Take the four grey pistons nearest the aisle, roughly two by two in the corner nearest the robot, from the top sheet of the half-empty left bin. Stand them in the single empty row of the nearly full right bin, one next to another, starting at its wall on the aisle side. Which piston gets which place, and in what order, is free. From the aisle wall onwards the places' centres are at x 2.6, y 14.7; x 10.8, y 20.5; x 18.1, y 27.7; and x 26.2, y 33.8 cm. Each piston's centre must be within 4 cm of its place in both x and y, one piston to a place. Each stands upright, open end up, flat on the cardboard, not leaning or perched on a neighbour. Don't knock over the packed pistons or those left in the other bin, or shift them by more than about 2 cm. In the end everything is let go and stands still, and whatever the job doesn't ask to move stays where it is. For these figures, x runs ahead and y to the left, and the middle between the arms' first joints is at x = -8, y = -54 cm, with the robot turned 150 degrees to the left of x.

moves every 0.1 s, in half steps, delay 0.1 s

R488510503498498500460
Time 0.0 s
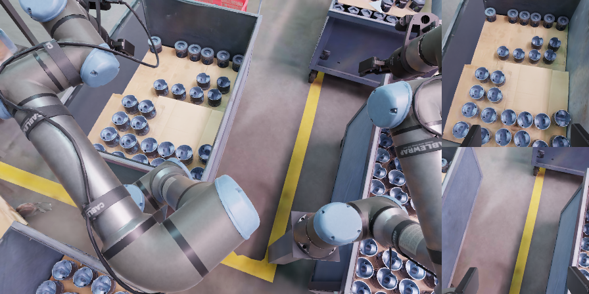C563 R612643384505587549599500490087 L427643400503586550600501491087

R476520504496494500460
R447546511490488501460
R427564514484484501460
R397588521480478500465
R387596522478476500475
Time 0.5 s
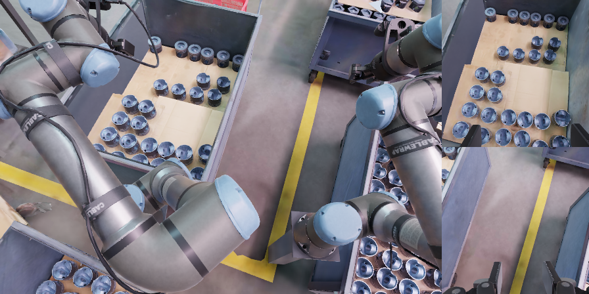C563 R602652386501590543600500498037 L427643400503586550600501491087

R378604523476472498490
R380602525476474498500
R378604523476472496500
R380604525478474496500
R378604523477472494500
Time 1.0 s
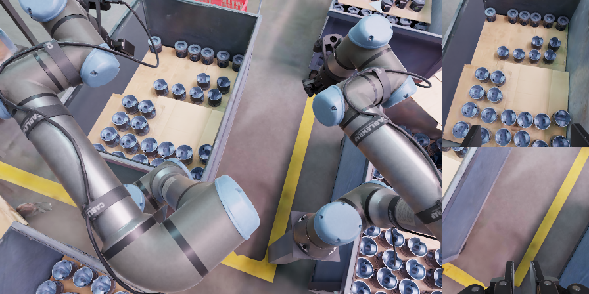C563 R575675391495597525598500518019 L427643400503586550600501491087

R380604525477474494500
R378604523477472492500
R380602525477474492500
R378602525477472490500
R380602525477474490500
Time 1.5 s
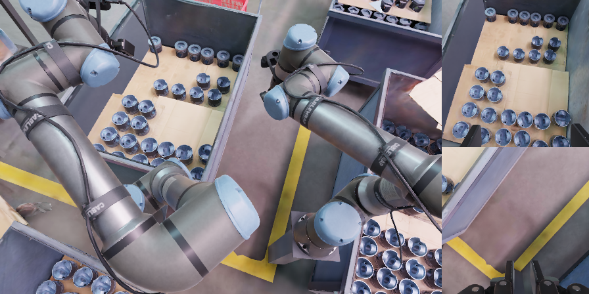C563 R548699396498600506592499539019 L427643400503586550600501491087

R378602525479472490500
R380602525479474490500
R380602527479474488500
R382604526479474486500
R384608524481474484500
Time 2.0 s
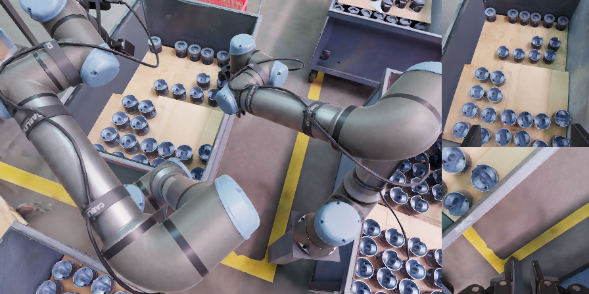C563 R521722402508599489582500557019 L427643400503586550600501491087

R386610524481474484500
R390612524481474484500
R392612523482474483500
R393616521484474483500
R393616521484474483500
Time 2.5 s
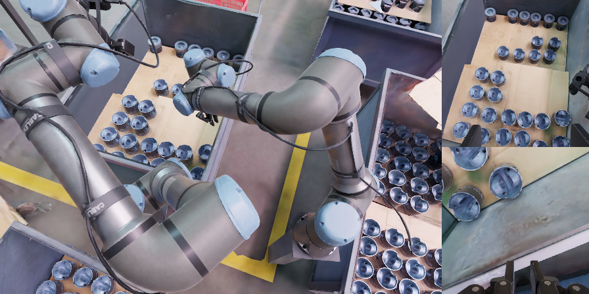C563 R495747407524595478569500573019 L427643400503586550600501491087

R397620521484476483500
R399622521486476481500
R407628518488478481500
R411632520490478483500
R429628514491482487500
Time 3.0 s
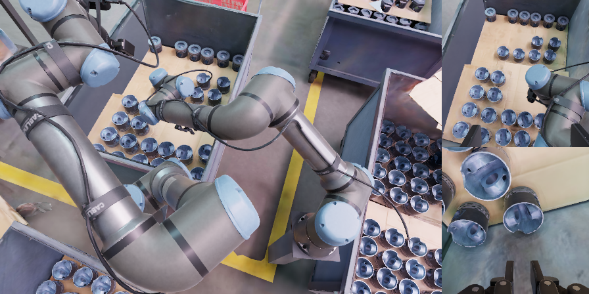C563 R472774412541587474554500584019 L427643400503586550600501491087

R445622511493486489500
R472600504495492494500
R488584503
R500554500
R498540502
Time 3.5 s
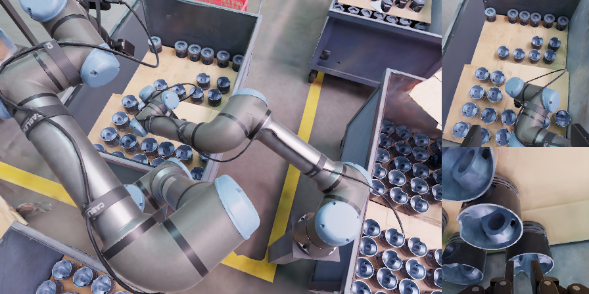C563 R463798413548584474547500588019 L427643400503586550600501491087

R500518500
R500510502
hold
hold
hold
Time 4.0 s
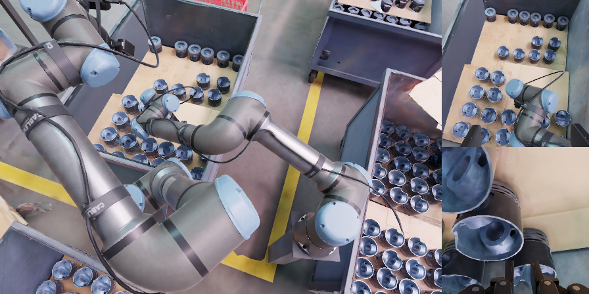C563 R463801414548584474547500588019 L427643400503586550600501491087

hold
R502508500
R504514498
R504522496
R504524496
R502524496
R502522498
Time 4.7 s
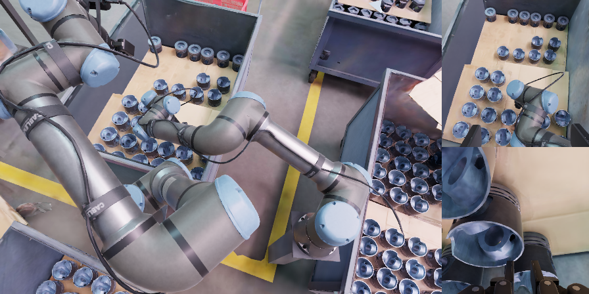C563 R464804413548584474547500588019 L427643400503586550600501491087

R502522498
R500524498
R500524498
R498524500
R498522500
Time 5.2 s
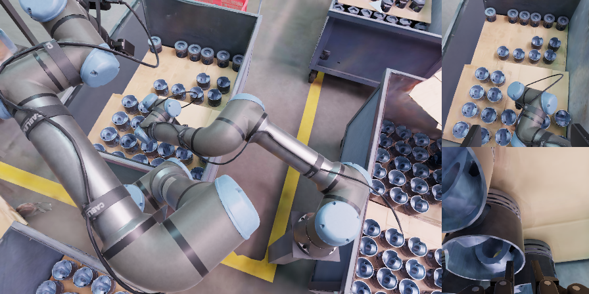C563 R464809413548584474547500588019 L427643400503586550600501491087

R498522500
R500518498
R500516498
R500508498500500500480
R500504500500500500480
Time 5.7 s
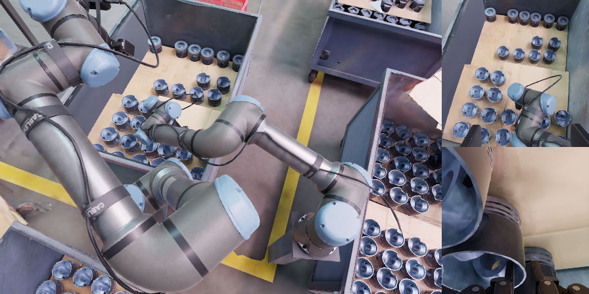C563 R464813413548584474547500588019 L427643400503586550600501491087

R498500500500500500482
R498500500500500500493
R500500498500500500493
R500500498500500500493
hold
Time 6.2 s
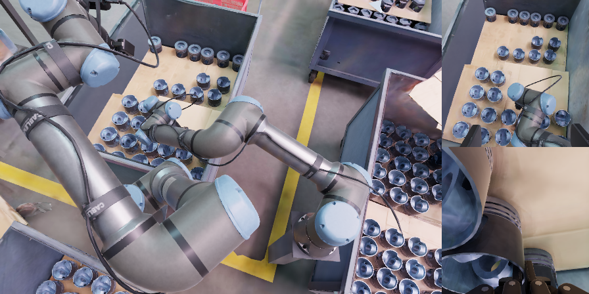C563 R464813413548584474547500588007 L427643400503586550600501491087

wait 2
R500490500
R500482500
R500450500
R498424500
R500378500500502500493
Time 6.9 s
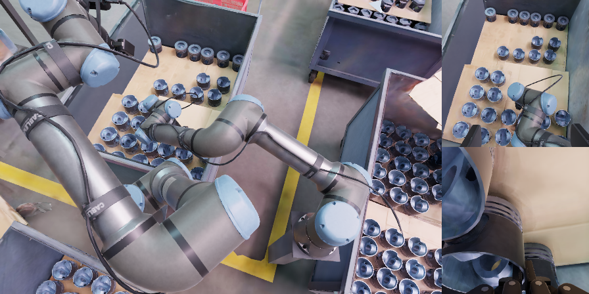C563 R464809413548584474547500588007 L427643400503586550600501491087

R502352500
R514332495500510500493
R525334492500518500493
R541338486500526500493
R547340486500528500493
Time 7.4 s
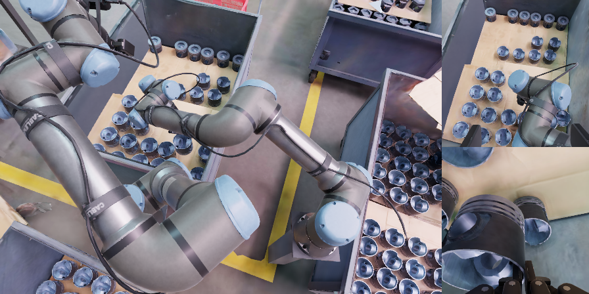C563 R467776411546584470553500585007 L427643400503586550600501491087

R551360484502528500493
R547376486502526500493
R537414489500520500493
R527438492500514500493
R514472497500508500493
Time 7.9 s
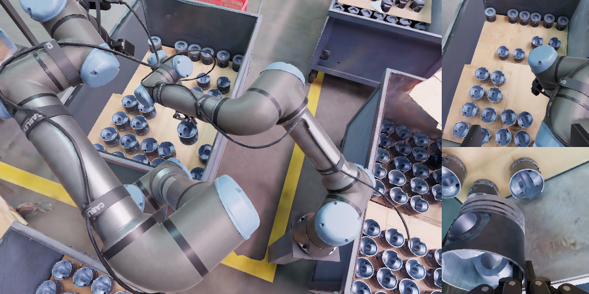C563 R477749408540584463568500573007 L427643400503586550600501491087

R508484499
R502494502
hold
hold
hold
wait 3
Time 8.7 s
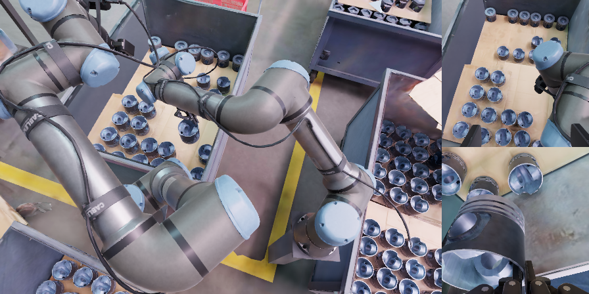C563 R478746408539584462570500571007 L427643400503586550600501491087

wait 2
R512482497500504500493
R521462492500510500493
R547430484500520500493
R562414479500526502493
R608398469500538500493
R635392460500548500493
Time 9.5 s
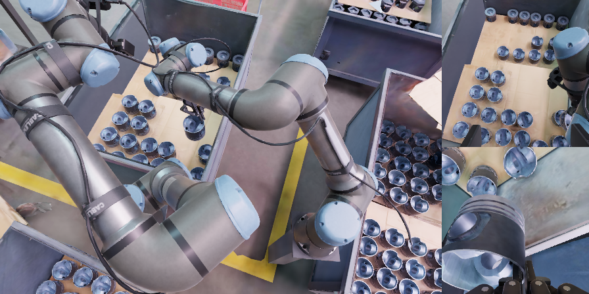C563 R487734405534584457579500561007 L427643400503586550600501491087

R667408455500554500493
R673428455500554502493
R685456454500552502493
R687468454502552500493
R691480455502550500493
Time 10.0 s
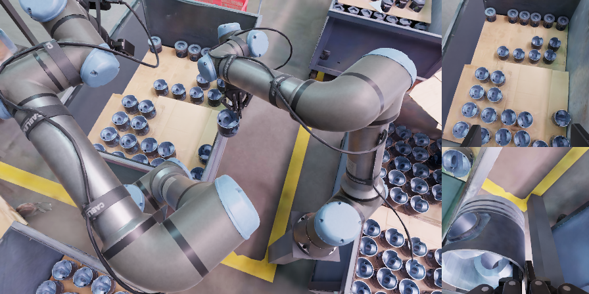C563 R526716394514583447597500525007 L427643400503586550600501491087

R689486455502550500493
R691490455500550502493
R691492453500552500493
R691494453500552500493
R688496449500550500493
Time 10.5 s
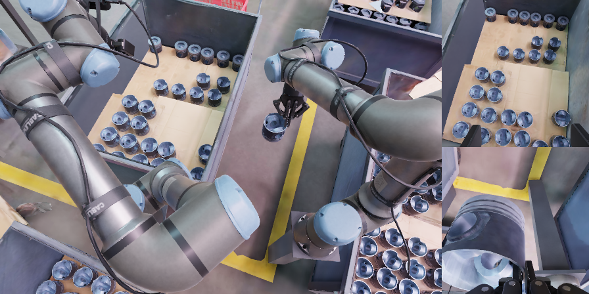C563 R569713383492584446599500485007 L427643400503586550600501491087

R688498447500550500493
R690498445500550500493
R690498441500550500493
R689500437500550500493
R687504434500550500493
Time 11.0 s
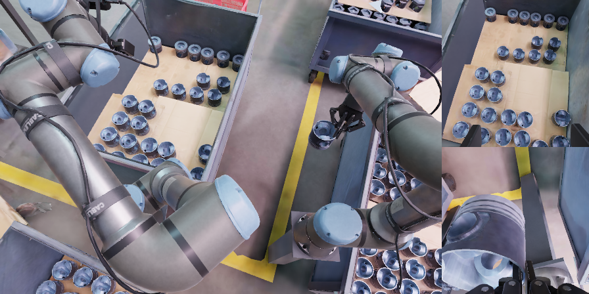C563 R612712371471584454585500447007 L427643400503586550600501491087

R687508432500550500493
R684514428500548500493
R684518422500548500493
R678536418500548500493
R675550416500548500493
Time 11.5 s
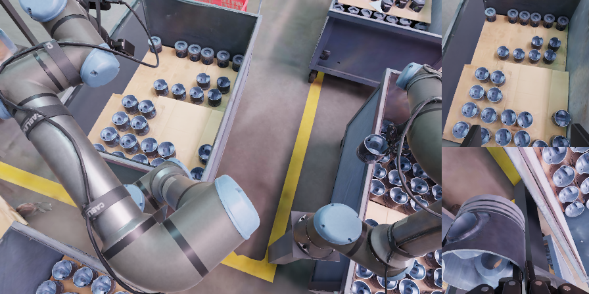C563 R654715354455584468558500418007 L427643400503586550600501491087

R656590422500548500493
R640616428500548500493
R594658446500542500493
R563678460500536498493
R518698480500528500493
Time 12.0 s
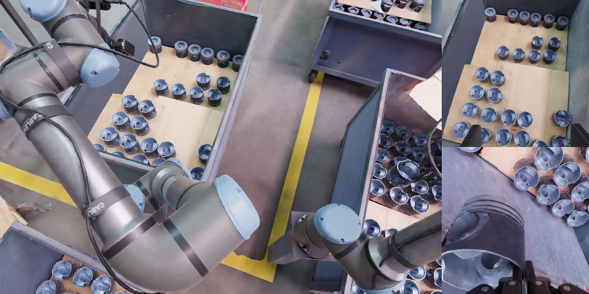C563 R685739338447584486525500403007 L427643400503586550600501491087

R501702488500526500493
R482704500500520502493
R476704500500518500493
R470702505500512500493
R468702505500510500493
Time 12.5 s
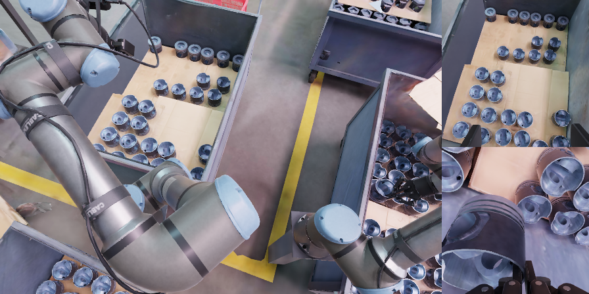C563 R684784336446584496507500400007 L427643400503586550600501491087

R480672506
R490642503
R500602502
R498588500
R500564502
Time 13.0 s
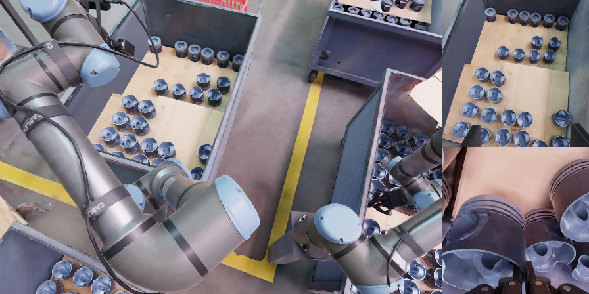C563 R680817337445584498504500400007 L427643400503586550600501491087

R500554502
R500538502
R498532500
R498520500
R498516502
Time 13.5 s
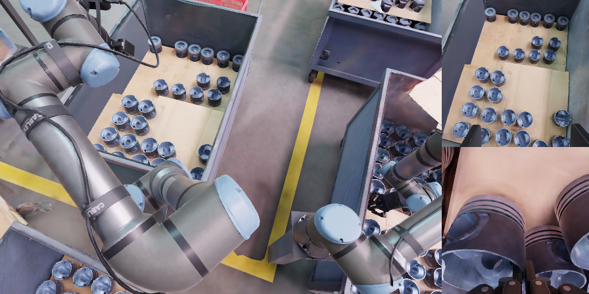C563 R680827337445584498504500400007 L427643400503586550600501491087

R500510502
R500506502
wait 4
R500504500
R500506500
R500508500
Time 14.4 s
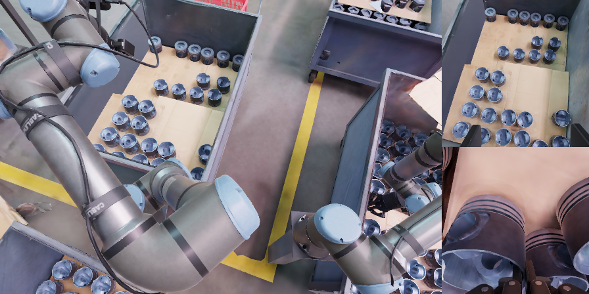C563 R680829337445584498504500400007 L427643400503586550600501491087

R500506500
R500504500
R500504500
R500506500
R500506500
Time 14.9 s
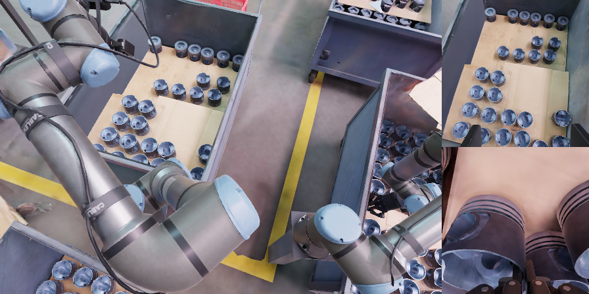C563 R680830337445584498504500400007 L427643400503586550600501491087

R500504500
R500504500
R500500500
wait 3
R500500500500500500514
R500500500500500500513
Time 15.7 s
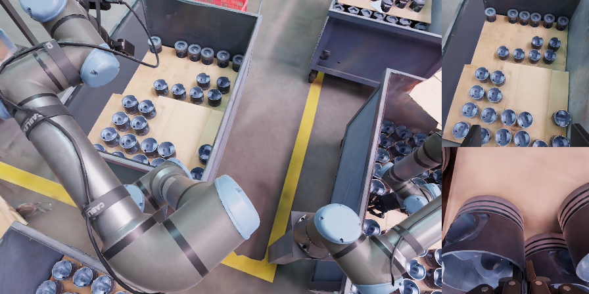C563 R680831337445584498504500400007 L427643400503586550600501491087

R500500500500500500513
hold
R500484500
R500468500
R500428500
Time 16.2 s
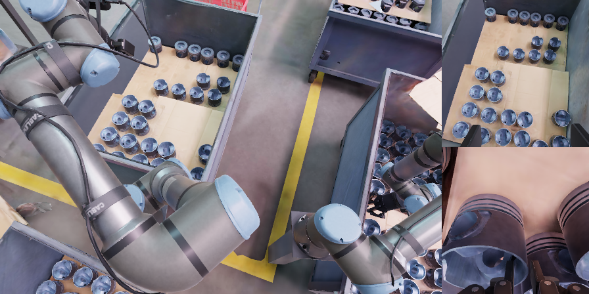C563 R680829337445584498504500400020 L427643400503586550600501491087

R500404500
R498354502500494500500
R496326502500488500500
R493302507500480500500
R489304509500478500500
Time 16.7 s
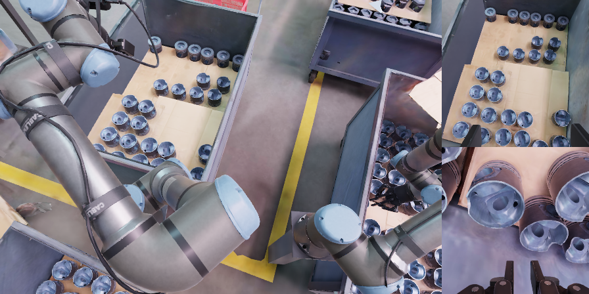C563 R680800338446584495509500400020 L427643400503586550600501491087

R475306518500472500500
R468308521500470500500
R443320533500466500500
R425328541500466500500
R391356558500462500500
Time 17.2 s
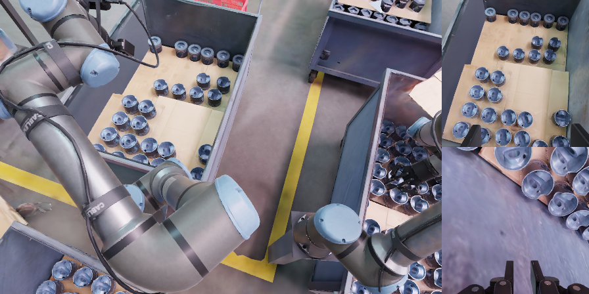C563 R672757343448584483531500405020 L427643400503586550600501491087

R371376565498460500500
R346414572498460500500
R336434573500464500500
R324460572500466500500
R321468570500466500500
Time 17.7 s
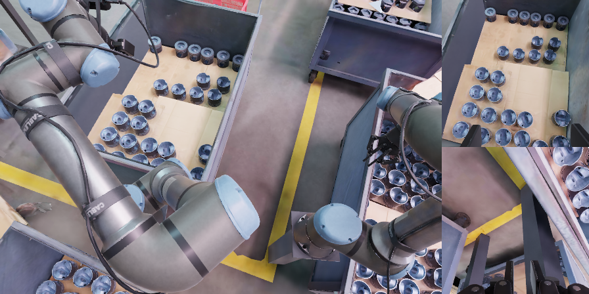C563 R640734358455584469558500418020 L427643400503586550600501491087

R317482566498466500500
R317488564500466500500
R315496562500468500500
R314500558500468500500
R314504556500470500500
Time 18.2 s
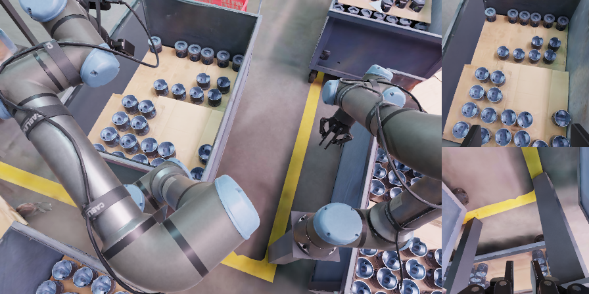C563 R599730373465584458577500437020 L427643400503586550600501491087

R312504555500470500500
R312506553500470500500
R310508549500468500500
R312512549500468500500
R311514547500468500500
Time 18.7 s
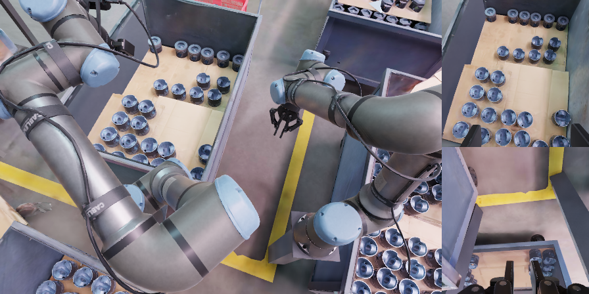C563 R556731385477584451591500458020 L427643400503586550600501491087

R311520547500468500500
R311526543500468498500
R315538542500466498500
R317548542500464498500
R329576541498462500500
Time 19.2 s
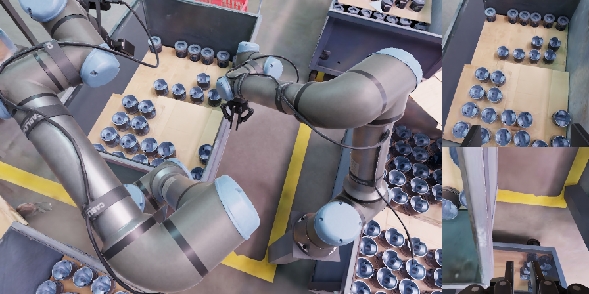C563 R513737395490584447598500483020 L427643400503586550600501491087

R339596536498462500500
R370636527500464500500
R393658519500464498500
R431684510500468498500
R448690507500470500500
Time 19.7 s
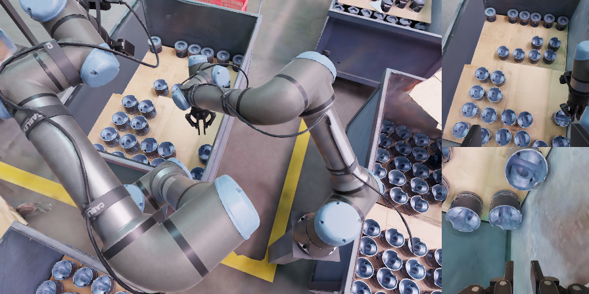C563 R482763402506584446599500512020 L427643400503586550600501491087

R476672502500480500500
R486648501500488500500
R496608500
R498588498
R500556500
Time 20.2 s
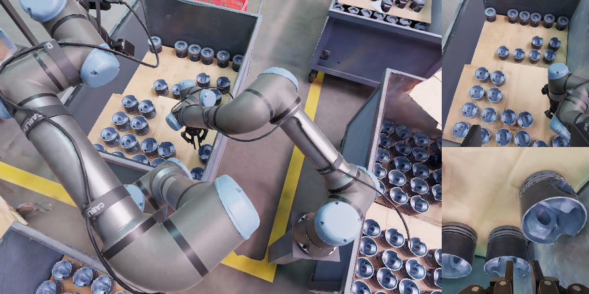C563 R476796402513584447597500523020 L427643400503586550600501491087

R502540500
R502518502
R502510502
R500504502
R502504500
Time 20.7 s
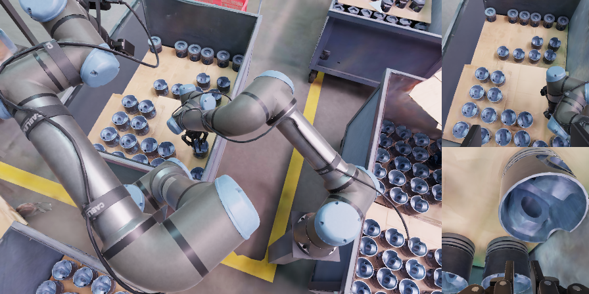C563 R476802402513584447597500524020 L427643400503586550600501491087

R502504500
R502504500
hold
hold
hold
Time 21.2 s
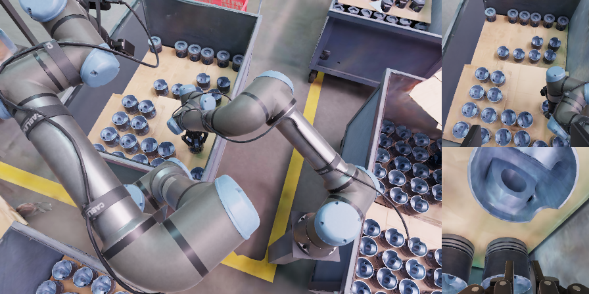C563 R476803402513584447597500524020 L427643400503586550600501491087

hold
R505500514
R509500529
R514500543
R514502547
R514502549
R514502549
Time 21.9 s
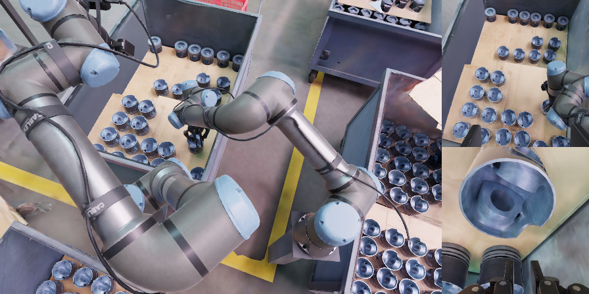C563 R478803410513584447597500523020 L427643400503586550600501491087

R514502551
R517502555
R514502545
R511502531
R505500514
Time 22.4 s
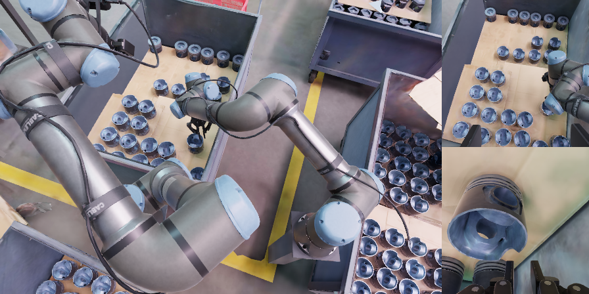C563 R482804422513584447597500523020 L427643400503586550600501491087

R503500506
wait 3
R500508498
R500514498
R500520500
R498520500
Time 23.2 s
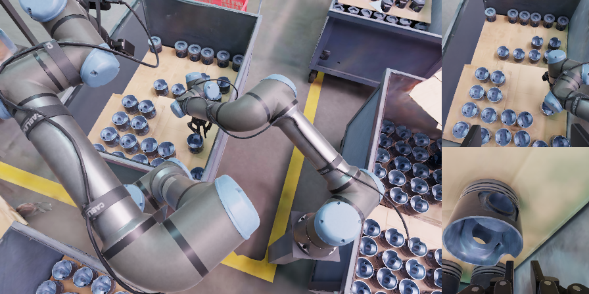C563 R482805422513584447597500524020 L427643400503586550600501491087

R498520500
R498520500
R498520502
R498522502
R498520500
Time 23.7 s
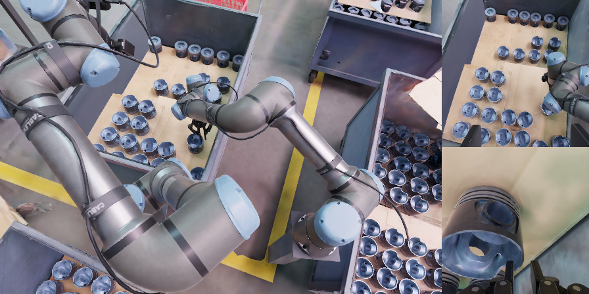C563 R482810422513584447597500524020 L427643400503586550600501491087

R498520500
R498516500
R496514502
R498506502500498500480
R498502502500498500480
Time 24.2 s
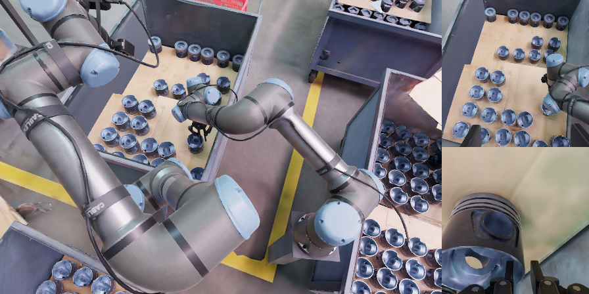C563 R482814423513584447597500524019 L427643400503586550600501491087

R500498498500498500481
R498500498500500500493
R498500498500500500493
R498500500500500500493
hold
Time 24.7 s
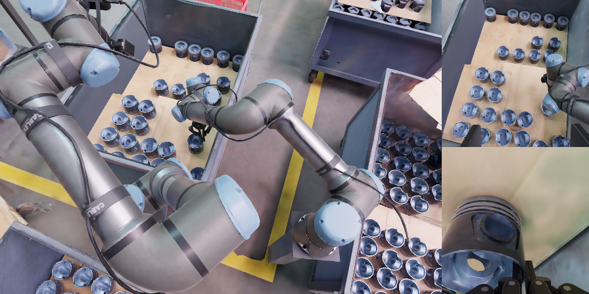C563 R482814423513584447597500524007 L427643400503586550600501491087

hold
R498490498
R498482498
R500450500
R498424504
R500378502
R500352502
R504330500500506500493
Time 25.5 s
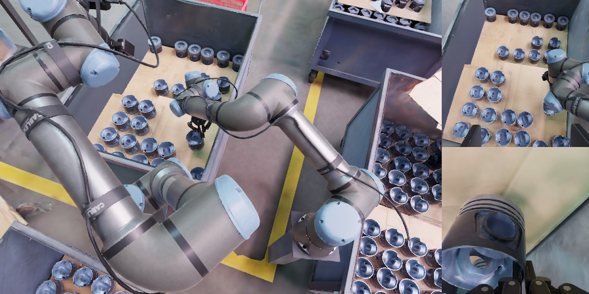C563 R482799422514583447597500524007 L427643400503586550600501491087

R504332500502508502493
R512334495500512502493
R515334493500512502493
R523350490500512500493
R525368490502512500493
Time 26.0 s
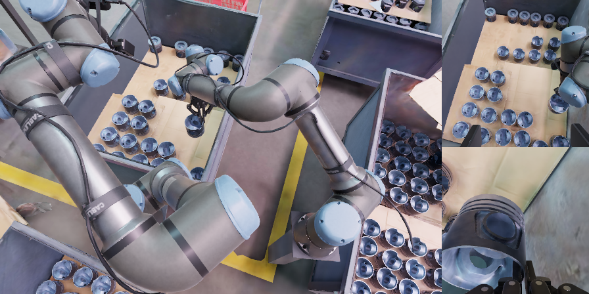C563 R484762421510584446598500518007 L427643400503586550600501491087

R523408492500510500493
R518432494500508500493
R510468497
R504482498
R502494502
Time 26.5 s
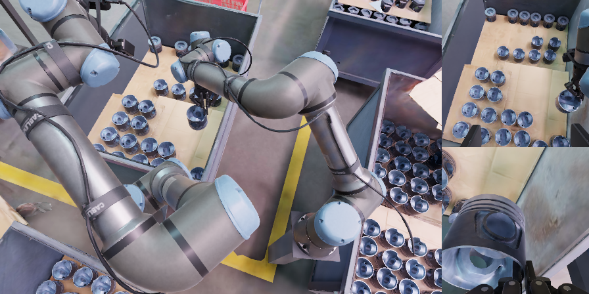C563 R488746419507584446599499512007 L427643400503586550600501491087

R500494502
R500494502
R500496502
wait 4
R508478497500502500493
R515458493500504500493
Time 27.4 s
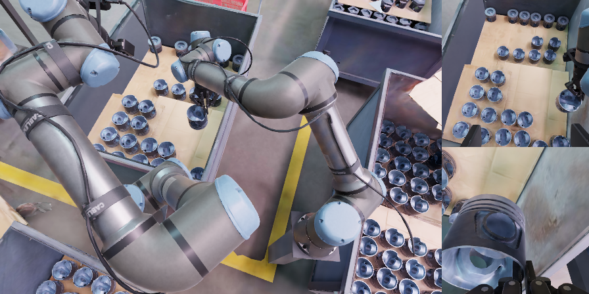C563 R488745419507584446599500512007 L427643400503586550600501491087

R541426482500510500493
R556412475500512500493
R603400459500520500493
R634400448500522500493
R669420435500526500493
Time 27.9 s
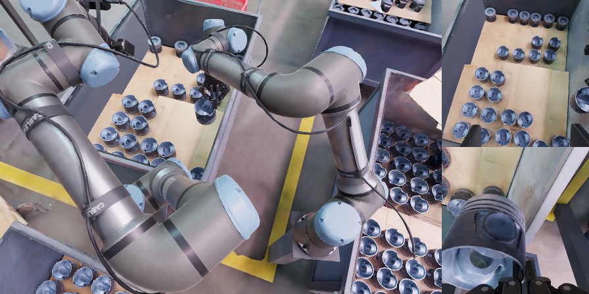C563 R502727414502584445600500502007 L427643400503586550600501491087

R675438433500524500493
R682464428500524500493
R683474430500524500493
R684484428500524500493
R684486428500526500493
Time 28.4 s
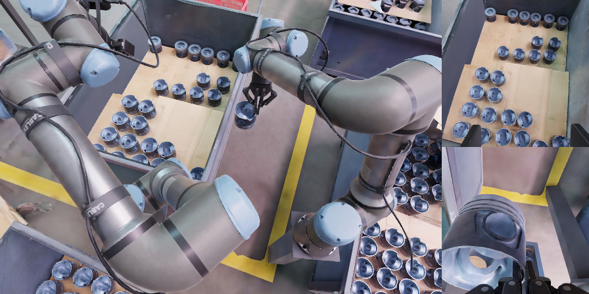C563 R542715398491584446599500483007 L427643400503586550600501491087

R684490426500526500493
R684492426500526500493
R686496424500526500493
R686496422500526500493
R686500422500526500493
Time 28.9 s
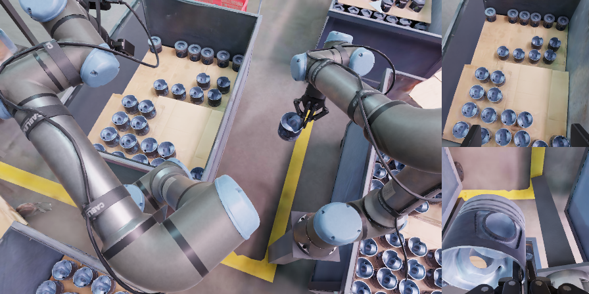C563 R584713381480584449593500463007 L427643400503586550600501491087

R684500422500526500493
R684502422500526500493
R684502422500528500493
R686508420498528500493
R686512422498528500493
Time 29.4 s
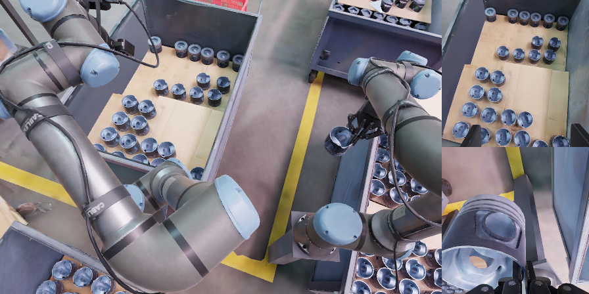C563 R626712364469584455583500444007 L427643400503586550600501491087

R684522422498526500493
R682530422500526500493
R676552424500526500493
R674568427500528500493
R655604434500526500493
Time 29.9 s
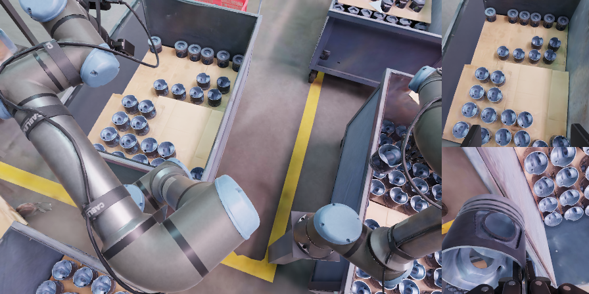C563 R667719347460584463569500427007 L427643400503586550600501491087

R639628438500524500493
R608662448500520500493
R594674454498518500493
R571688464498516502493
R563690466500514500493
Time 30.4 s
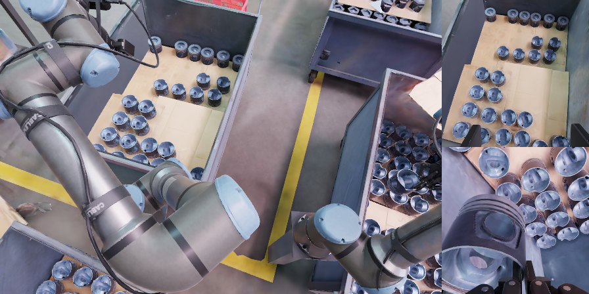C563 R695751334455584470555500416007 L427643400503586550600501491087

R550696472500512500493
R544698474500510500493
R532702479500508502493
R525702482500508500493
R511672489
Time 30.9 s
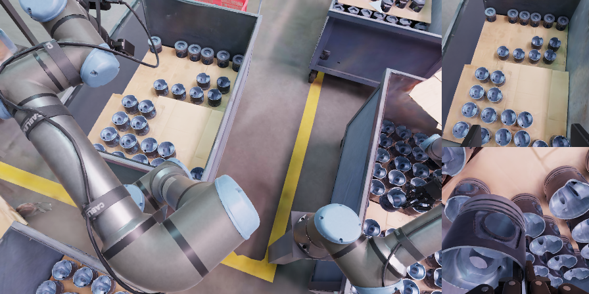C563 R706795329452584475547500412007 L427643400503586550600501491087

R503642494
R498604498
R498590498
R498566498
R498554498
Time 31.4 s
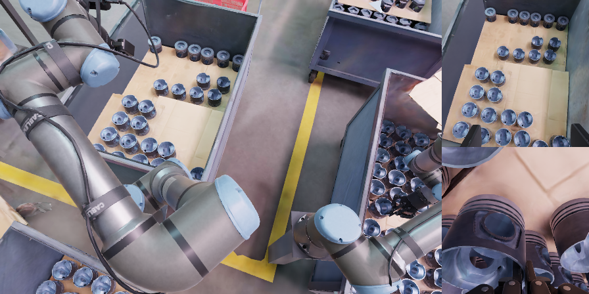C563 R707822328452584475546500411007 L427643400503586550600501491087

R498538498
R498532498
R498522496
R498518498
R498510498500500502514
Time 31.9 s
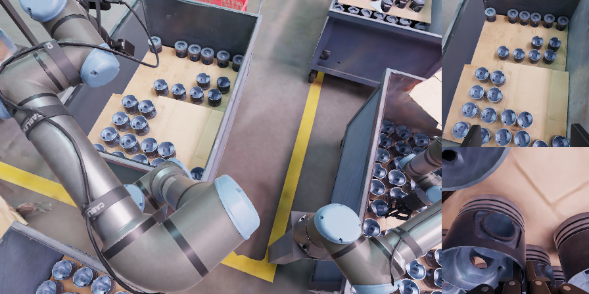C563 R707829328452584475546500411007 L427643400503586550600501491087

R498508498500500500513
R496504498500500502513
R494506497
R496504498
R496506496
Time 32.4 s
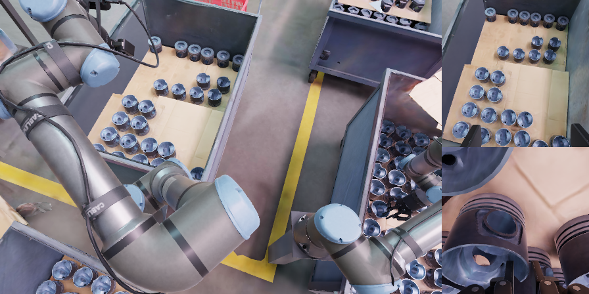C563 R707830328451584476546501411020 L427643400503586550600501491087

R496504496
hold
hold
hold
hold
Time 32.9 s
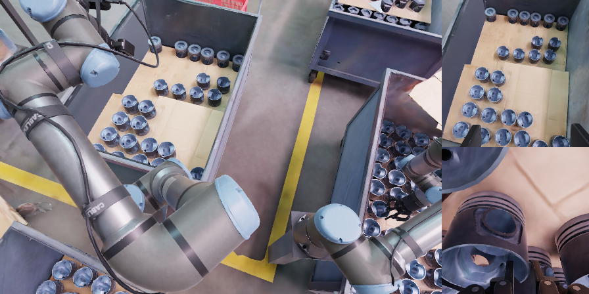C563 R707830327451584476546501411020 L427643400503586550600501491087

R502484500
R502468500
R500428500
R498400502
R483358510500494498500
R467338517500488498500
R448326527500480500500
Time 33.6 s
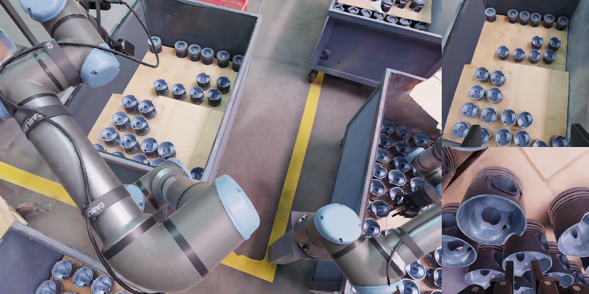C563 R705810328452584475547500412020 L427643400503586550600501491087

R440330531500478500500
R427336538500474500500
R421338541500472500500
R410346546500470500500
R406350548500470500500
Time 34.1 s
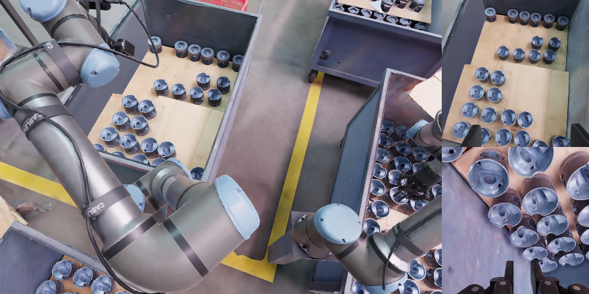C563 R690773336457584466563500422020 L427643400503586550600501491087

R390364554500470500500
R382372556500470500500
R365394562500468500500
R359408564500468500500
R345432568500468500500
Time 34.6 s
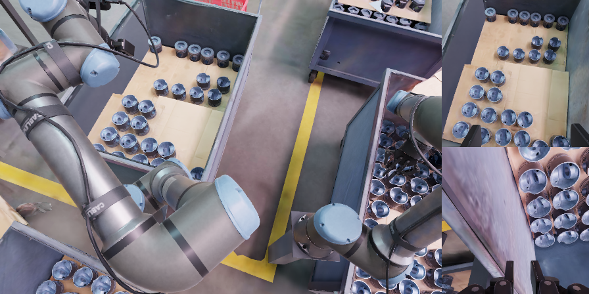C563 R664744348467584457580500440020 L427643400503586550600501491087

R341446568500468500500
R333464565500468500500
R333472563500468500500
R328480559500470500500
R328484559500470500500
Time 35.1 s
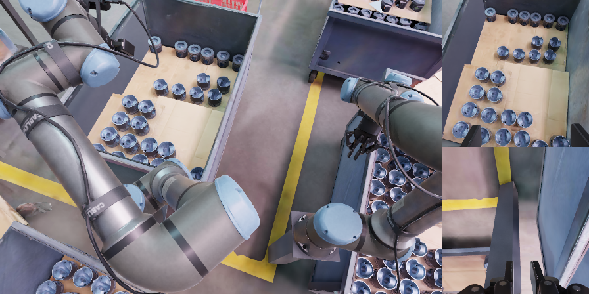C563 R627734364479584450593500462020 L427643400503586550600501491087

R326488551500470500500
R326490549500470500500
R323490544500470500500
R323492542500472500500
R320494536500472500500
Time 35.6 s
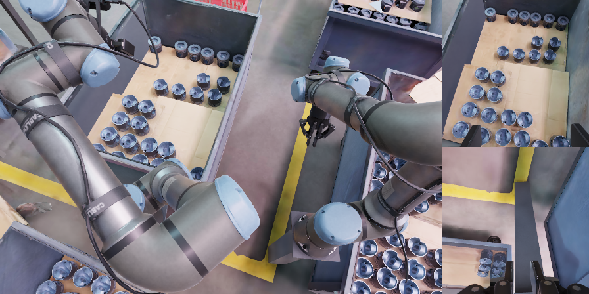C563 R588732375492584446599500485020 L427643400503586550600501491087

R320494534500472500500
R320498530500470500500
R319500524500470500500
R321506520500468500500
R321510520500468500500
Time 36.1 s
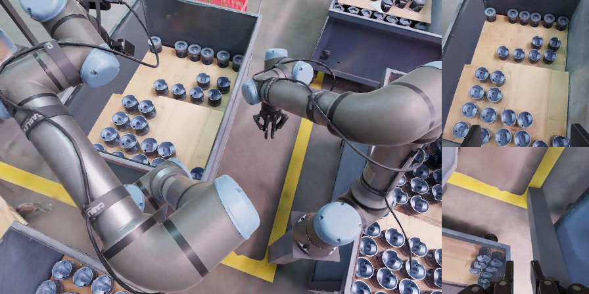C563 R548732382505584446600500509020 L427643400503586550600501491087

R321520520498466500500
R321526520498468500500
R325542515498464500500
R328552513500464500500
R342580508500458500500
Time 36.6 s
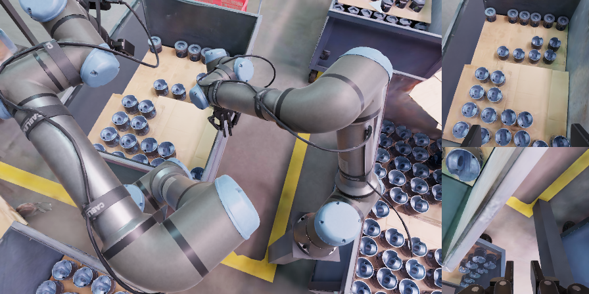C563 R507738387519584449594500535020 L427643400503586550600501491087

R354598503500456500500
R398634487500456498500
R434654476500458498500
R481672468500464500500
R501676468500470500500
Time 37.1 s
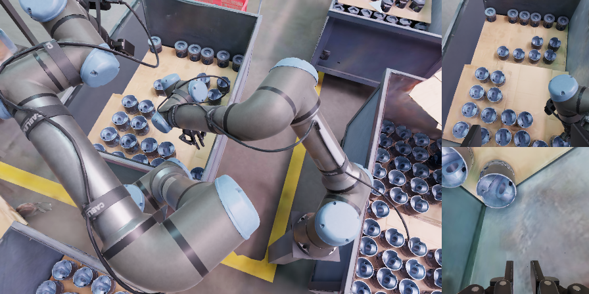C563 R482765385535584458577500563020 L427643400503586550600501491087

R518658472500480500500
R516640479500486500500
R509604489500494500500
R503584494
R500552500
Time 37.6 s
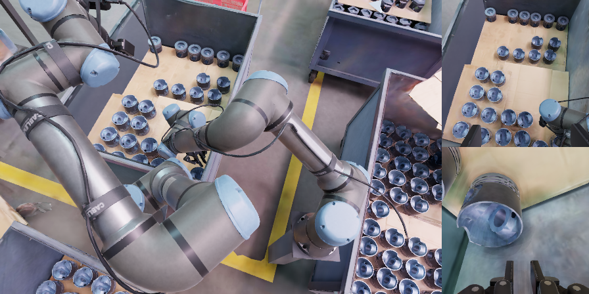C563 R485797381540584463568500573020 L427643400503586550600501491087

R500536500
R498516500
R498506500
hold
hold
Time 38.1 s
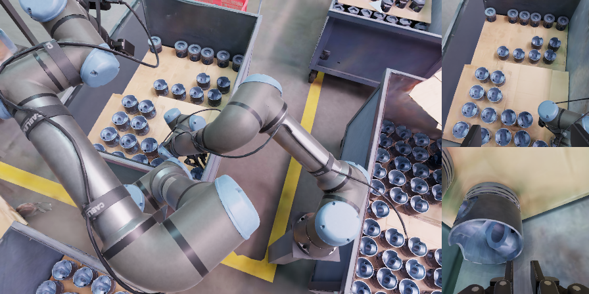C563 R485803381540584463568500573020 L427643400503586550600501491087

R498506498
R498512498
R500518498
R500518500
R500520500
R498520500
R498518500
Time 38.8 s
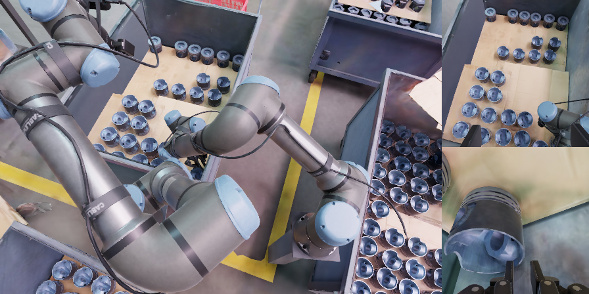C563 R485807380540584463568500573020 L427643400503586550600501491087

R498518500
R500518500
R500518500
R498516500
R498514500
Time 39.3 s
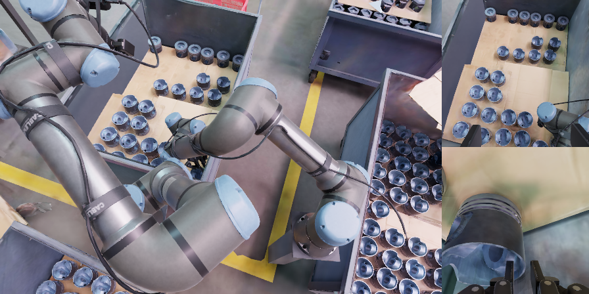C563 R485811380540584463568500573020 L427643400503586550600501491087

R498508500500500500480
R500500500500500500480
R500498500500500500481
R500498498500500500492
R500498500500500500492
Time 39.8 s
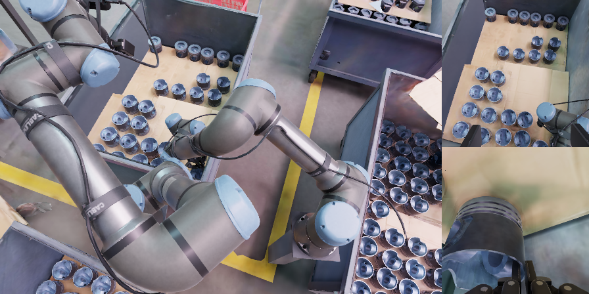C563 R484812381540584463568500573008 L427643400503586550600501491087

R500498500500500500492
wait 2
R500490500
R500480500
R500450500
R500428500500500500493
R494382501500502500493
R490354503500502500493
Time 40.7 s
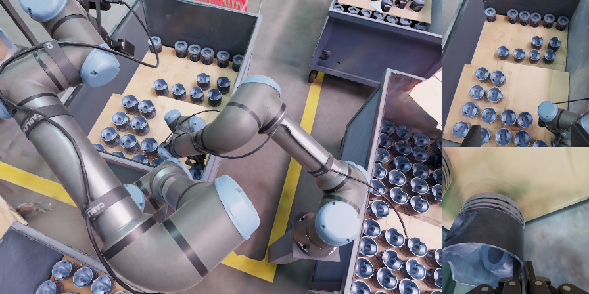C563 R485803380540584463568500573007 L427643400503586550600501491087

R471336509500512500493
R455340516500520500493
R446344521500532502493
R448342523500534502493
R472340521500538500493
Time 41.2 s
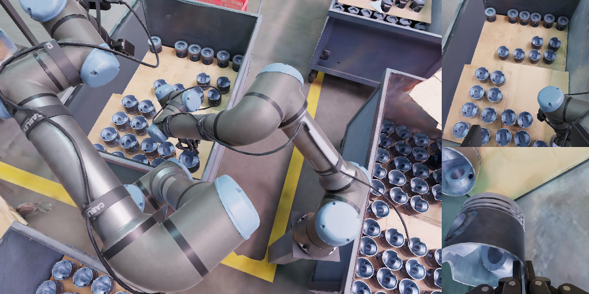C563 R477768383535584458578500563007 L427643400503586550600501491087

R488336521500540500493
R525358512500536500493
R543382506500530502493
R550424498500520500493
R540448499500514500493
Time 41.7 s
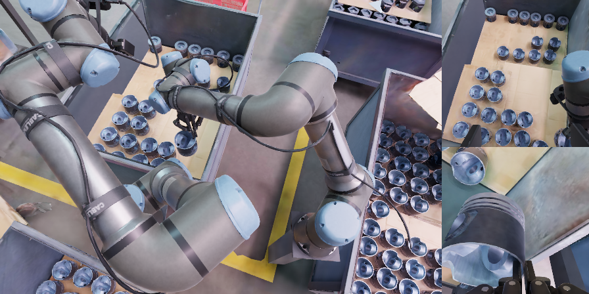C563 R479736386522584450592500540007 L427643400503586550600501491087

R520478498
R510490499
hold
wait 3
R516484499500504500493
R534470497500506500493
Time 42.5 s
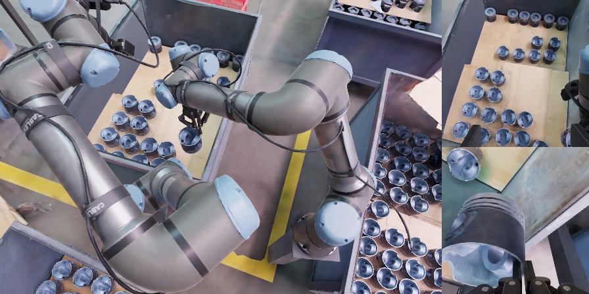C563 R483732386520584449593500536006 L427643400503586550600501491087

R570452494498512500493
R591444490498516500493
R637434486500520500493
R665430482500522500493
R691436479500524500493
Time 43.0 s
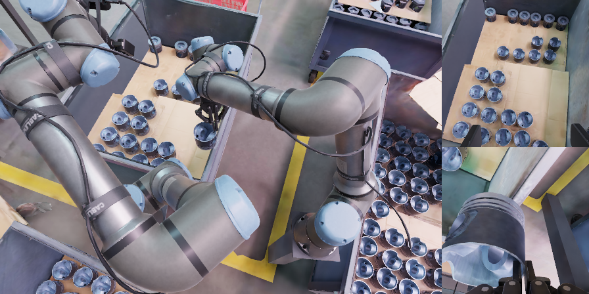C563 R503720384514584447597500525006 L427643400503586550600501491087

R693446479500524500493
R697460479500524500493
R697468479500526500493
R699482477500528500493
R699490477500530500493
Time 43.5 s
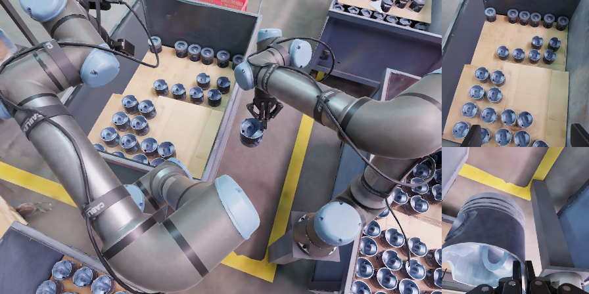C563 R547709379503584445600500506006 L427643400503586550600501491087

R701502475500530500493
R700506473500532500493
R698514467500534500493
R698516463500538500493
R695518455500538500493
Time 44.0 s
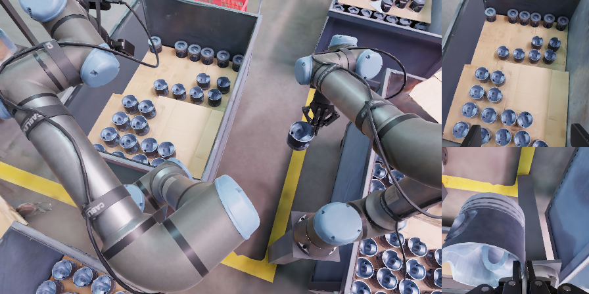C563 R592710373489584447598500480006 L427643400503586550600501491087

R694518451500538500493
R692518443500538500493
R691518437500540498493
R687520432500540498493
R686522428500540500493
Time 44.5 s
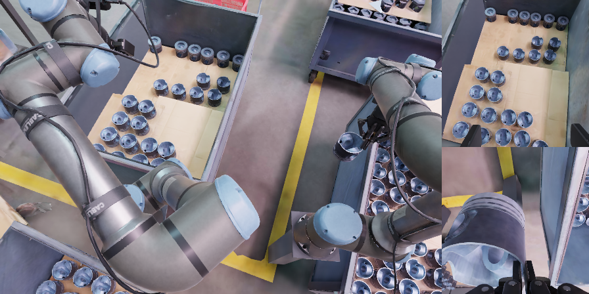C563 R636714360473584453587500451006 L427643400503586550600501491087

R684532424500542500493
R682538422500542500493
R676560422500542500493
R670576425500542500493
R657606430500542500493
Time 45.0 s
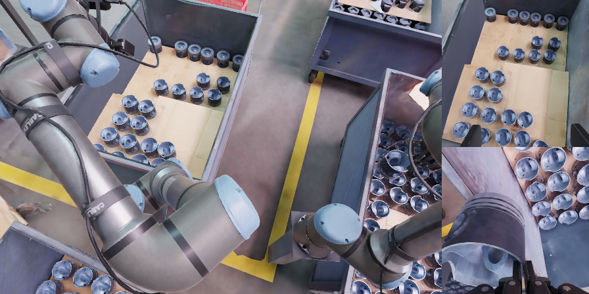C563 R677723343459584464566500425006 L427643400503586550600501491087

R645622433500540500493
R625646439500536500493
R616656444500532500493
R600670449500530500493
R596674449500528500493
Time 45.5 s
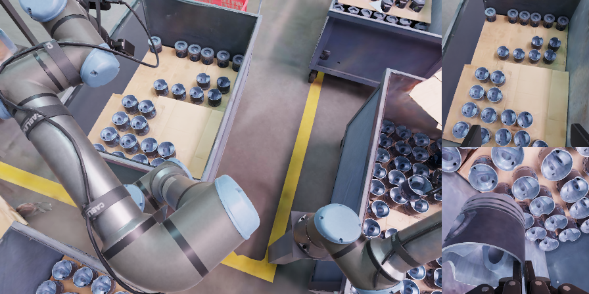C563 R707753329451584477542500409006 L427643400503586550600501491087

R582680453500526500493
R578682455500524500493
R563690462500520500493
R553694467500516500493
R527670482500508500493
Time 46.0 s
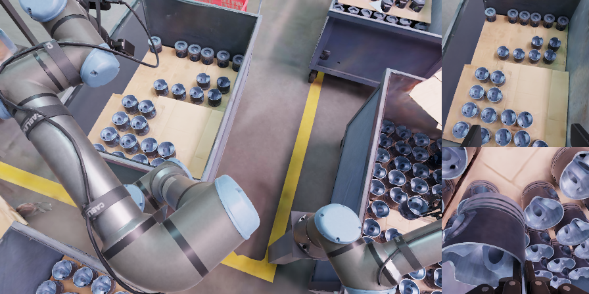C563 R725794319447584487524500403006 L427643400503586550600501491087

R511640491
R498604498
R500588500
R500566500
R500554500
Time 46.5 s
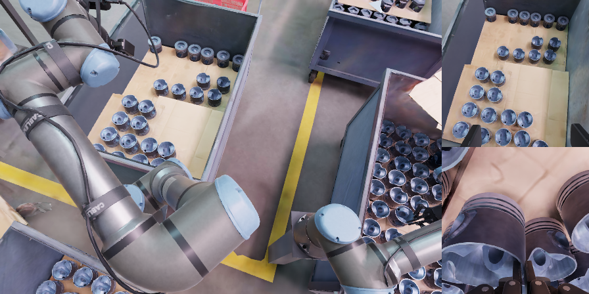C563 R727821317447584488521500402006 L427643400503586550600501491087

R500538500
R500530500
R500520500
R500516500
R498510500500500500514
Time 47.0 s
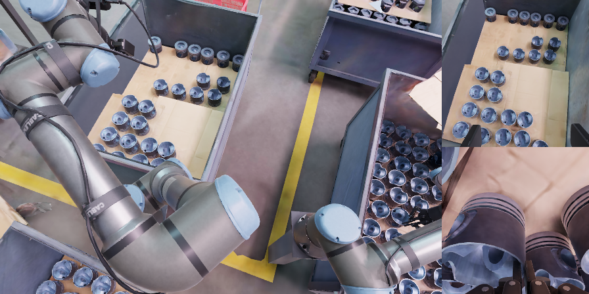C563 R727828317447584488521500402006 L427643400503586550600501491087

R500508500500500500513
R498504498500500502513
R498504498
R496504498
R498504498
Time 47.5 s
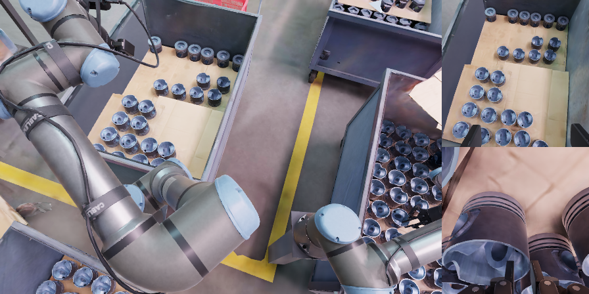C563 R727828318447584489521500402019 L427643400503586550600501491087

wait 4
R500484500
R500468500
R498428500
R500400502
R473360514500494498500
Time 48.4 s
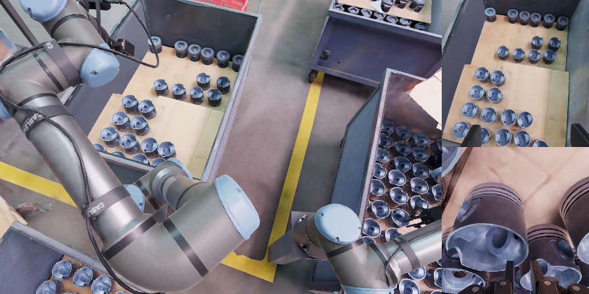C563 R727822317446583488521500402019 L427643400503586550600501491087

R450340528500490500500
R415330543498484500500
R408338550500482500500
R388348556500478500500
R387354558500478500500
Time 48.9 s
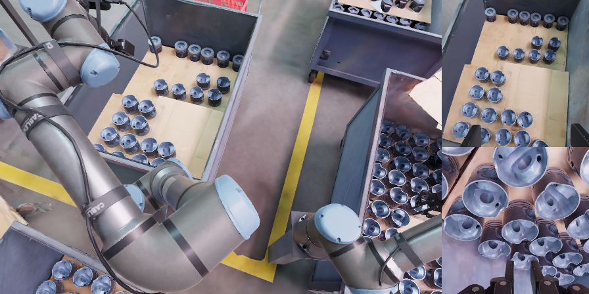C563 R712787325447583483531500405019 L427643400503586550600501491087

R377362563500478502500
R375366565500478502500
R367376568500476502500
R361384568498474500500
R350400571498474500500
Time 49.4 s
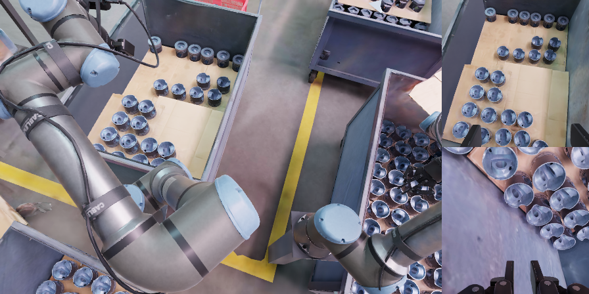C563 R683757339450583473548500412019 L427643400503586550600501491087

R344412574498472500500
R336432577500472502500
R334444577500472502500
R328458575500474502500
R324466574498474500500
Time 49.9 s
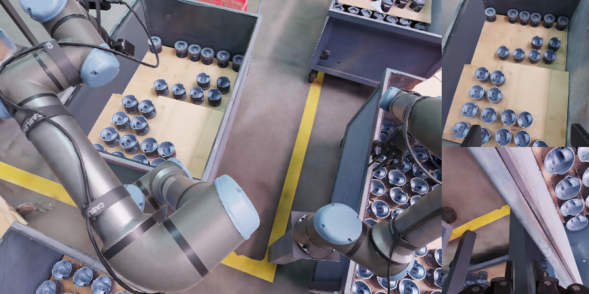C563 R647740356457582462566500425019 L427643400503586550600501491087

R319476566498474500500
R319480562500472502500
R316486554500472502500
R314490550500472502500
R311494541500474500500
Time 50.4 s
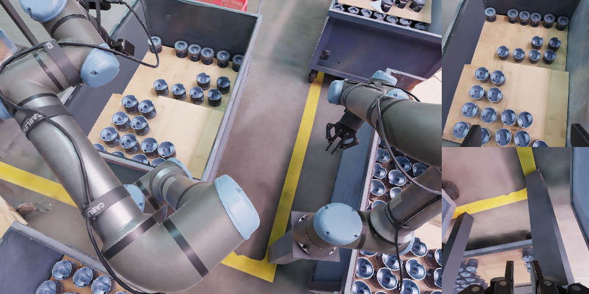C563 R606735370465581453581500441019 L427643400503586550600501491087

R310494533500474500500
R309496523500474500500
R309498519498474500500
R308502513500474502500
R306504511500474502500
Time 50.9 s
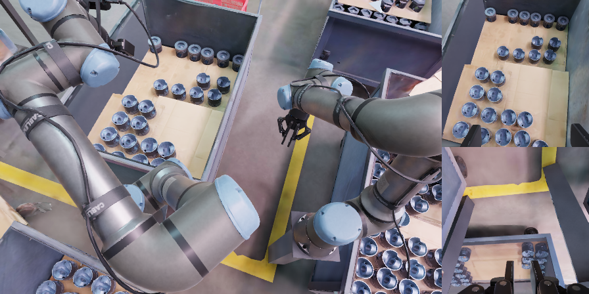C563 R564734376476580446591500459019 L427643400503586550600501491087

R306510505500472502500
R306512505498472500500
R307518501498472500500
R307520501500474500500
R313534496500474500500
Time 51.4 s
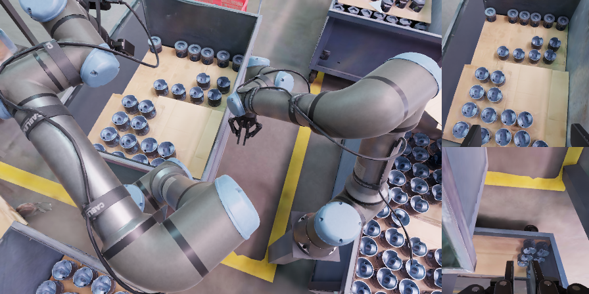C563 R520737377488580441598500479019 L427643400503586550600501491087

R313544498500472500500
R323572495498472500500
R333590490498472500500
R358622484498472500500
R374640483498472500500
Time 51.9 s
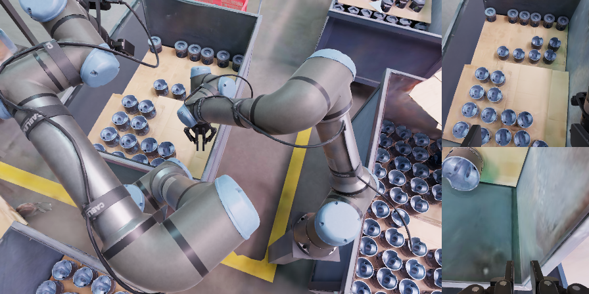C563 R480752376501579439600500501019 L427643400503586550600501491087

R402664480500476500500
R418672479500480500500
R446658483500486500500
R463638489500488500500
R486604495
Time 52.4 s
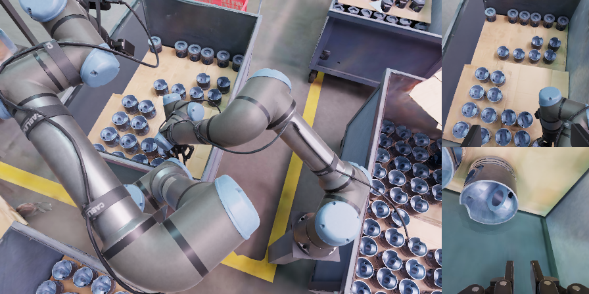C563 R461787372511579439599499517019 L427643400503586550600501491087

R492584497
R498552500
R498536500
R498514500
R498506500
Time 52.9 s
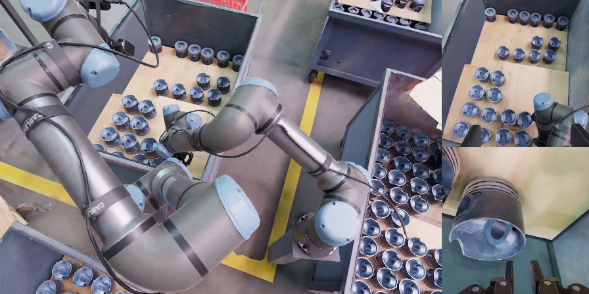C563 R460802372512579440598499519019 L427643400503586550600501491087

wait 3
R500506500
R502512500
R502518500
R502518500
R502518500
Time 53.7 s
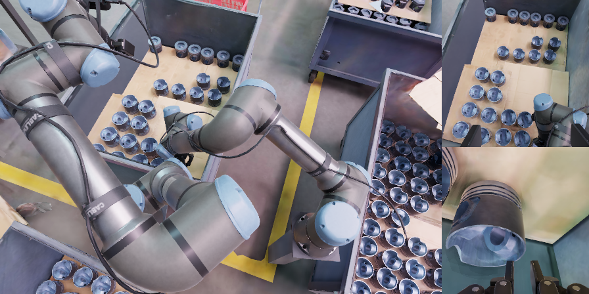C563 R460805372512579440598500519019 L427643400503586550600501491087

R502518500
R502518502
R500518502
R500518502
R500518500
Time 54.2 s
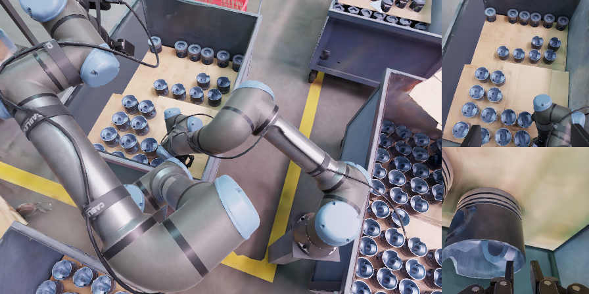C563 R460809372512579440598500519019 L427643400503586550600501491087

R500516500
R500514500
R500508500500500500480
R500502500500500500480
R500498500500500500482
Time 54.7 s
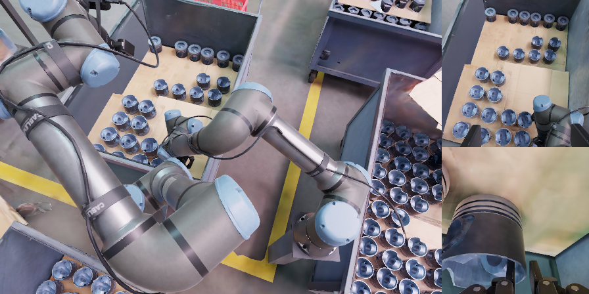C563 R460812372512579440598500519013 L427643400503586550600501491087

R502496502500500500492
R500496502500500502492
R502496502500500500492
R500496502
R500496502
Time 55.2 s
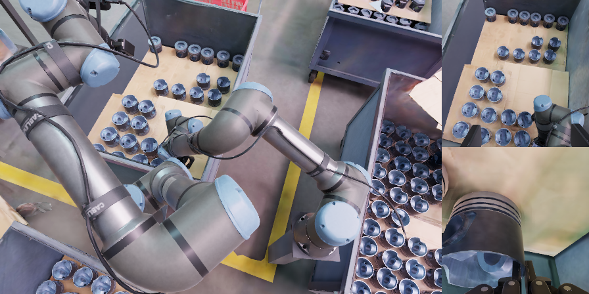C563 R460811372512579440598500520007 L427643400503586550600501491087

hold
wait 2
R500488500
R500480500
R498450500
R498428500
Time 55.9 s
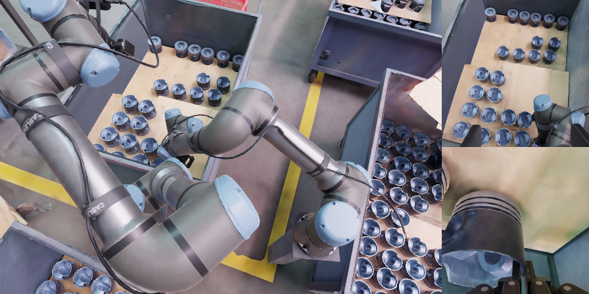C563 R460809372512579440598499519007 L427643400503586550600501491087

R502382504500502502492
R505356508
R519340528500508500493
R528346546500512500493
R548354562500516500493
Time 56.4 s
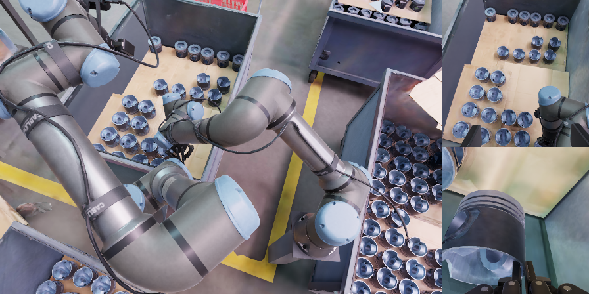C563 R462781375510579439599500517007 L427643400503586550600501491087

R552356564500516500493
R562362567500518500493
R566364567500518500493
R565380557500518502493
R560396545500516500493
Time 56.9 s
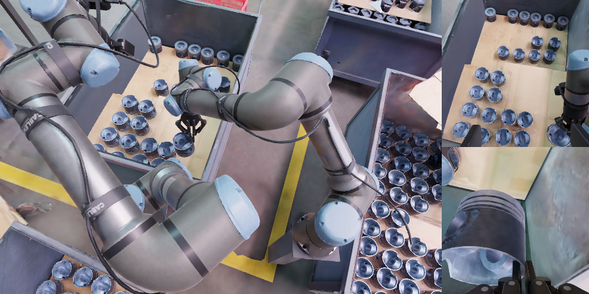C563 R476749389502579439600500503007 L427643400503586550600501491087

R545428528500512502493
R536448517500508500493
R517476507
R506490501
R500500500
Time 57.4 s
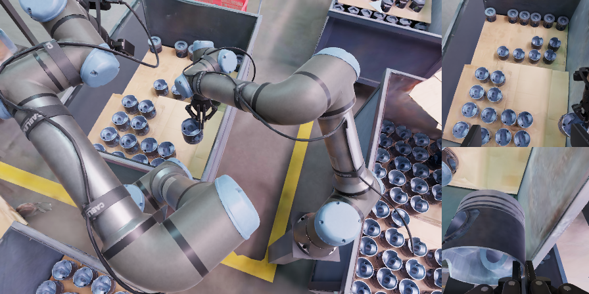C563 R484736395497579439600500496007 L427643400503586550600501491087

hold
R514484505500502500493
R527470508500506500493
R561442507500510500493
R581428505500514500493
R631414485500518500493
R664414470500522500493
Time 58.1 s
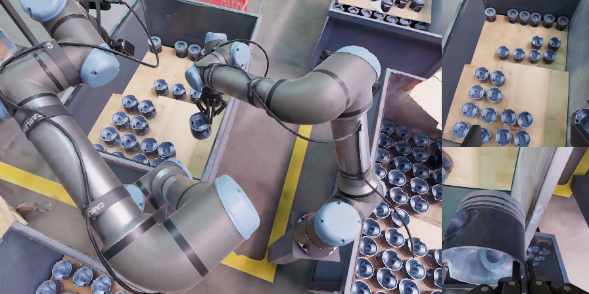C563 R496726396493579439599500489007 L427643400503586550600501491087

R696432449500524500493
R700450448500524500493
R704470446500524500493
R705476454500524502493
R709486456500524500493
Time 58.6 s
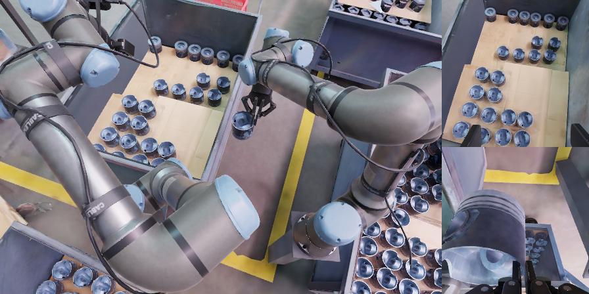C563 R539713385482579441596500471007 L427643400503586550600501491087

R709492460500524500493
R709496460500526500493
R709500458500526500493
R709502452500526500493
R708506450500526500493
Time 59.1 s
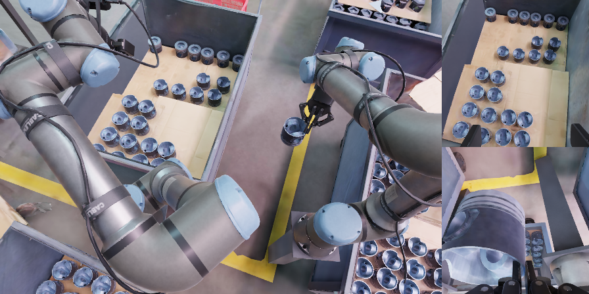C563 R586712376470579446588500452007 L427643400503586550600501491087

R706508442500528500493
R703512438500528500493
R701516428500528500493
R698518425500528500493
R696524417500528500493
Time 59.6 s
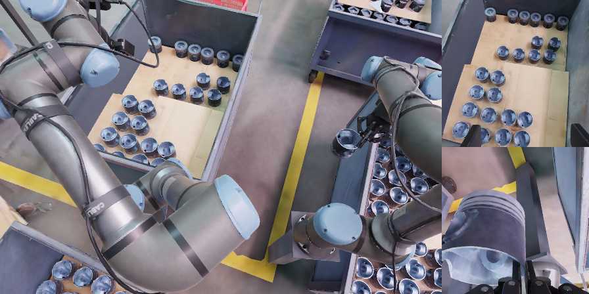C563 R633714362459579454575500434007 L427643400503586550600501491087

R693530415500528500493
R691542413500528500493
R689550413498528500493
R683570416500528500493
R680584418500526500493
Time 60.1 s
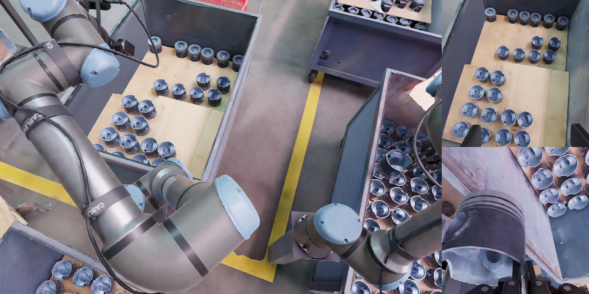C563 R676723343450579464558500419007 L427643400503586550600501491087

R670606423500526500493
R664620427500524500493
R653638432500524500493
R645646435500522500493
R635654436500522500493
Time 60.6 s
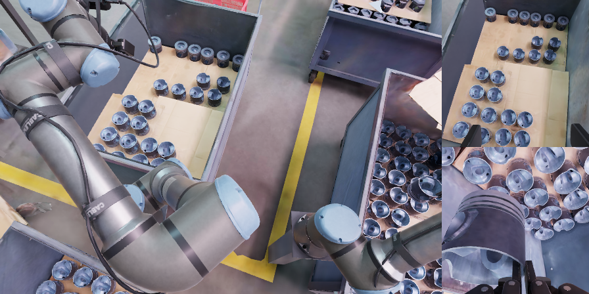C563 R714748326444579475541500409007 L427643400503586550600501491087

R631658434500522500493
R623666437500520500493
R617672440500520500493
R598684447500516500493
R582692455500514500493
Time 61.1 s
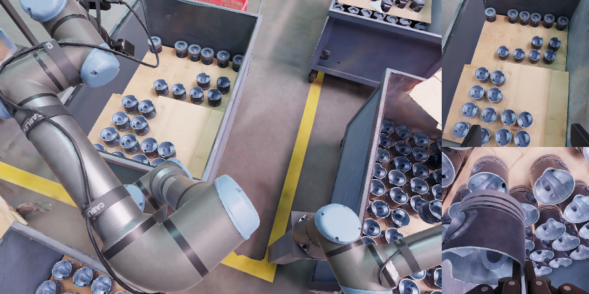C563 R742785312441579484526500403007 L427643400503586550600501491087

R542668474500508502493
R519640488
R498602498
R502588500
R500564498
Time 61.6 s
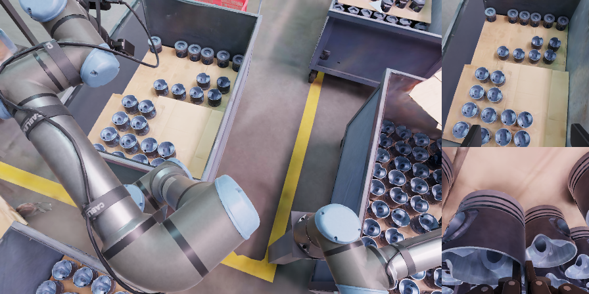C563 R750818308439578487521500402007 L427643400503586550600501491087

R500552500
R500536500
R500528500
R500520500
R500516500
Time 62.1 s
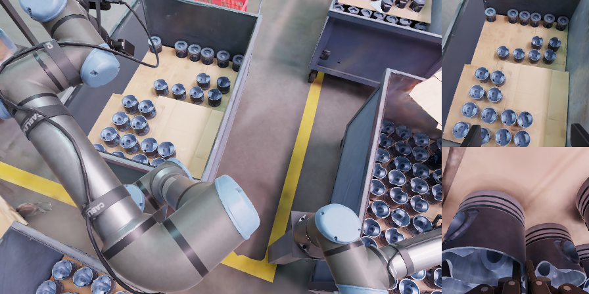C563 R750828308439578487521500402007 L427643400503586550600501491087

R500510500500500500514
R500506500500500500513
R500502500500500500513
hold
hold
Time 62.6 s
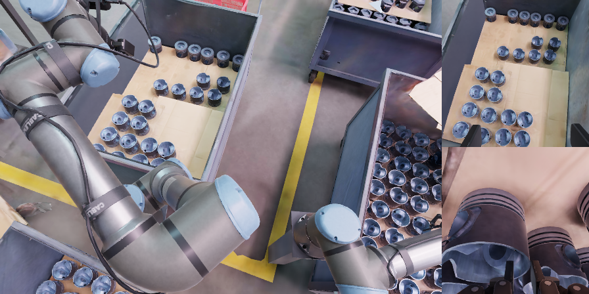C563 R750829308439578487521500402020 L427643400503586550600501491087

hold
R500486498
R500470500
R500428500
R502398500
R504368500
R506358501
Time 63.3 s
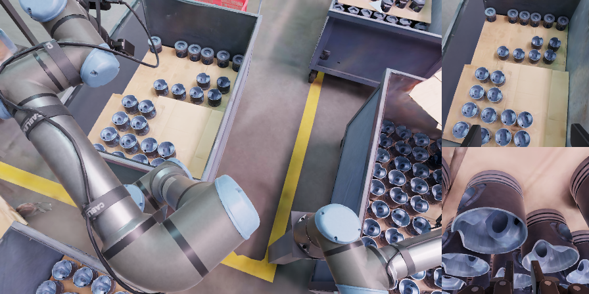C563 R750816308439578487521500402020 L427643400503586550600501491087

R508350501
R510350501
R512364503
R514376503
R514410503
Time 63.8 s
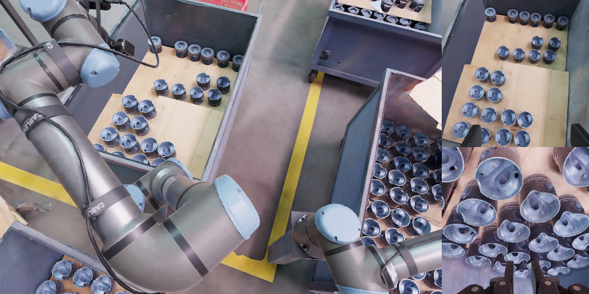C563 R752785308439578487521500402020 L427643400503586550600501491087

R512434501
R506468499
R504484500
R502496498
R502496498
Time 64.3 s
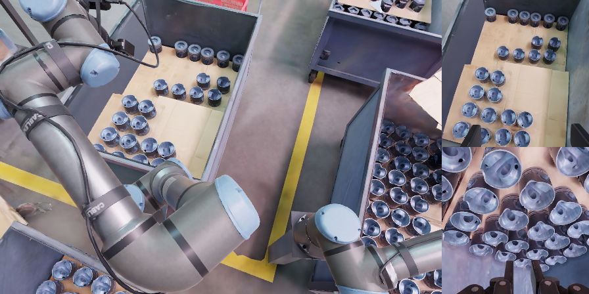C563 R754775309439578487521500402020 L427643400503586550600501491087

hold
hold
hold
hold
hold
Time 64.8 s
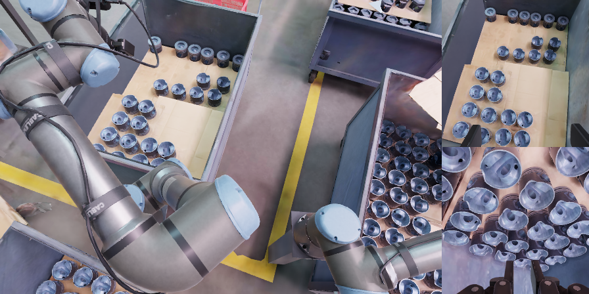C563 R754774309439578487521500402020 L427643400503586550600501491087

hold
hold
hold
hold
hold
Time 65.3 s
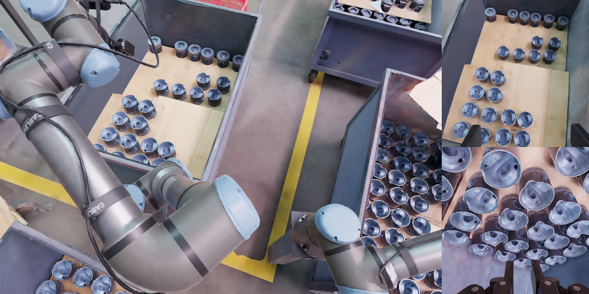C563 R754774308439578487521500402020 L427643400503586550600501491087

hold
hold
hold
hold
hold
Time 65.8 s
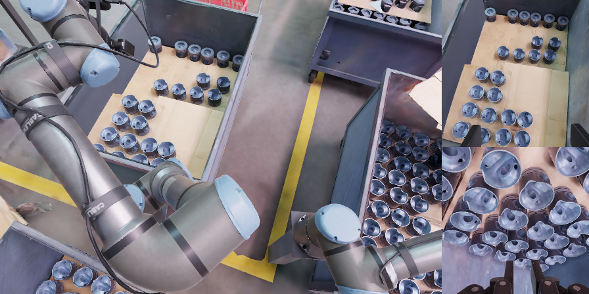C563 R754774308439578487521500402020 L427643400503586550600501491087

done
